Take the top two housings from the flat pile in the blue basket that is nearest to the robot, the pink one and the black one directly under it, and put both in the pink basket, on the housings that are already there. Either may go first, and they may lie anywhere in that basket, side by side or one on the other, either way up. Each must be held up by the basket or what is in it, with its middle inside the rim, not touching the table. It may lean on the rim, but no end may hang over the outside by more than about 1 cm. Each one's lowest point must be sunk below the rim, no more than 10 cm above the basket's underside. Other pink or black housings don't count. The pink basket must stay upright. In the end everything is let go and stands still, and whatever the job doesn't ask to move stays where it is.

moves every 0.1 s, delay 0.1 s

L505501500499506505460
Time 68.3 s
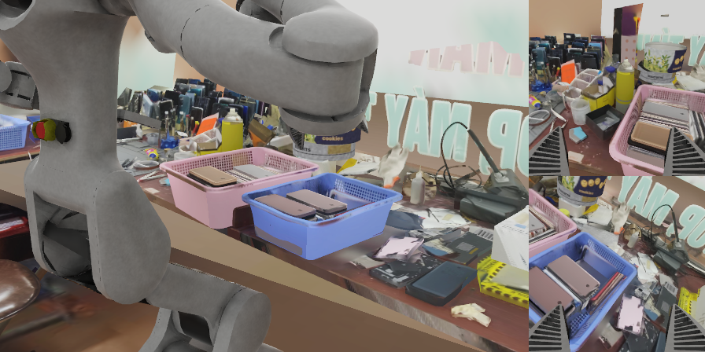C517 R531568516542566563591468473119e512532391 L421577593551538577583500445119e317533468

L510503499498512511460
L516501498498515512474
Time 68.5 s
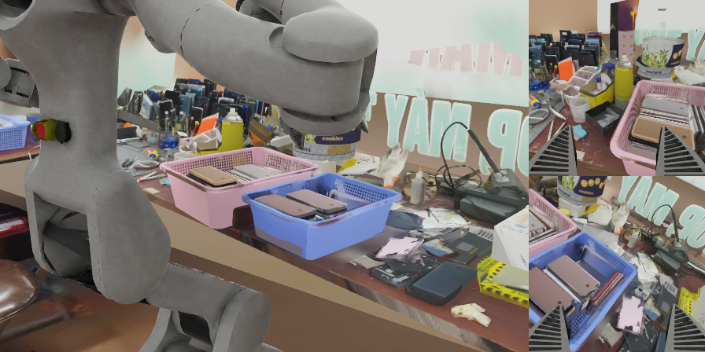C517 R531568516542566563591468473119e512532391 L422578593553544572579505439074e315535472

L518500498499515512500
L517499499499515512500
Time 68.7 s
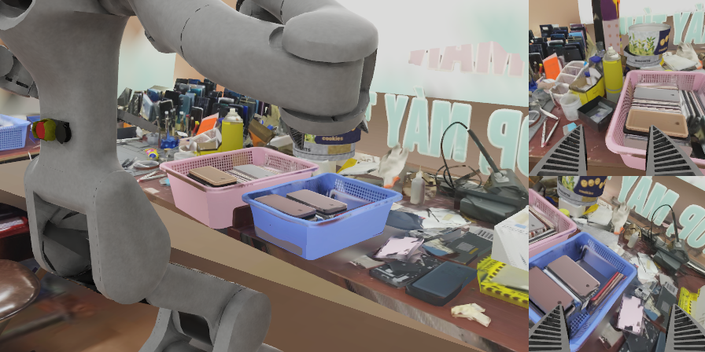C517 R531568516542566563591468473119e512532391 L424580593556550566572510431073e314539481

L517499499499515512500
L516498501499515512500e501520575
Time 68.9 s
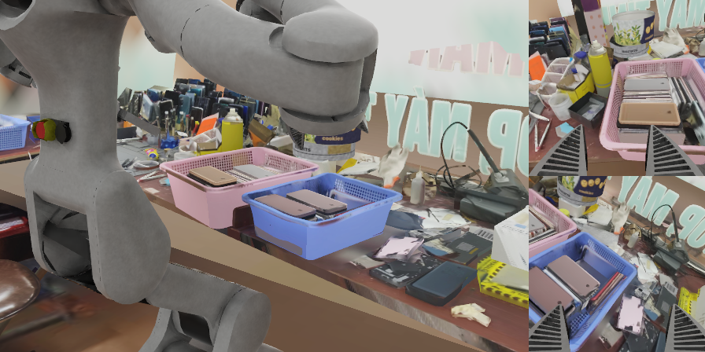C517 R531568516542566563591468473119e512532391 L427581592558556559563515424073e314544493

L516497502500515512500e501508583
L512498506501514513500
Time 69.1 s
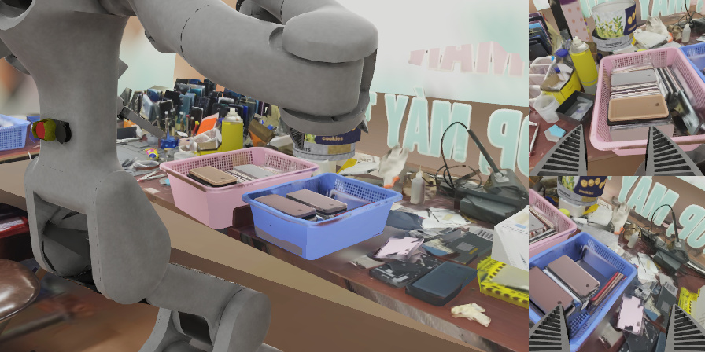C517 R531568516542566563591468473119e512532391 L430581590560561552555517418073e314546503

L511498506500514513500
L510500506500515515500e494437585
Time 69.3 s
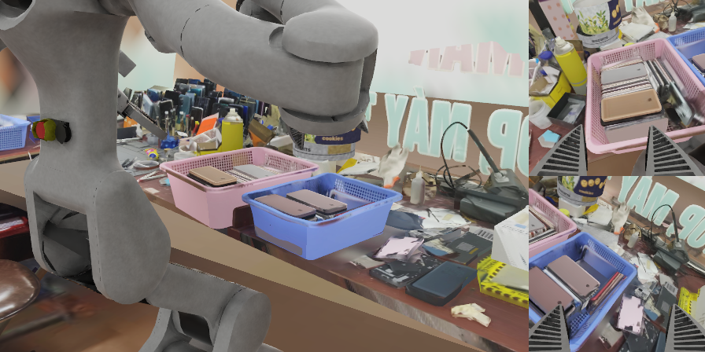C517 R531568516542566563591468473119e512532391 L433581590560566546546519413073e313542519

L509500508501515516500e504432577
L510498509501514514500
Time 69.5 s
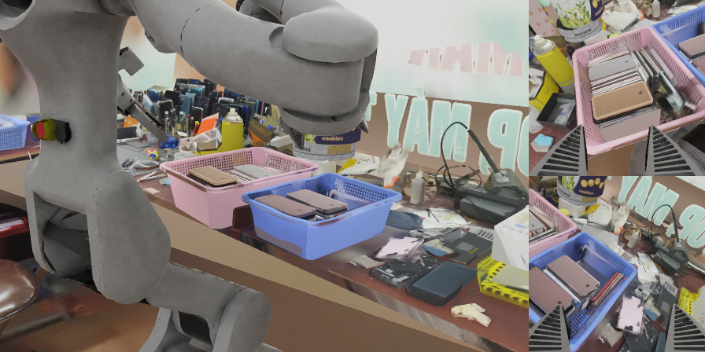C517 R531568516542566563591468473119e512532391 L435582590557573538534522408073e312531535

L511500505500514513500
L512499504500515513500e524426542
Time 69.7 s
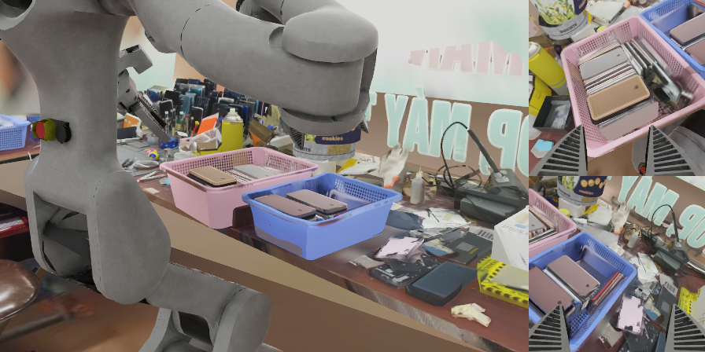C517 R531568516542566563591468473119e512532391 L437583590552579531519524405073e316515549

L512499504500515513500e530419534
L510502502499514514500
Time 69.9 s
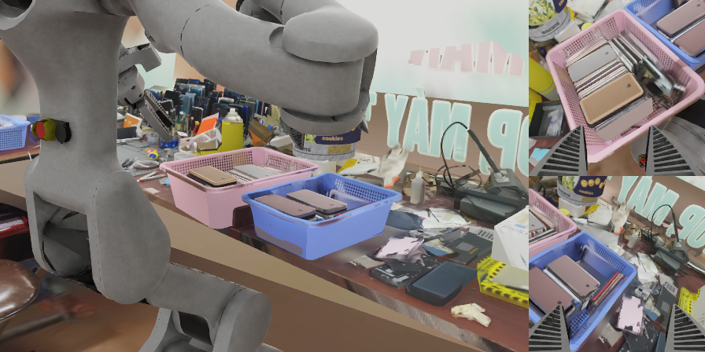C517 R531568516542566563591468473119e512532391 L440583590548584524507524403073e321503556

L504503504499509509500
L512488511502510508500e530502539
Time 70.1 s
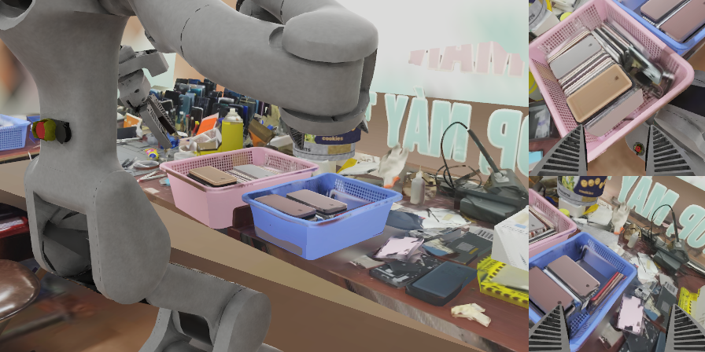C517 R531568516542566563591468473119e512532391 L439588587543588518499520402073e325497560

L517483513503513511500e538489547
L523483510502518514500e552470556
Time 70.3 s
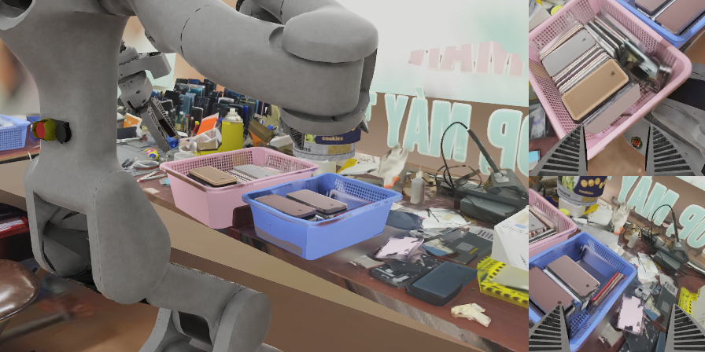C517 R531568516542566563591468473119e512532391 L439589588541590517497520402073e327497563

L525482509502523517500e566453561
L526480509502527521500e578438561
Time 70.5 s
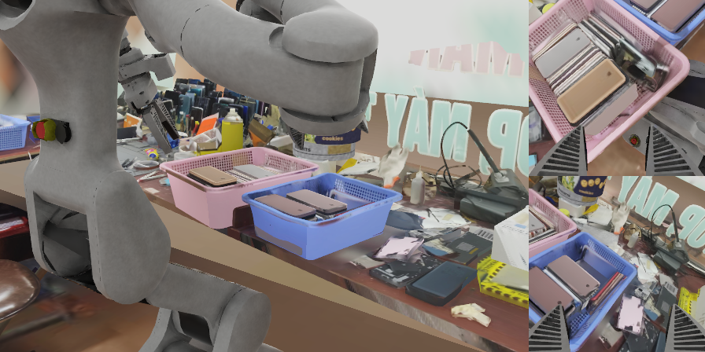C517 R531568516542566563591468473119e512532391 L442590588539591513491517402073e332498569

L524480510502530524500e589430559
L520480513504532528500e599420553
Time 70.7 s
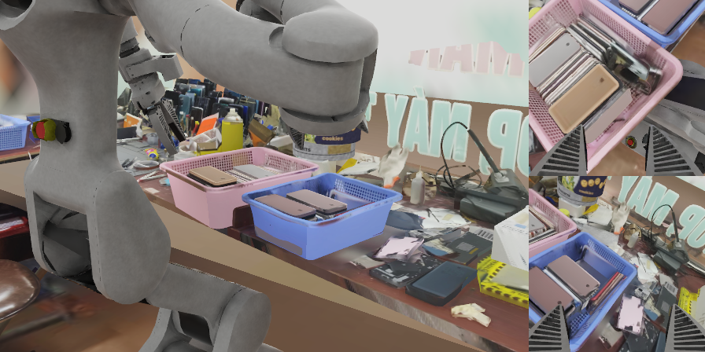C517 R531568516542566563591468473119e512532391 L445591586538592508486515402073e336498573

L509479518506528526500e586420540
L501480523508527527500e586416530
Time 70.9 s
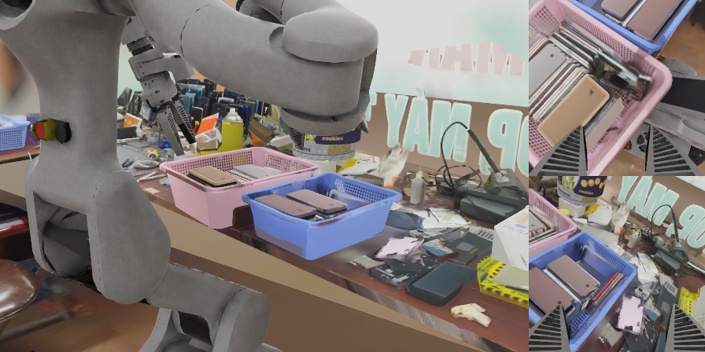C517 R531568516542566563591468473119e512532391 L450591584534594501475510404073e344495579

L497480528509524526500e580417518
L496480531509520522500e571426508
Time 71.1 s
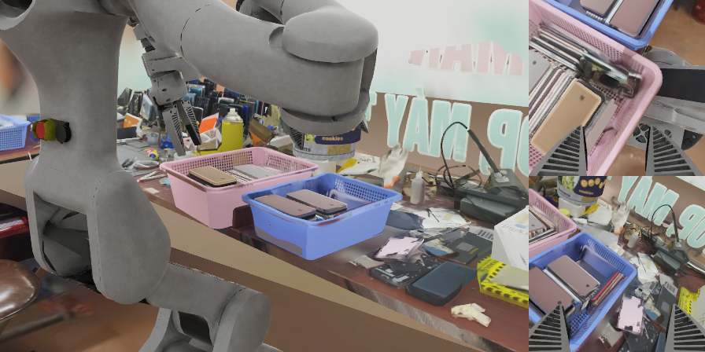C517 R531568516542566563591468473119e512532391 L452591583521598496459505409073e358484585

L498479530509513515500e548444499
L508480521506508507500e531464496
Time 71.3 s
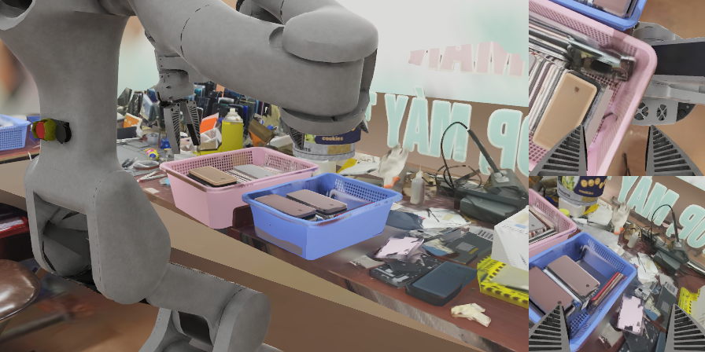C517 R531568516542566563591468473119e512532391 L450588588508600500449504414073e368475586

L510491507501507504500
L508497502500507505500
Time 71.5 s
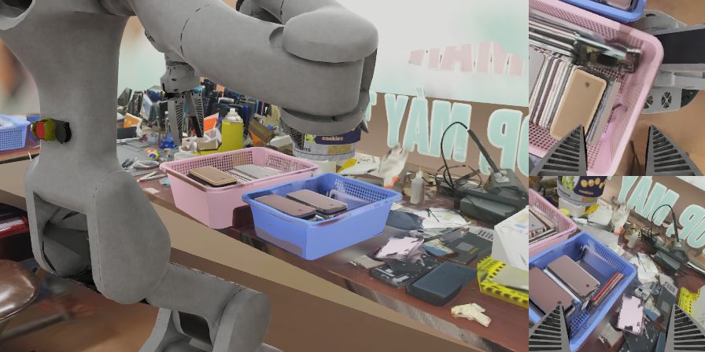C517 R531568516542566563591468473119e512532391 L451587590505600500445503417073e373470586

L507499501500507505500
L505500501500505504500
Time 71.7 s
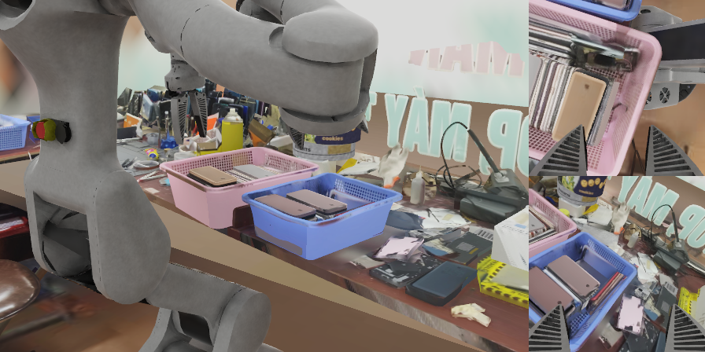C517 R531568516542566563591468473119e512532391 L453587590501600500441501419073e378468585

L503499501500502502500e512491497
Le506493497
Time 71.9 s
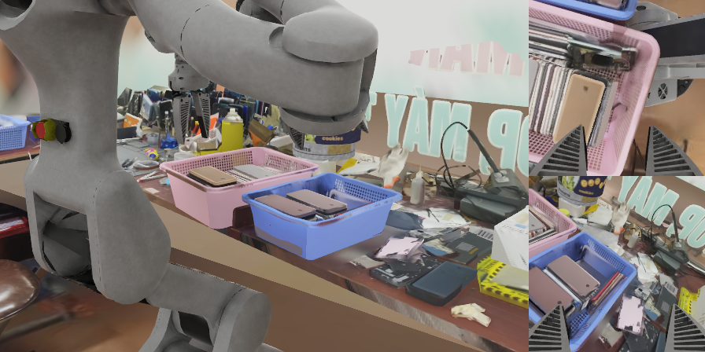C517 R531568516542566563591468473119e512532391 L453587590500600500440499420073e380467585

L502498502
hold
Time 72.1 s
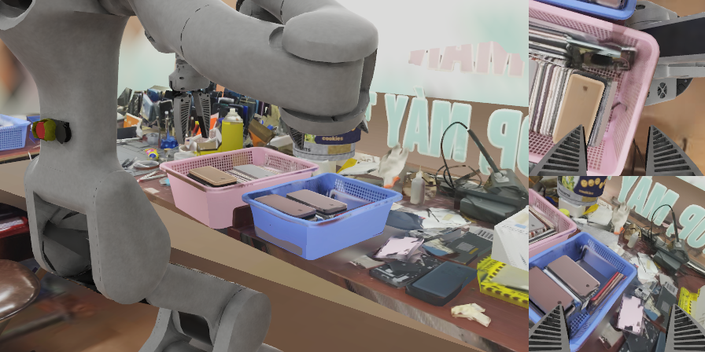C517 R531568516542566563591468473119e512532391 L453587590499600500439500421073e381466585

hold
hold
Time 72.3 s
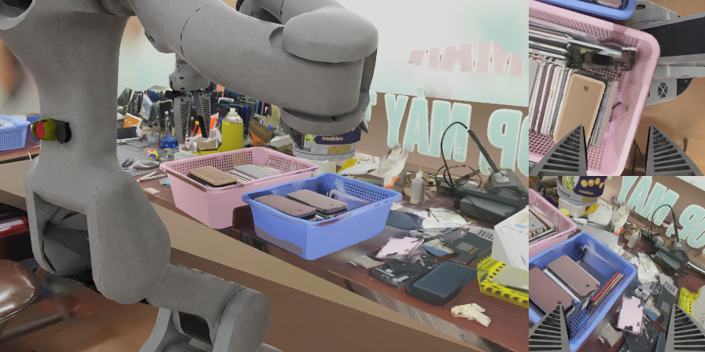C517 R531568516542566563591468473119e512532391 L453587590499600500439500420073e381466585

hold
L504501500e506500500
L513504501501502501500e518501500
L526508500502503502500e534504499
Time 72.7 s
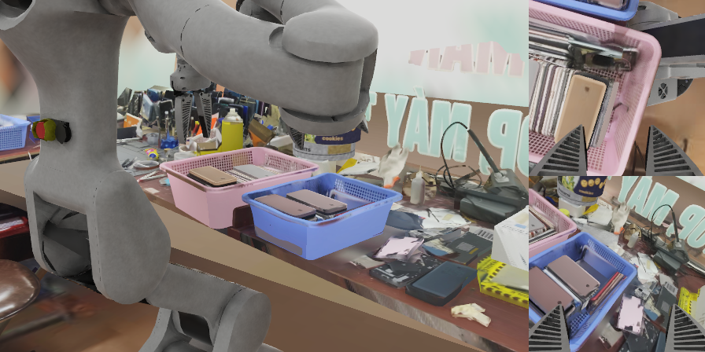C517 R531568516542566563591468473119e512532391 L455587591499600501439500421073e384466584

L539513495502505502500e548508497
L550517487502506502500e559512493
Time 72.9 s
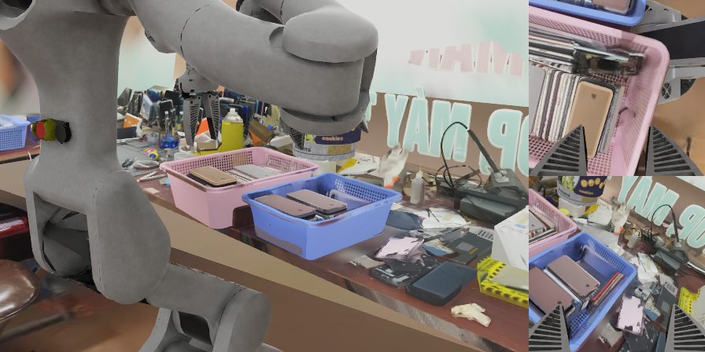C517 R531568516542566563591468473119e512532391 L461589591498600502438500422073e390466584

L559521477502507502500e566517487
L564525464501508501500e569522480
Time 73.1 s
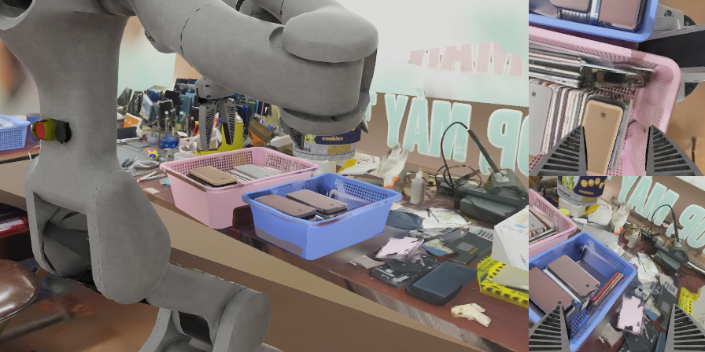C517 R531568516542566563591468473119e512532391 L475593587497600504434501425073e405469581

L564527451500509501500e566525474
L561526442498508500500e560526469
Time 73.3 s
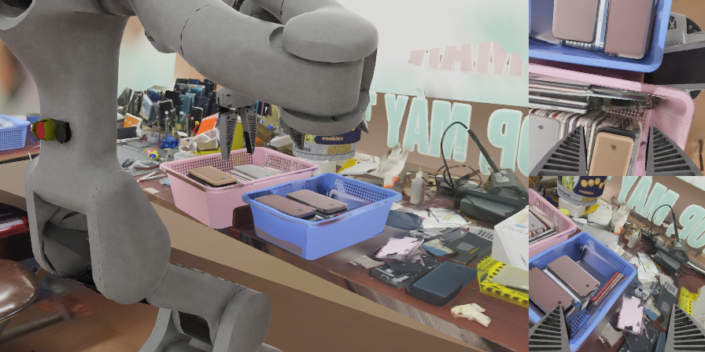C517 R531568516542566563591468473119e512532391 L488598579497600505430501429073e418474577

L553524437497507499500e551525467
L543520439497507499500e540522469
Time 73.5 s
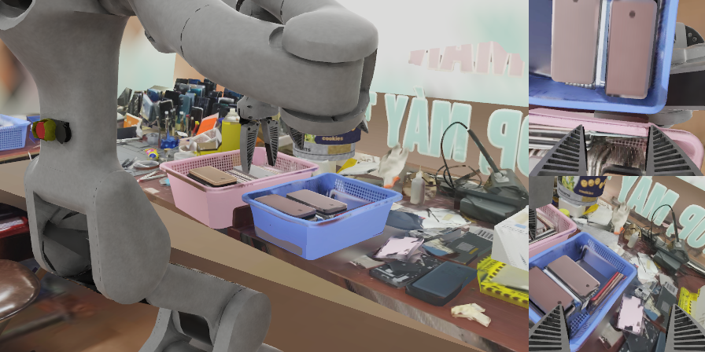C517 R531568516542566563591468473119e512532391 L499602568498600503427501432073e428478571

L532516448497505499500e530518474
L519510466498503500500e518511483
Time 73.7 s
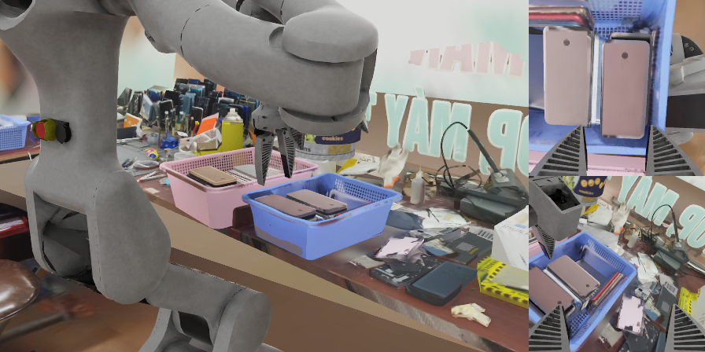C517 R531568516542566563591468473119e512532391 L506605557499600501424500435073e435482566

L507504484e507505493
L502501494
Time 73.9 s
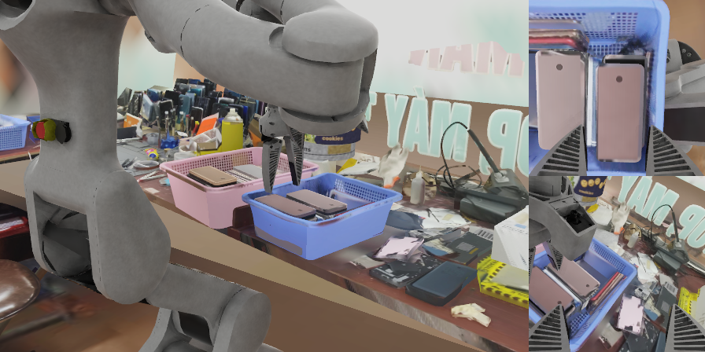C517 R531568516542566563591468473119e512532391 L508606554499600501423500436073e437483563

L500500498
hold
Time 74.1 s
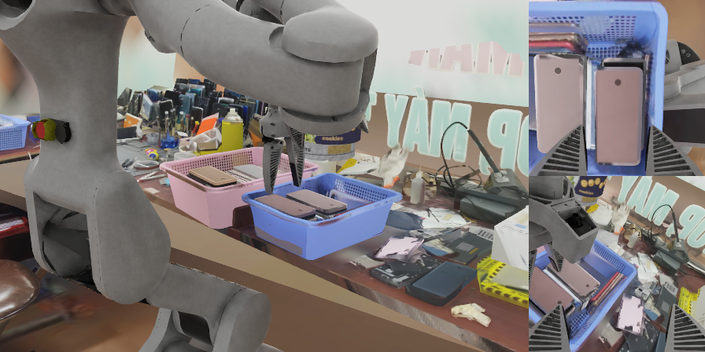C517 R531568516542566563591468473119e512532391 L508606553499600501423500436073e437483563

hold
hold
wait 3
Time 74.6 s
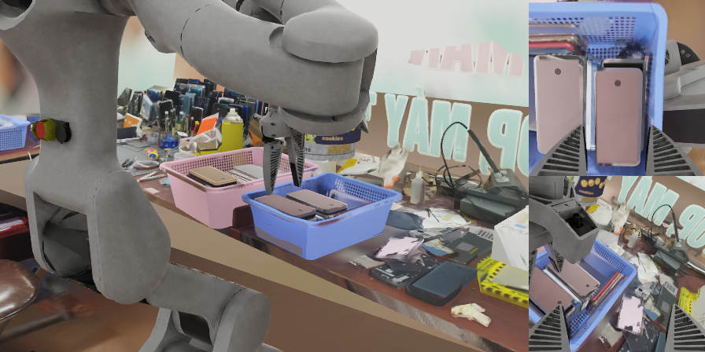C517 R531568516542566563591468473119e512532391 L508606553499600501423500436073e437484563

hold
L501508498e501505500
L502523496e505514497
L503527495e506516496
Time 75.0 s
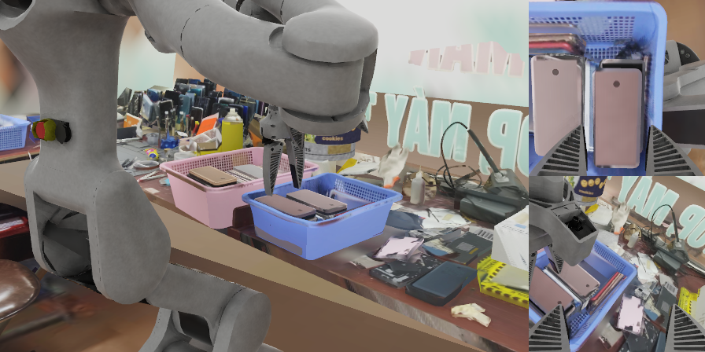C517 R531568516542566563591468473119e512532391 L509610553499600501424500436073e438486562

L501516496e503510498
L501505498
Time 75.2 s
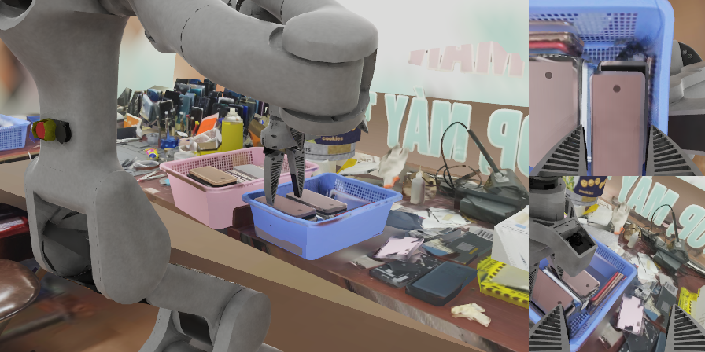C517 R531568516542566563591468473119e512532391 L509613551499600500423499436073e439488562

hold
hold
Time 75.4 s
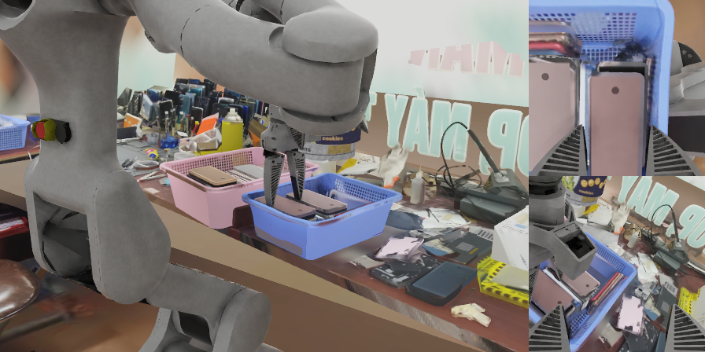C517 R531568516542566563591468473119e512532391 L509614552499600500423499436073e439489562

hold
L501503500
L501504500
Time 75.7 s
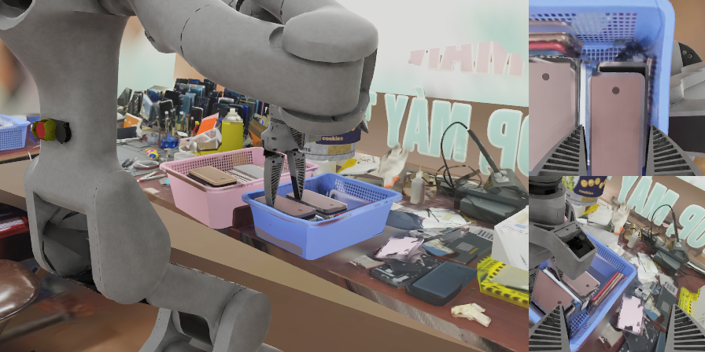C517 R531568516542566563591468473119e512532391 L509614551499600500423499436073e439489562

L501505501
L501506502
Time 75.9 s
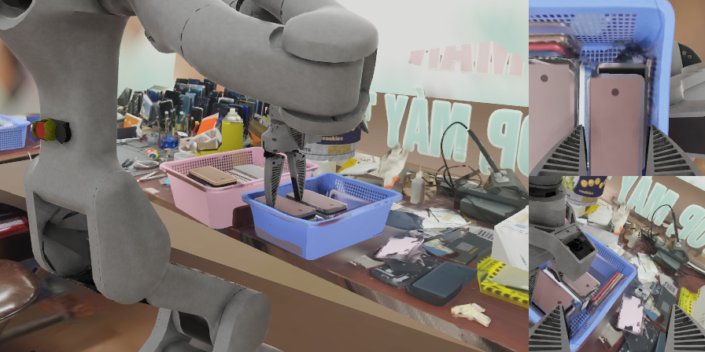C517 R531568516542566563591468473119e512532391 L509615551499600500423499436073e439489562

L500504502
L500502501
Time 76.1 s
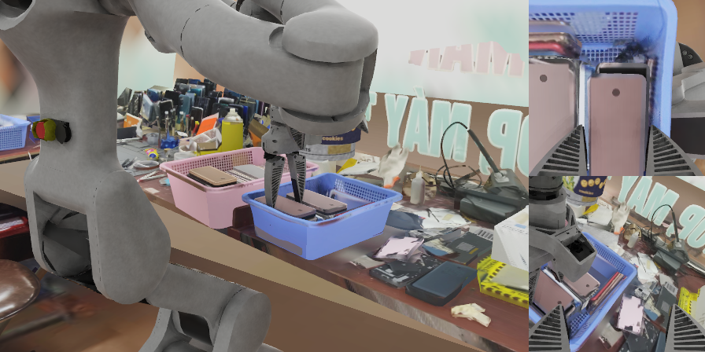C517 R531568516542566563591468473119e512532391 L509615551499600500423499436073e439490561

hold
hold
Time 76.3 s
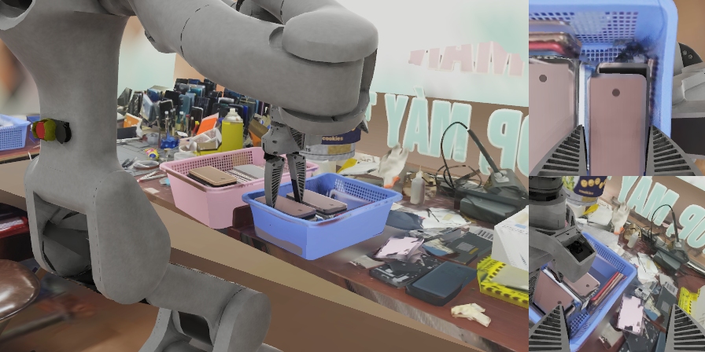C517 R531568516542566563591468473119e512532391 L509616552499600500423499436073e439490561

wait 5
L500500500500500500460
L500500500500500500460
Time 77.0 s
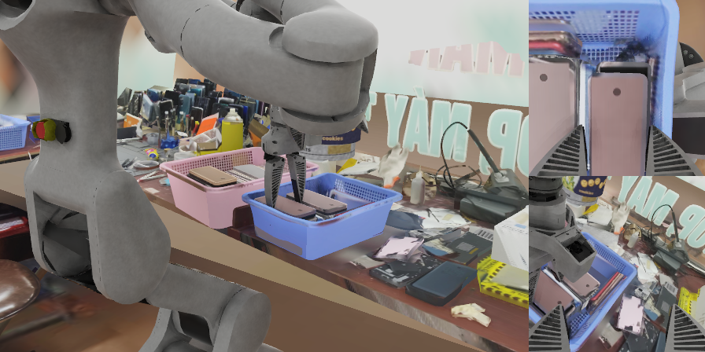C517 R531568516542566563591468473119e512532391 L509616552499600500423499436063e439490561

L500500500500500500460
L500500500500500500460
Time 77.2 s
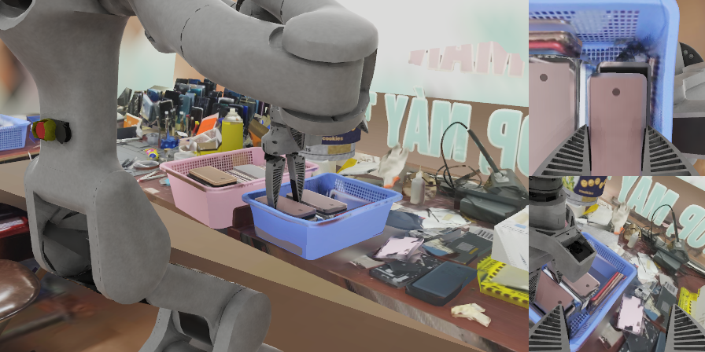C517 R531568516542566563591468473119e512532391 L509616552499600500423499436063e439490561

L500500500500500500460
L500491500
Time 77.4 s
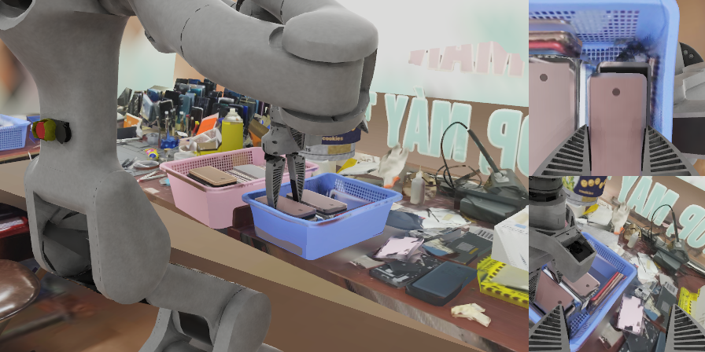C517 R531568516542566563591468473119e512532391 L509616552499600500423499436063e439490561

L500482500
L500469500
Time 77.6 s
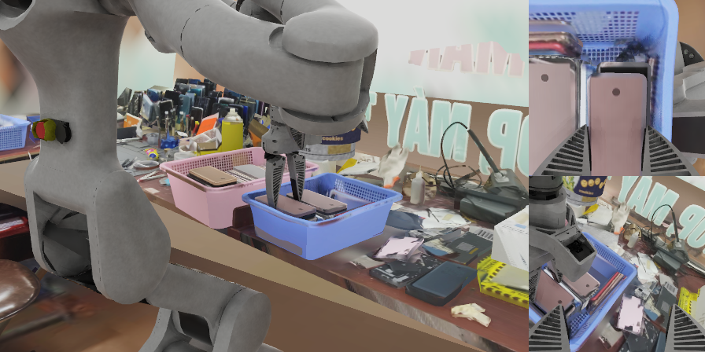C517 R531568516542566563591468473119e512532391 L509613552499600501423500436063e439488562

L500460500
L497456514
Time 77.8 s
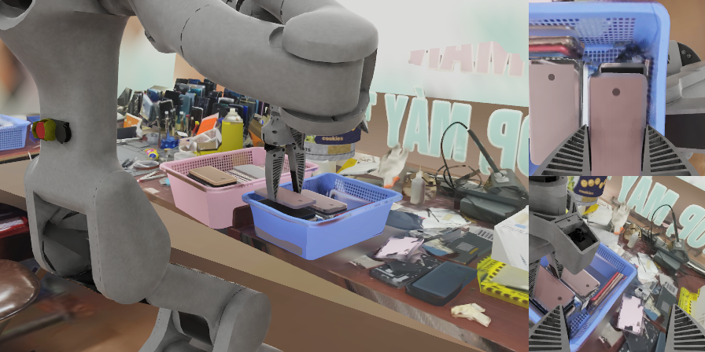C517 R531568516542566563591468473119e512532391 L509608552499600501423499436063e438485562

L494456528
L497472521
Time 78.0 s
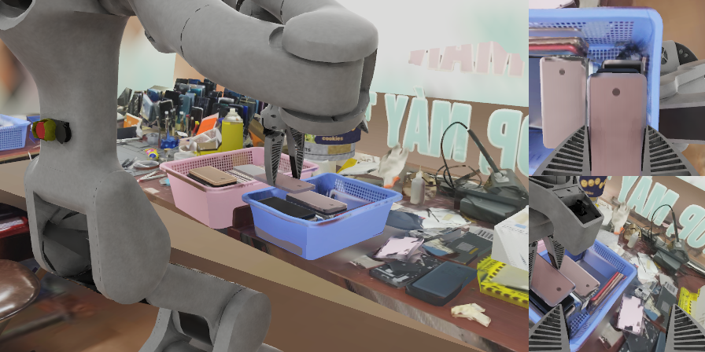C517 R531568516542566563591468473119e512532391 L508598556499600500423499436063e436478563

L500489509e496488500
L499498500
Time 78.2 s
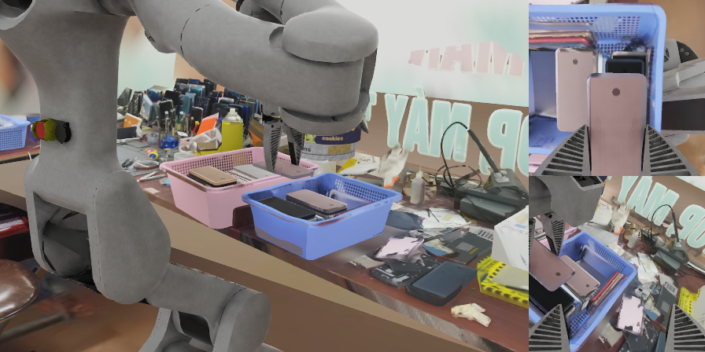C517 R531568516542566563591468473119e512532391 L507595558499600501423499436063e434476564

L501497500
L501498500
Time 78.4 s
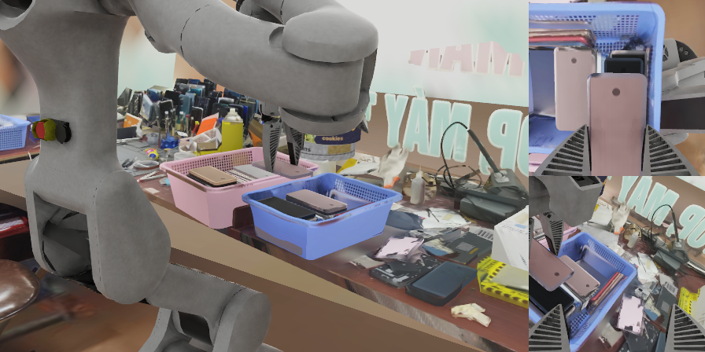C517 R531568516542566563591468473119e512532391 L507595559499600501423499436063e434475563

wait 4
L502499503499500499490e498500502
L507502513498500498490e497503505
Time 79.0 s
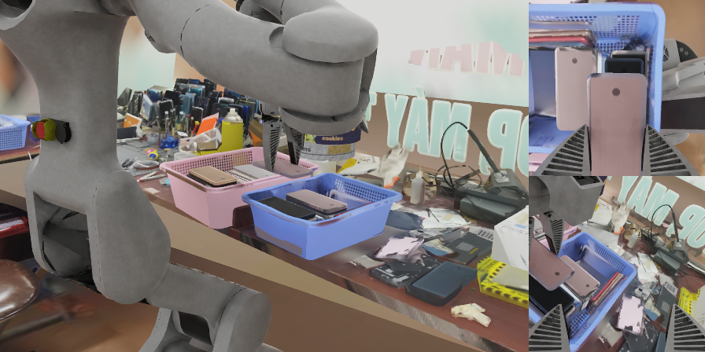C517 R531568516542566563591468473119e512532391 L508595558499600500423499436063e434475564

L511505530498500497490e496507507
L511508544498500497490e495510510
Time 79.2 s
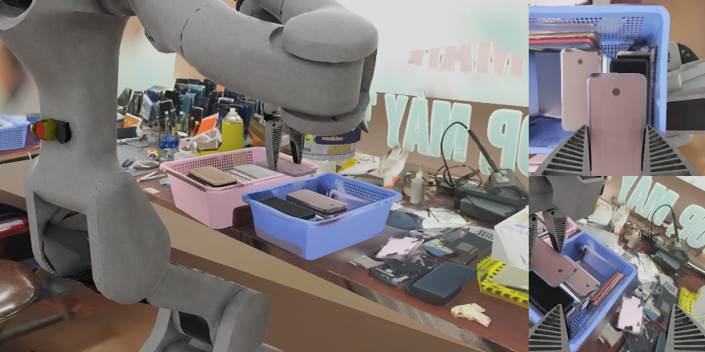C517 R531568516542566563591468473119e512532391 L510596564502600499423500436063e433476565

L507509556498500496490e493513512
L500511567499500497490e491514514
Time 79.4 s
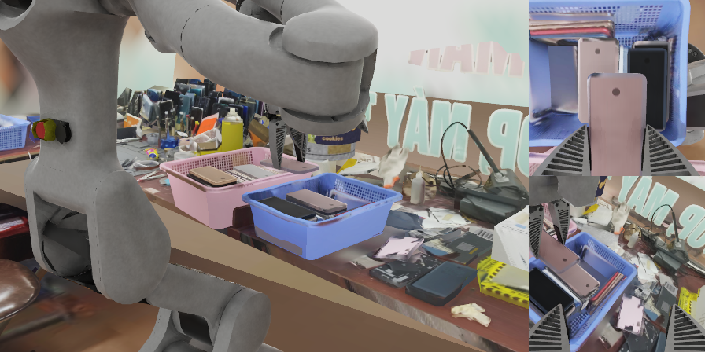C517 R531568516542566563591468473119e512532391 L512597572504600498423501437063e433478566

L490512575500501498490e491516514
L479514576501502499490e490516514
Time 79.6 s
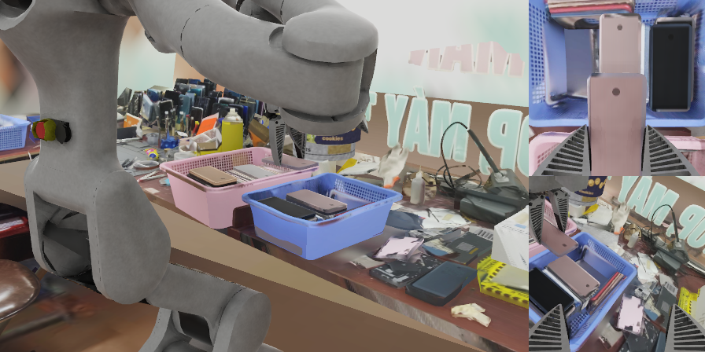C517 R531568516542566563591468473119e512532391 L511599590506600498422503438063e431481570

L469514574502502501490e489516513
L462512567502502503490e491515512
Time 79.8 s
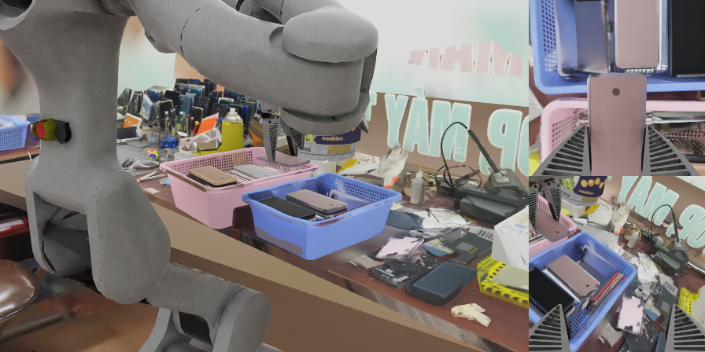C517 R531568516542566563591468473119e512532391 L506602605506600499420504440063e429484572

L460511556502502504490e492513510
L465509542502502503490e493509508
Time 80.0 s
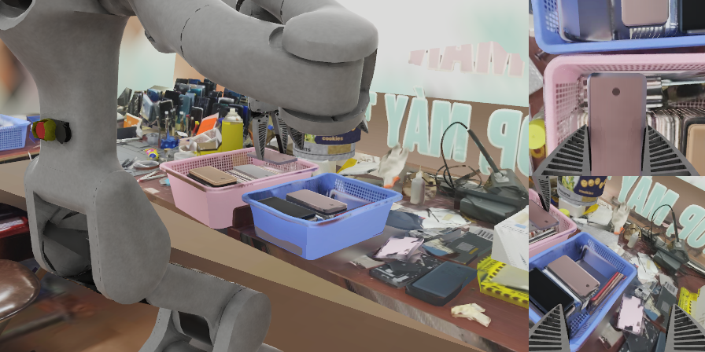C517 R531568516542566563591468473119e512532391 L498604617503600501419503441063e427487574

L476506525e495505505
L491502511e498503502
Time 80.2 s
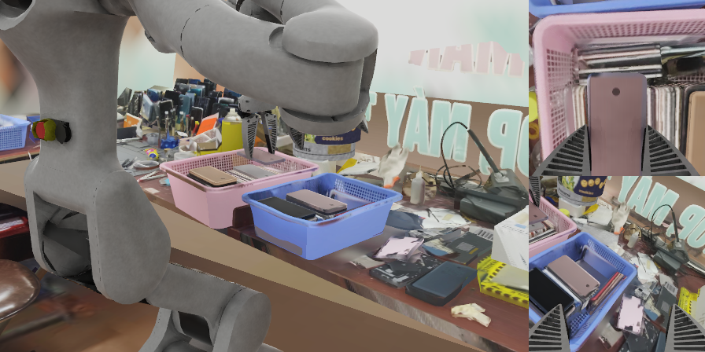C517 R531568516542566563591468473119e512532391 L492606622501600502419502442063e426488575

L499499504
hold
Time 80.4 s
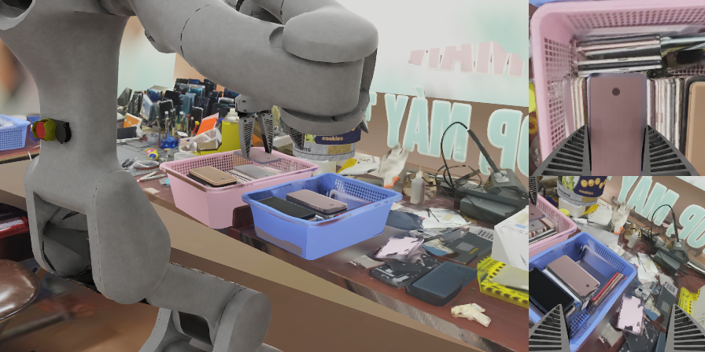C517 R531568516542566563591468473119e512532391 L492605623502600502419503442063e426488575

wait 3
L500506500500500501490e507507496
L500519501499500502490e516520489
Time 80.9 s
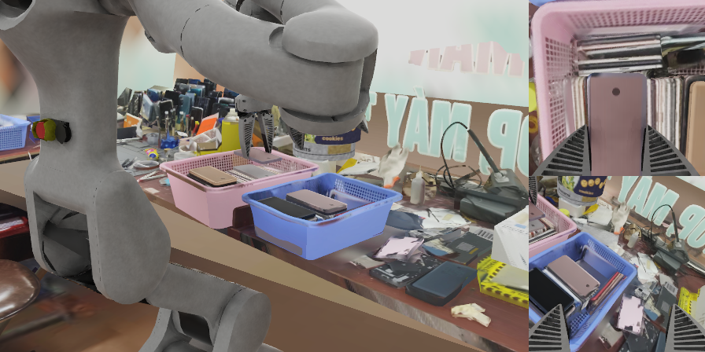C517 R531568516542566563591468473119e512532391 L493606624502600502419503442063e427490574

L499529499e522531483
L499527495e518526485
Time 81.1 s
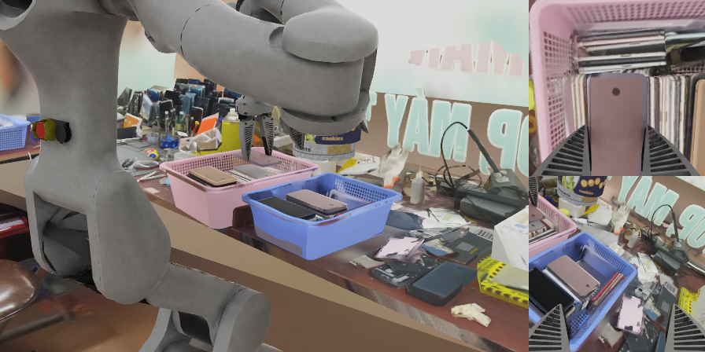C517 R531568516542566563591468473119e512532391 L492610624501600502419501441063e429492573

L503511497e509514492
L504500499e503507497
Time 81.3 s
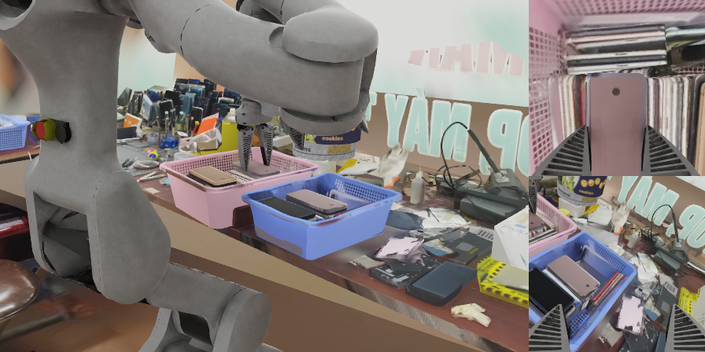C517 R531568516542566563591468473119e512532391 L492614624500600501419501442063e432496570

Le501506499
Le501506500
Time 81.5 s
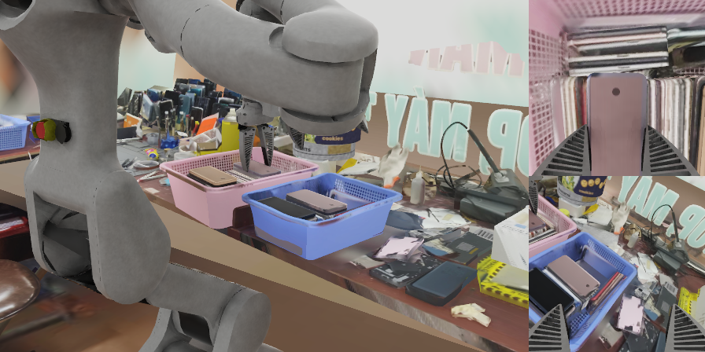C517 R531568516542566563591468473119e512532391 L492615623500600501419501442063e433496570

Le500506500
Le500506500
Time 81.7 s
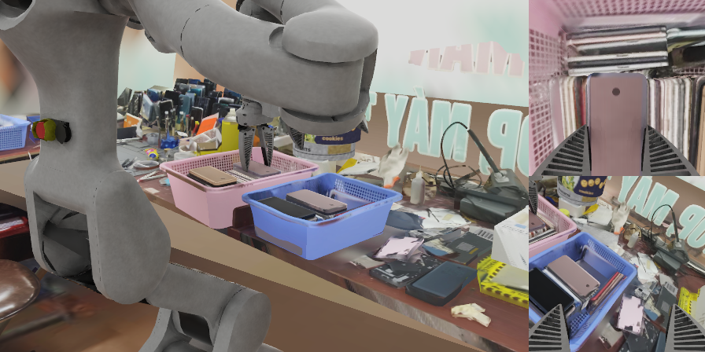C517 R531568516542566563591468473119e512532391 L492614623500600501419501442063e433496570

L500500500500500501514e505506495
L500500500500500501511e505506495
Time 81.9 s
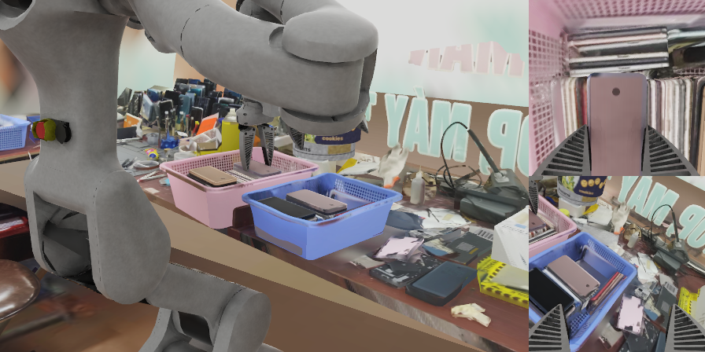C517 R531568516542566563591468473119e512532391 L492614624500600501419501442063e433497569

L501501498500500500510
hold
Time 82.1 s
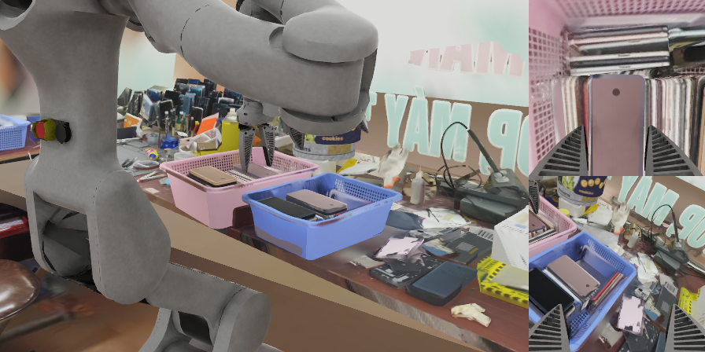C517 R531568516542566563591468473119e512532391 L492615623500600501419500442072e434497569

Le502502498
L500498502e503503497
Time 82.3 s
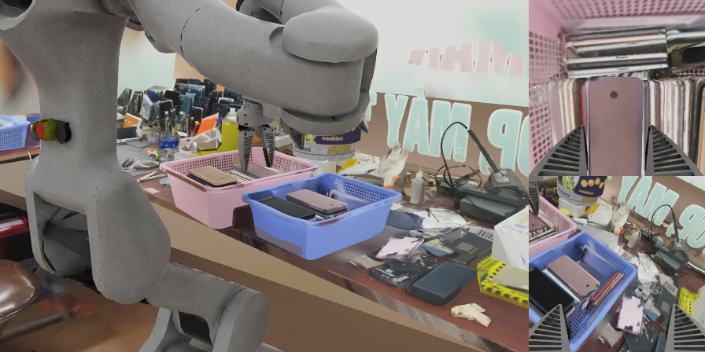C517 R531568516542566563591468473119e512532391 L491615623499600501419500441072e434497569

L503496501
L502478501
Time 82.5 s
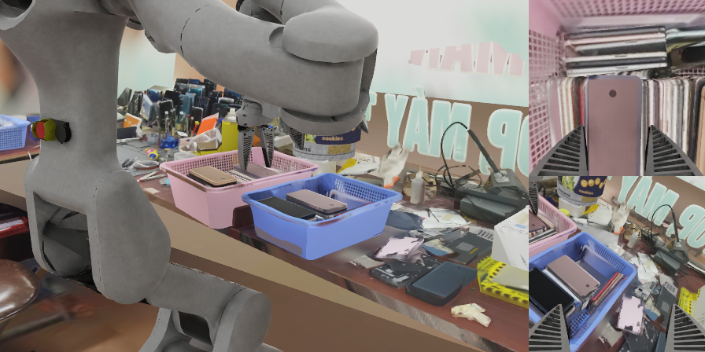C517 R531568516542566563591468473119e512532391 L492615623500600501419500442072e434496569

L501460500e489470508
L504449490
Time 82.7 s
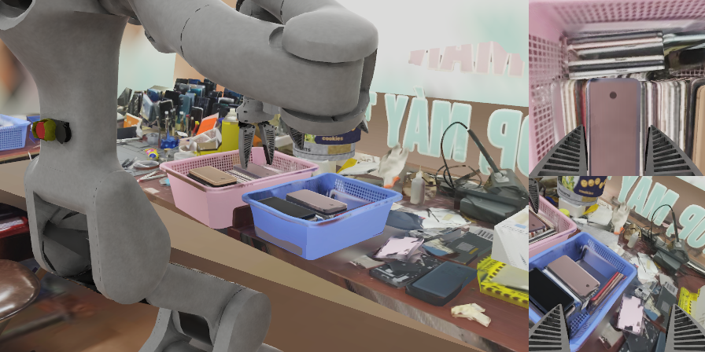C517 R531568516542566563591468473119e512532391 L492608622500600501419500442072e432490570

L506448477
L506467484
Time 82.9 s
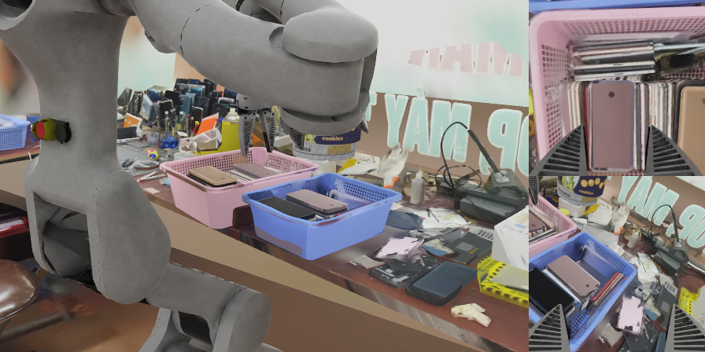C517 R531568516542566563591468473119e512532391 L493599617499600500419499442072e429482571

L503486498
L500498501
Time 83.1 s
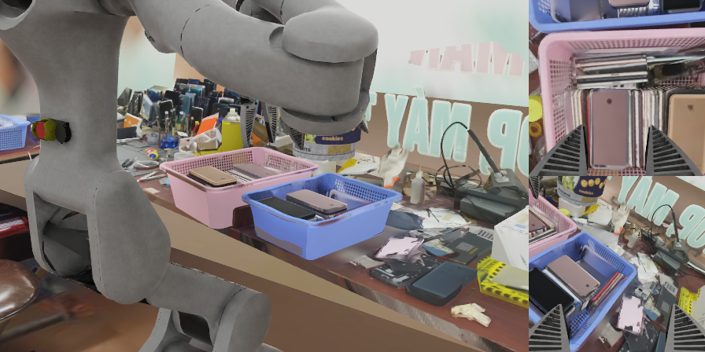C517 R531568516542566563591468473119e512532391 L494595617499600501419500442072e428478571

L500499500
hold
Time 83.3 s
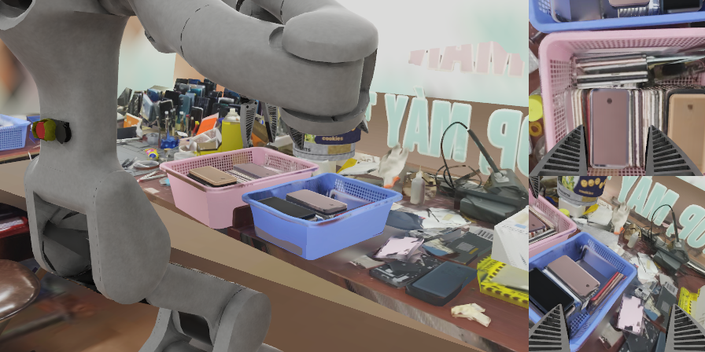C517 R531568516542566563591468473119e512532391 L494595617500600501419500442072e428478571

hold
L505500495e503501498
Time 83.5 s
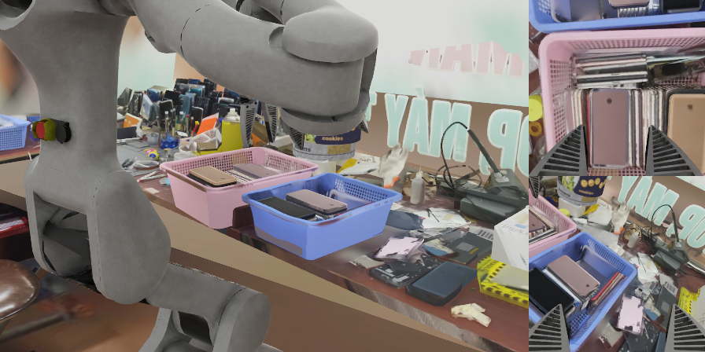C517 R531568516542566563591468473119e512532391 L494595617500600501419500442072e428478571

L517502480499499498500e506500495
L532507459497498496500e510499491
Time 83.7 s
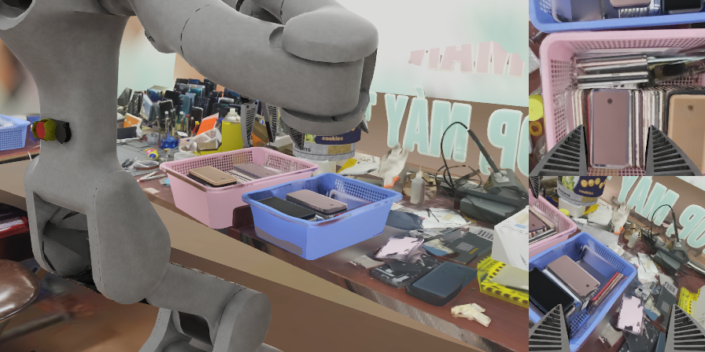C517 R531568516542566563591468473119e512532391 L496596614501600501419501441072e429478570

L539510441497497496500e513498487
L539513428497497497500e515497483
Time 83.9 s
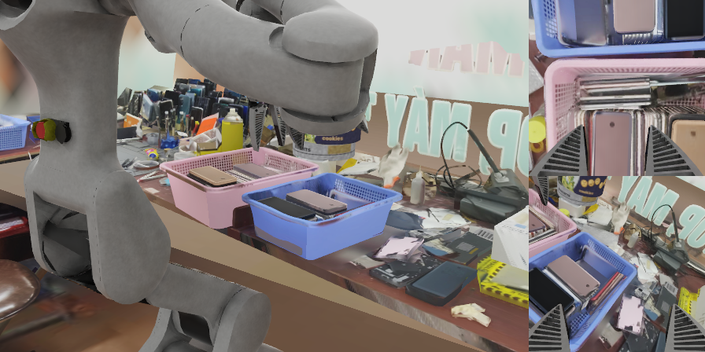C517 R531568516542566563591468473119e512532391 L505597603505600499421503439072e431477568

L530516419498498499500e516497481
L518517417499498501500e516496480
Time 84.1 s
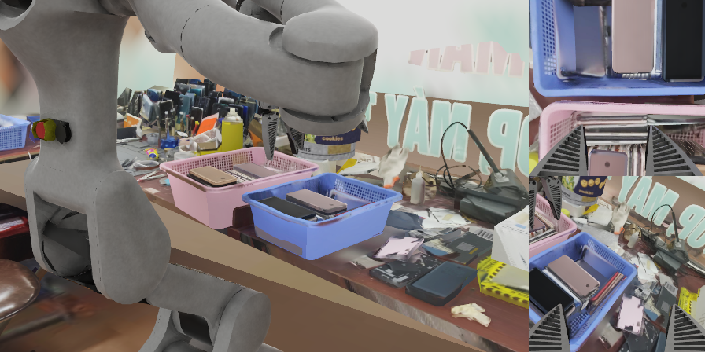C517 R531568516542566563591468473119e512532391 L512600587506600497422503437072e434476564

L505516420500498503500e515497480
L495513429502500504500e513497481
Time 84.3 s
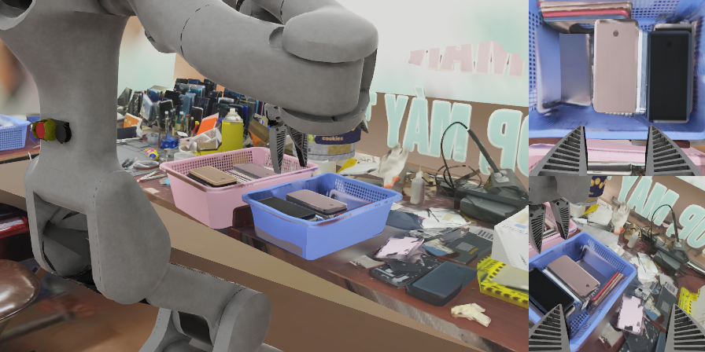C517 R531568516542566563591468473119e512532391 L514603570505600497424502435072e437476561

L488510442503501505500e511497483
L486507457503501505500e509498486
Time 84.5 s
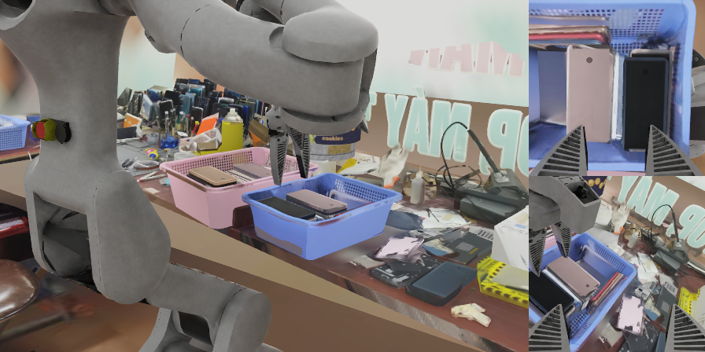C517 R531568516542566563591468473119e512532391 L512605561503600498424501435072e438475558

L489505475502501503500e506499491
L494503489e502500496
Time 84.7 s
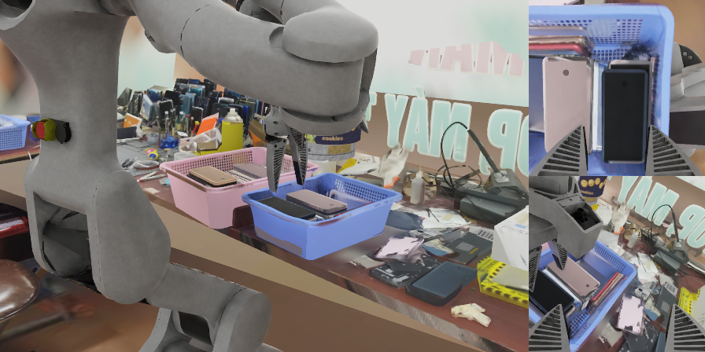C517 R531568516542566563591468473119e512532391 L509606552499600500423500436072e440475555

L499500497
hold
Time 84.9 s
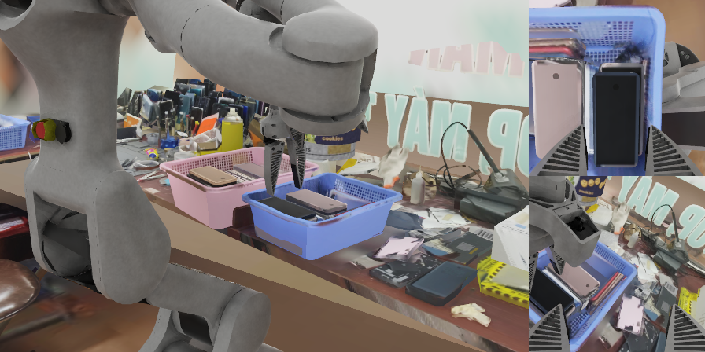C517 R531568516542566563591468473119e512532391 L509607552499600500423499436072e440475555

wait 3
L500507501e502505499
L501522501e505514499
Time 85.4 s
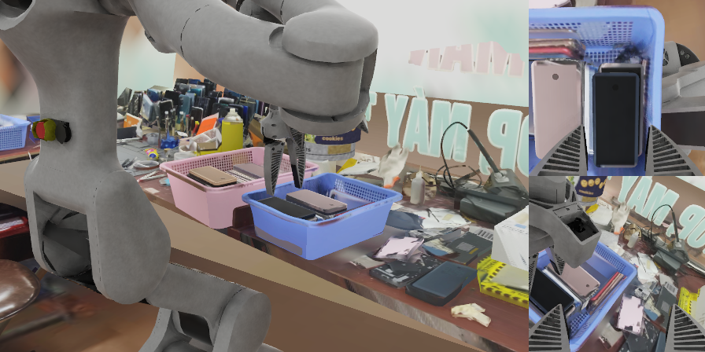C517 R531568516542566563591468473119e512532391 L509607552499600501423500436072e441476555

L500528500e506518498
L499517498e504511499
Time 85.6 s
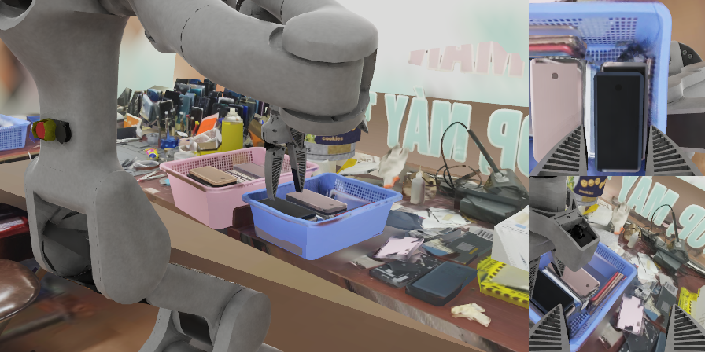C517 R531568516542566563591468473119e512532391 L509612552499600501423500436072e442478554

L500506498
L500502500
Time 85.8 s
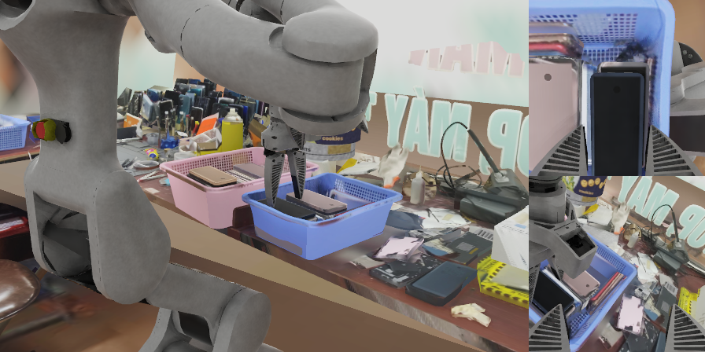C517 R531568516542566563591468473119e512532391 L509613552499600500423500436072e442479554

hold
hold
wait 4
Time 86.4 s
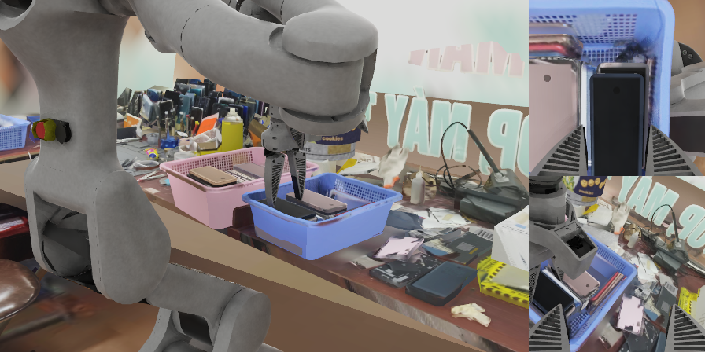C517 R531568516542566563591468473119e512532391 L509614552499600500423499436072e442479554

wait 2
L500502500
L500504501
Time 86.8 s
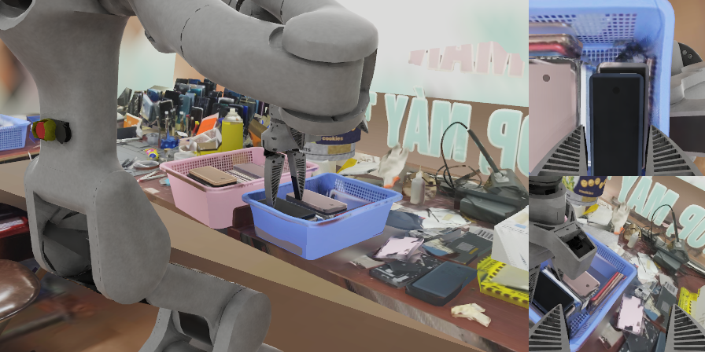C517 R531568516542566563591468473119e512532391 L509614552499600500423499436072e442480554

L501505501
L501505501
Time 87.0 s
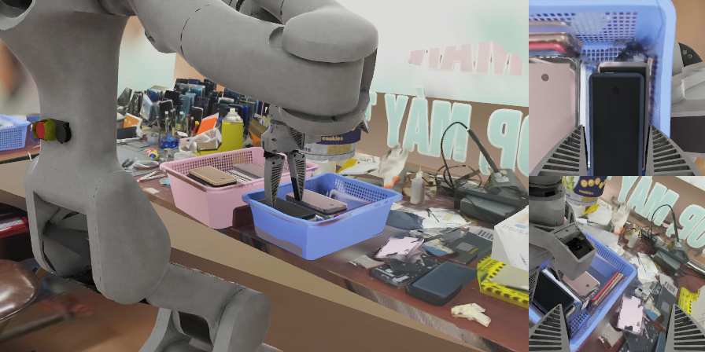C517 R531568516542566563591468473119e512532391 L509615552499600500423499436072e442480554

L501505499
L501505500
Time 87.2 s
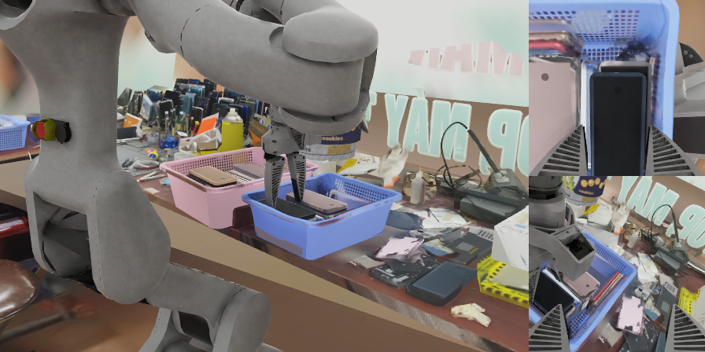C517 R531568516542566563591468473119e512532391 L509616552499600500423499436072e443481554

L501505500
L501505500e499508504
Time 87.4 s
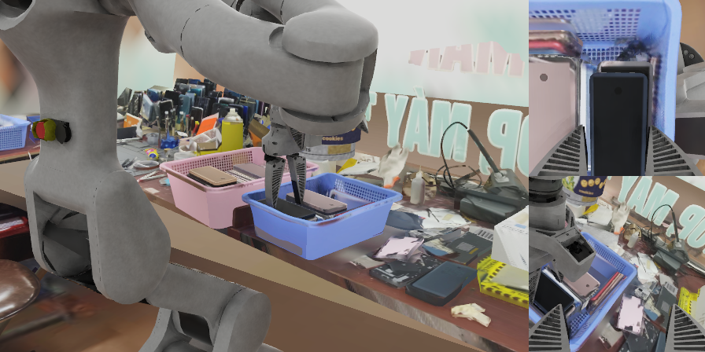C517 R531568516542566563591468473119e512532391 L509617552499600500423499436072e443482554

L501503500e499507505
L498501498
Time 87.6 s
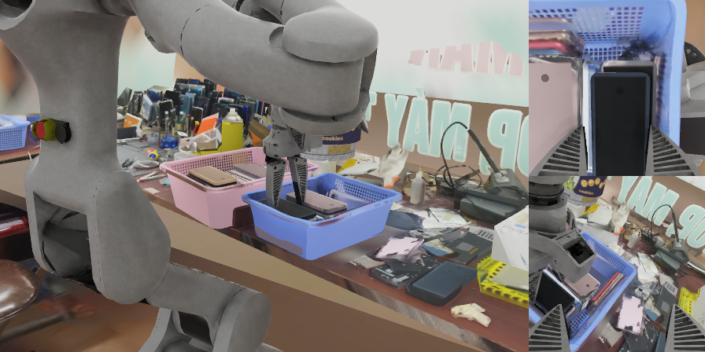C517 R531568516542566563591468473119e512532391 L510618553499600501423500437072e443483555

L498499498
L499499498
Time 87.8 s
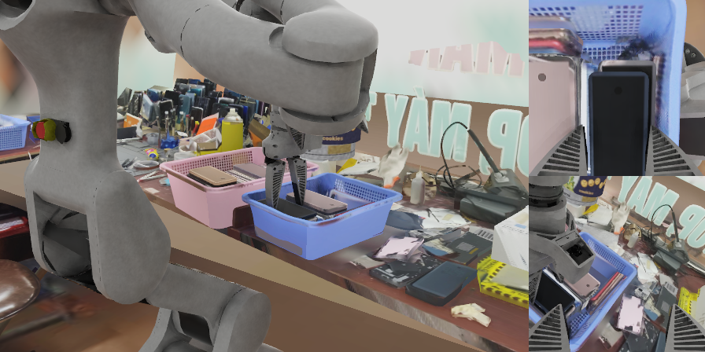C517 R531568516542566563591468473119e512532391 L510618553499600501423500436072e443484555

L500499498
hold
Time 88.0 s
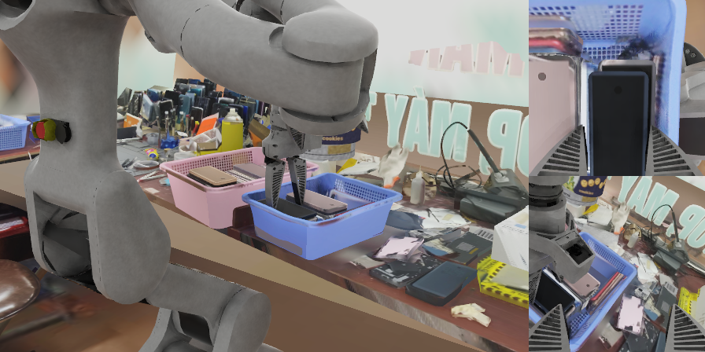C517 R531568516542566563591468473119e512532391 L510618552499600500423500436072e443484555

hold
L500499498
L500499498
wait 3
L500500500500500500460
L500500500500500500460
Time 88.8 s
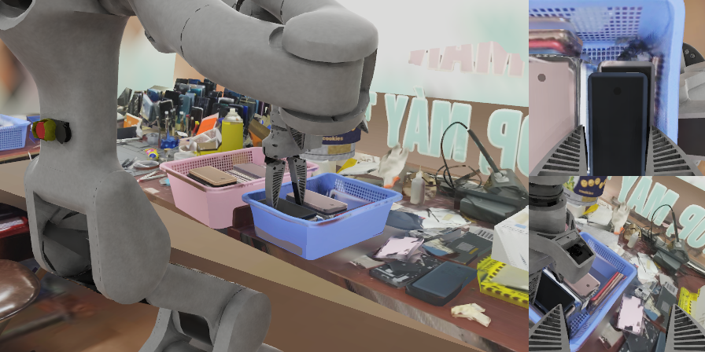C517 R531568516542566563591468473119e512532391 L510618552499600500423500436064e443484555

L500500500500500500460
L500500500500500500460
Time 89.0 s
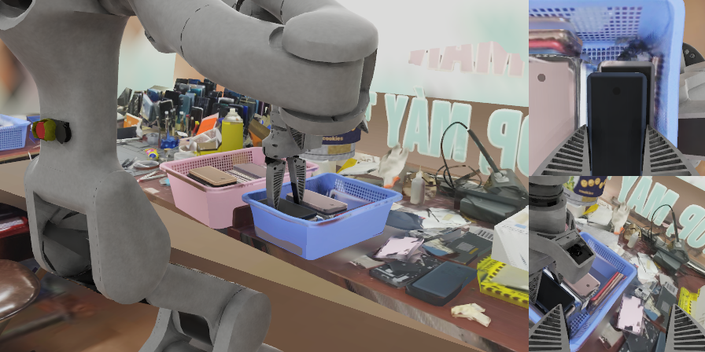C517 R531568516542566563591468473119e512532391 L510618552499600500423500436064e443484555

L500500500500500500460
L500491500
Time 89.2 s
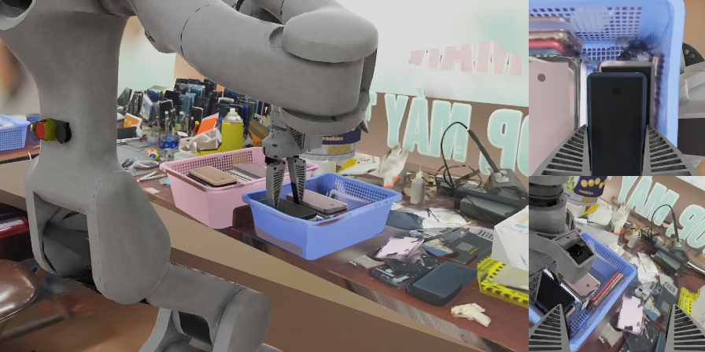C517 R531568516542566563591468473119e512532391 L510618552499600500423500436064e442483555

L500482500
L500466501
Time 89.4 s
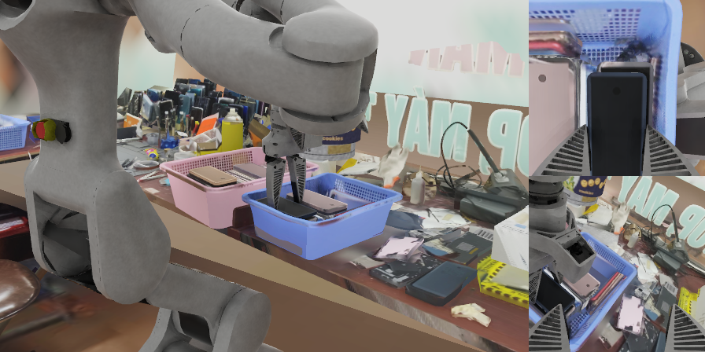C517 R531568516542566563591468473119e512532391 L510615552499600500423500436064e442481555

L499455501
L497452516
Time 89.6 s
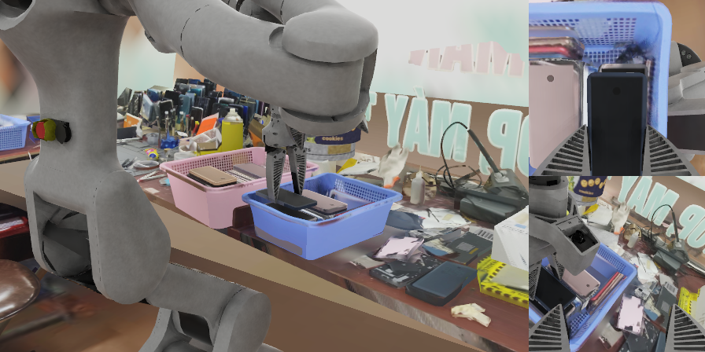C517 R531568516542566563591468473119e512532391 L509606552499600500423499436064e440476556

L494455530
L497473523
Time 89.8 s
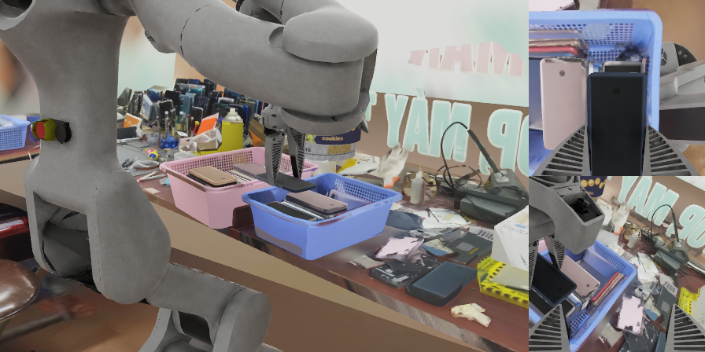C517 R531568516542566563591468473119e512532391 L508597556499600500423499436064e438471557

L500490510
hold
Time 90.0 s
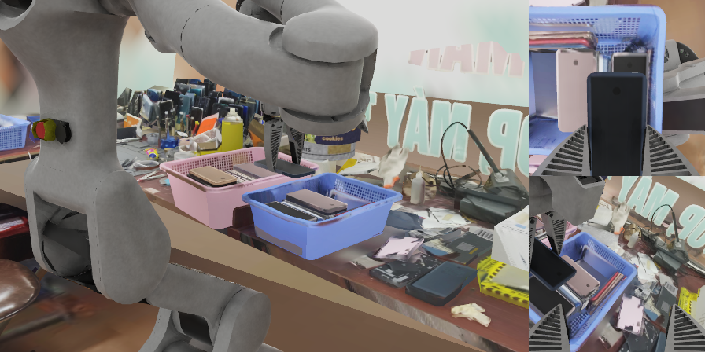C517 R531568516542566563591468473119e512532391 L508595558499600500423500436064e436468557

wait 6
L502501504e499502502
L508503516498500498490e498505506
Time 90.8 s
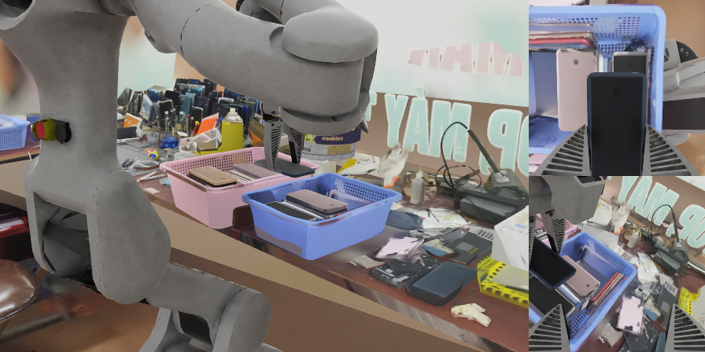C517 R531568516542566563591468473119e512532391 L508595559499600501423500436064e436469558

L515505533497500495490e497510511
L515507551498500494490e495514515
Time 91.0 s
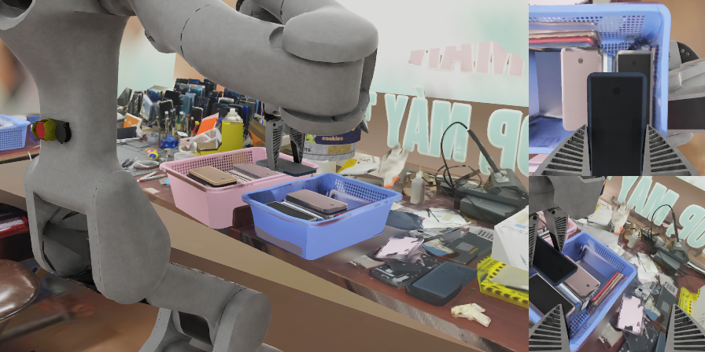C517 R531568516542566563591468473119e512532391 L511596565502600498422501437064e436470559

L510509565498500495490e494519517
L499511576499500496490e493523519
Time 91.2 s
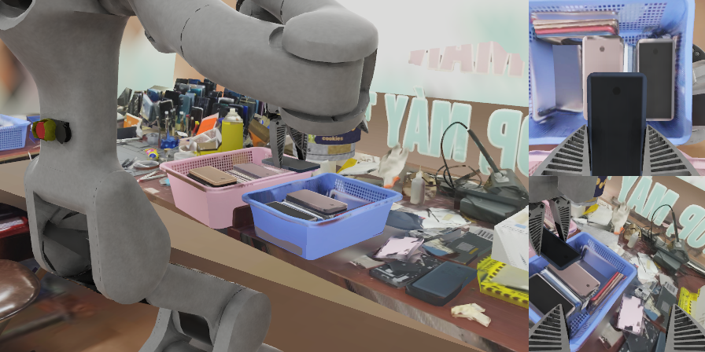C517 R531568516542566563591468473119e512532391 L513597578506600497422503438064e434474563

L485514582501501498490e491524520
L471515581502502500490e491524518
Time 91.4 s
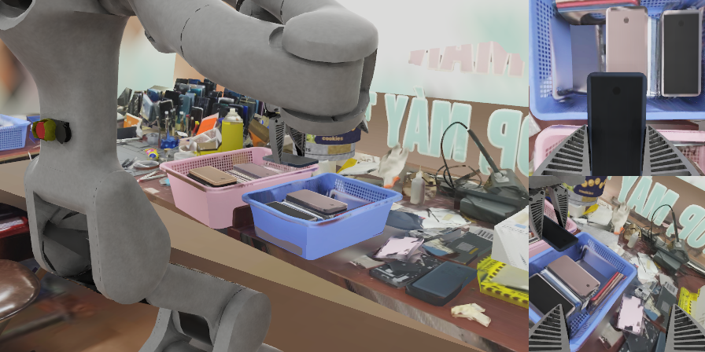C517 R531568516542566563591468473119e512532391 L511599595507600498421505439064e433478566

L461516575502502502490e491523516
L458513565503502504490e491521514
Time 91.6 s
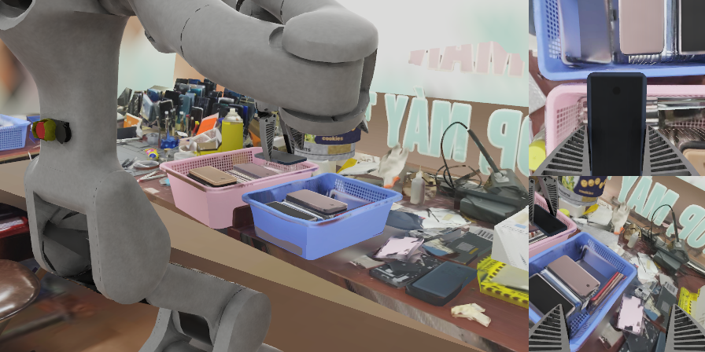C517 R531568516542566563591468473119e512532391 L503602611506600500420505440064e431482569

L461511549502502504490e493517510
L474509528e495510506
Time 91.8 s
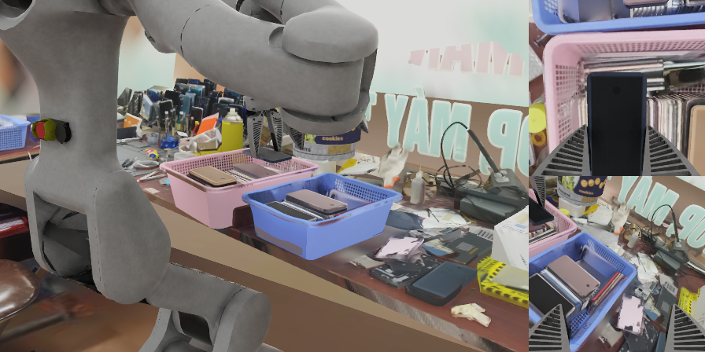C517 R531568516542566563591468473119e512532391 L495604621502600502419503442064e430485572

L490504511e498504503
L499501501
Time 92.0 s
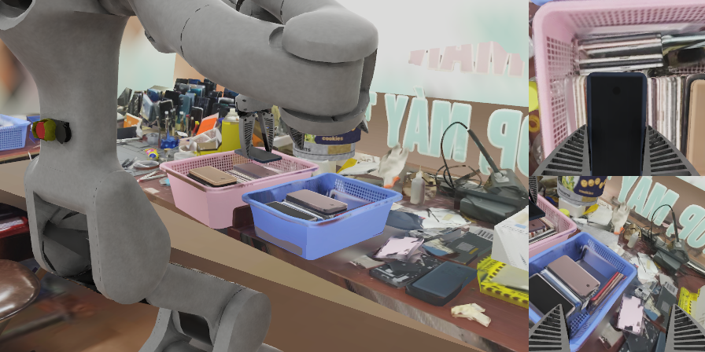C517 R531568516542566563591468473119e512532391 L492605624502600502419503442064e429487572

hold
hold
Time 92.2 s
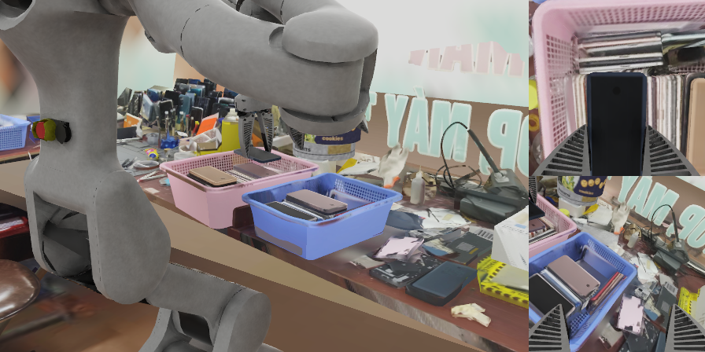C517 R531568516542566563591468473119e512532391 L492605624502600502419503442064e429487572

hold
L500507500500500501490e505507497
L500518501e513522491
L501527499499500502490e518533486
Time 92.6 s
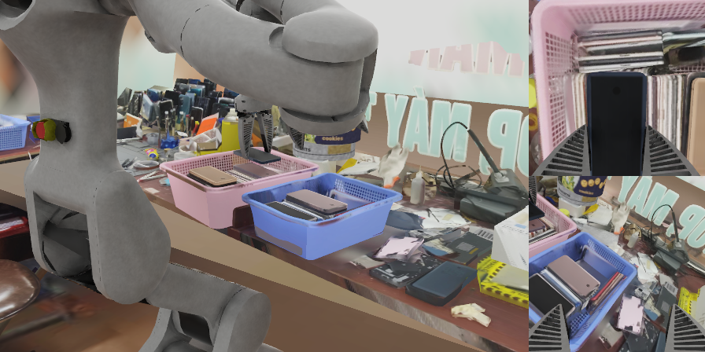C517 R531568516542566563591468473119e512532391 L491608625501600502419502441064e431491571

L504522498e515531487
L498517495e508517493
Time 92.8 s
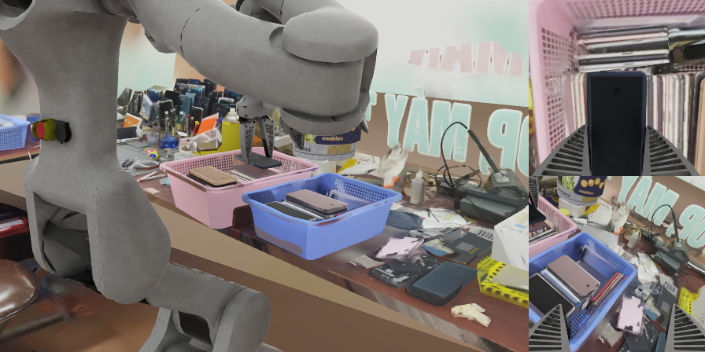C517 R531568516542566563591468473119e512532391 L492613625500600501419501441064e434496569

L499505497
L502499500
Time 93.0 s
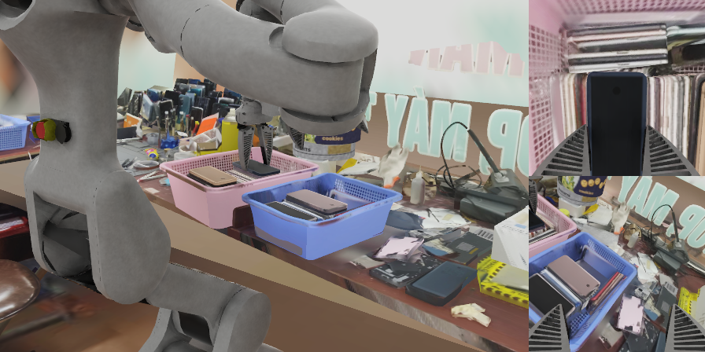C517 R531568516542566563591468473119e512532391 L491614624500600501419500441064e435498568

L502499500
L501499502
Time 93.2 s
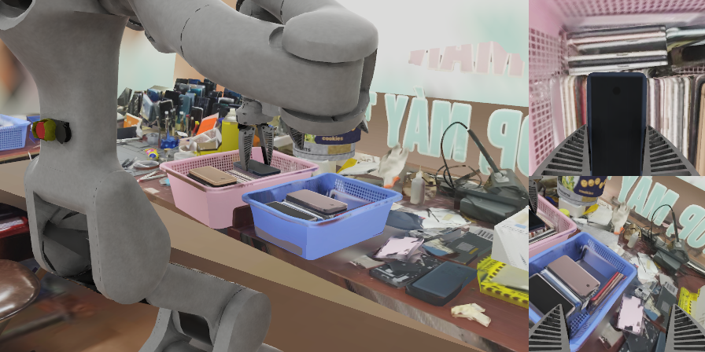C517 R531568516542566563591468473119e512532391 L492614624500600500419500442064e434497568

L501499502
hold
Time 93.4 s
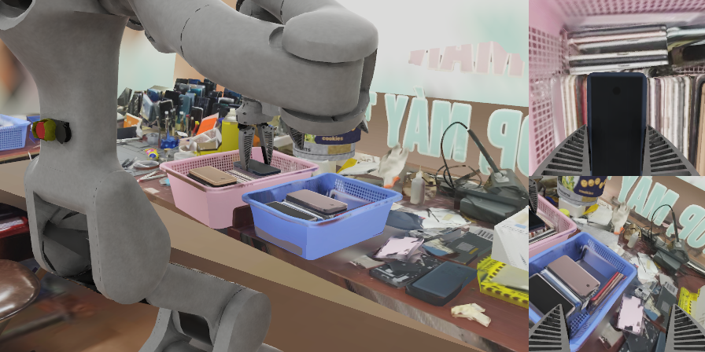C517 R531568516542566563591468473119e512532391 L492614624500600501419500441064e434497568

hold
L501500500500500500514
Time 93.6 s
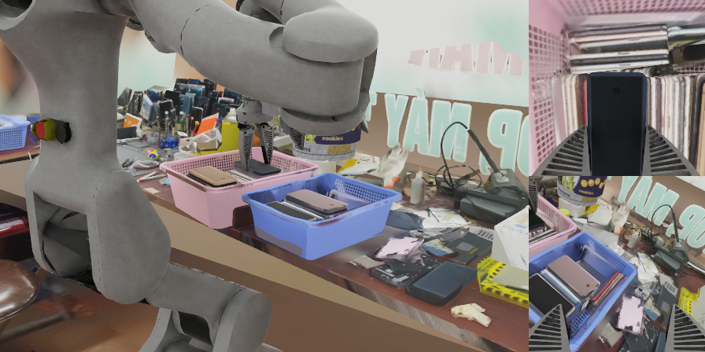C517 R531568516542566563591468473119e512532391 L492614624500600501419500441064e435498568

L501500500500500500510
L500500499500500500509
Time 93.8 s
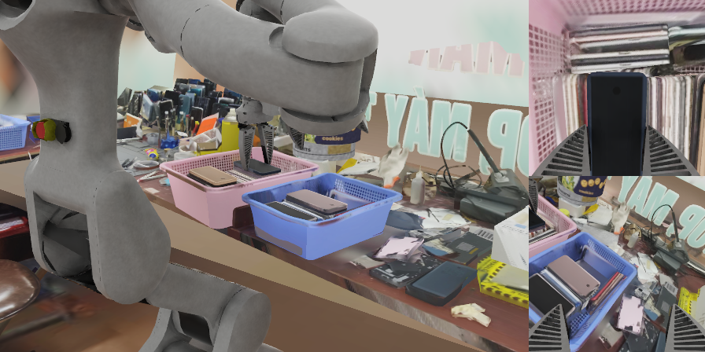C517 R531568516542566563591468473119e512532391 L492614625500600501419501441071e435498568

hold
hold
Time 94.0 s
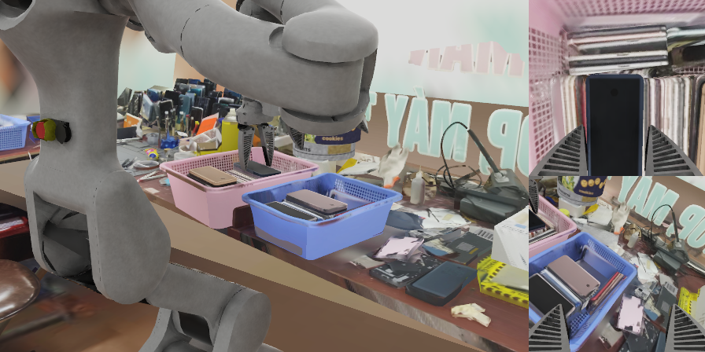C517 R531568516542566563591468473119e512532391 L492614624500600500419500442072e434498568

L501499502
L501481502
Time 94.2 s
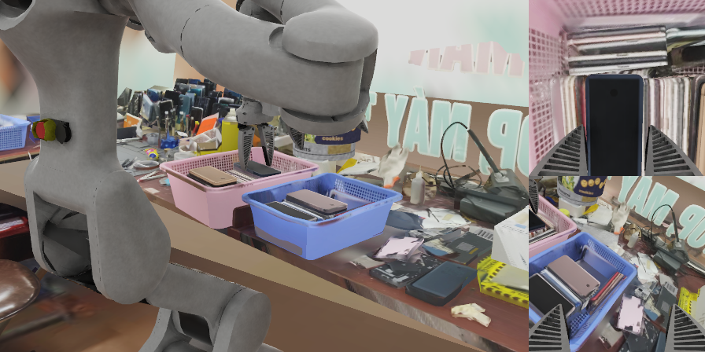C517 R531568516542566563591468473119e512532391 L492614624500600501419500442072e434496568

L501462502
L503450490501500500540
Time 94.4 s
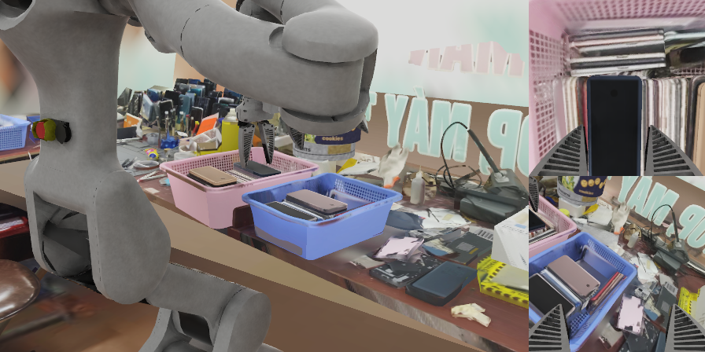C517 R531568516542566563591468473119e512532391 L492608624500600500419500442072e432491569

L506449476501500500540
L505467484501500500530
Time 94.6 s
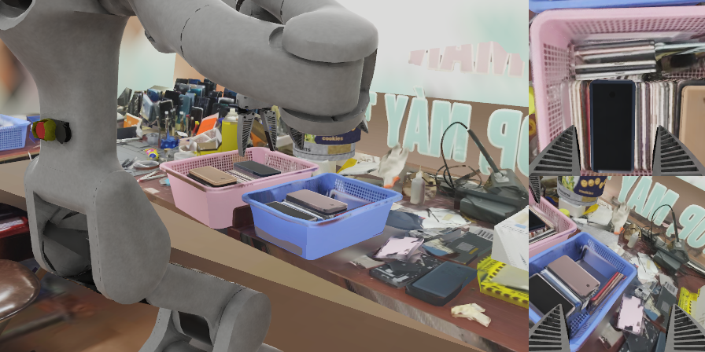C517 R531568516542566563591468473119e512532391 L493601620499600500419500442100e431484570

L503486498501500499512
L501497500500500499505
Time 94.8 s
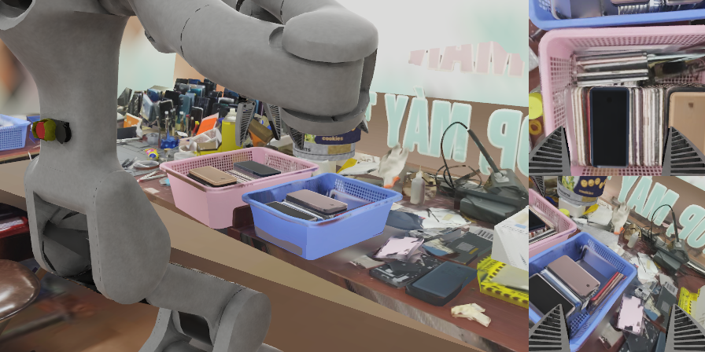C517 R531568516542566563591468473119e512532391 L493595617499600501419500442117e429478570

hold
L502499500e504500496
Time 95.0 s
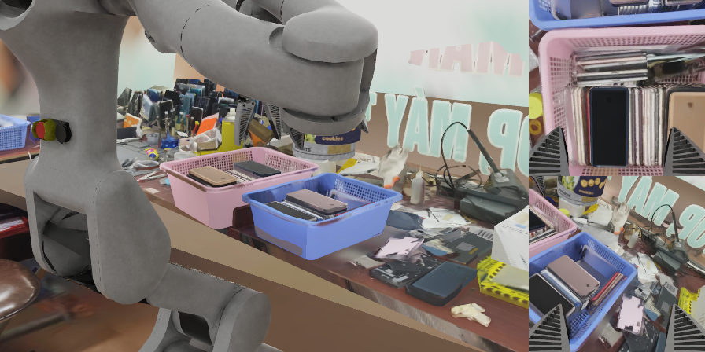C517 R531568516542566563591468473119e512532391 L493595617500600501419500442119e428478571

L502499500e504500496
L503497501
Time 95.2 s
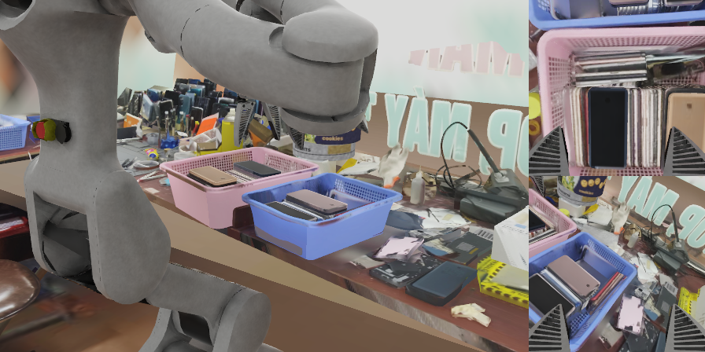C517 R531568516542566563591468473119e512532391 L493596617500600500419500441119e429477570

L503498501
L502499501
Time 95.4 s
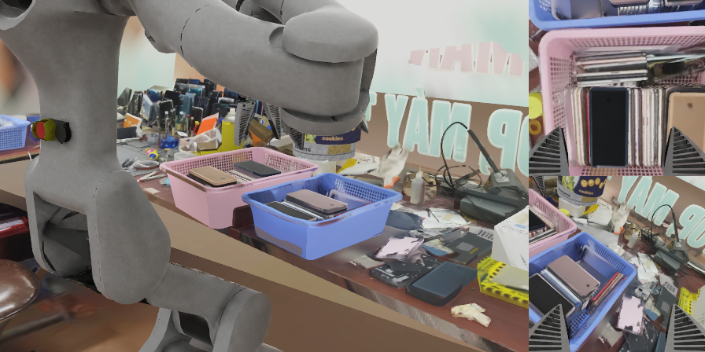C517 R531568516542566563591468473119e512532391 L493595617500600501419500441119e429477570

L502499500
hold
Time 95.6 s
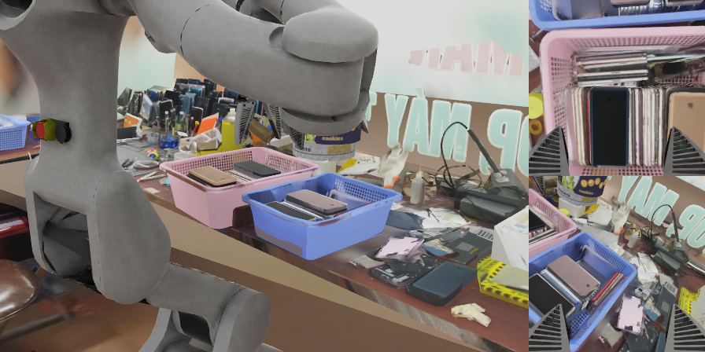C517 R531568516542566563591468473119e512532391 L493595617500600501419500441119e429477570

hold
hold
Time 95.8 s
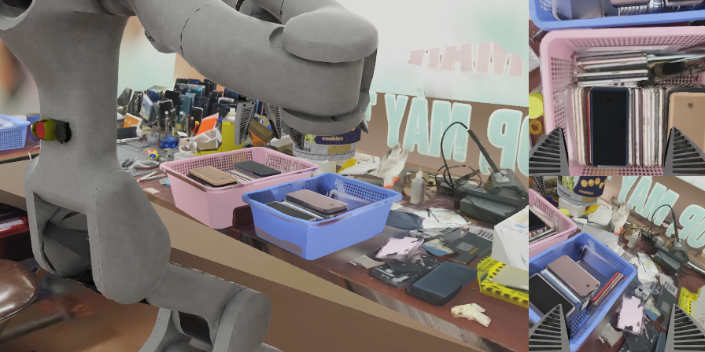C517 R531568516542566563591468473119e512532391 L493595617500600501419500441119e429477570

hold
hold
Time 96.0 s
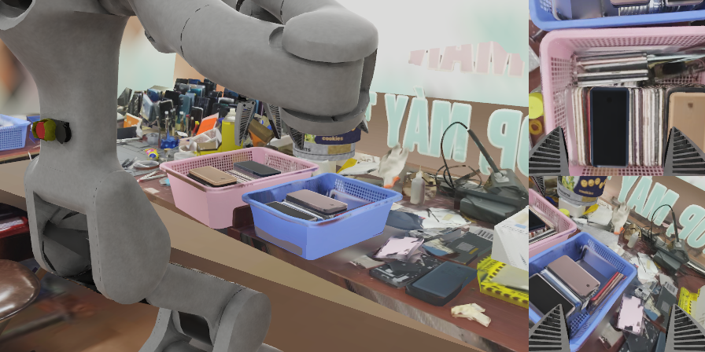C517 R531568516542566563591468473119e512532391 L493595617500600501419500442119e429477570

hold
hold
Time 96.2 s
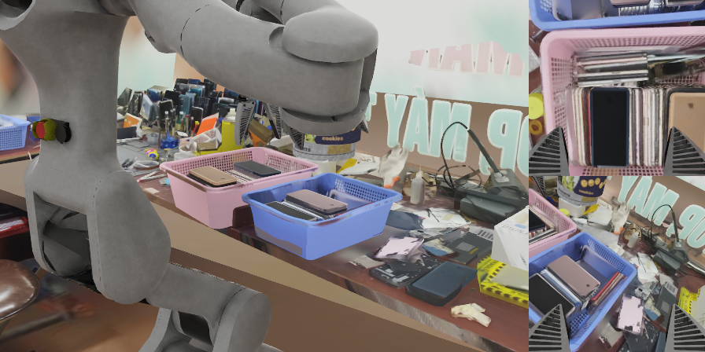C517 R531568516542566563591468473119e512532391 L493595617500600501419501442119e429477570

hold
hold
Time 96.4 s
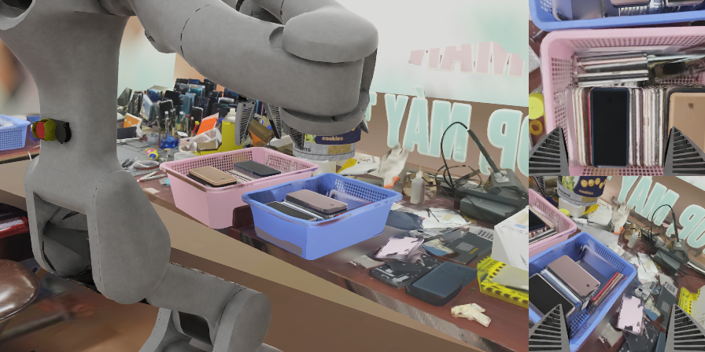C517 R531568516542566563591468473119e512532391 L493595617500600501419501442119e429477570

hold
hold
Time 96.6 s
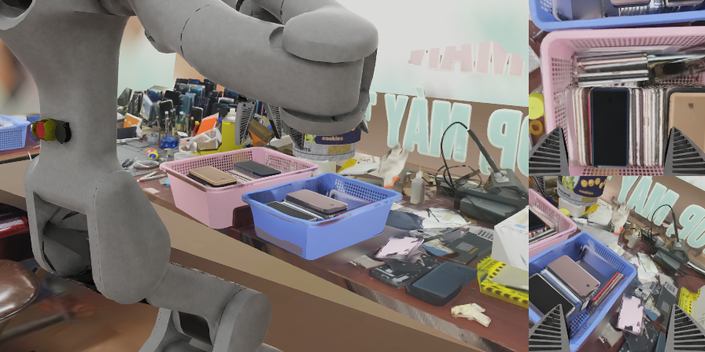C517 R531568516542566563591468473119e512532391 L493595617500600501419501442119e429477570

done
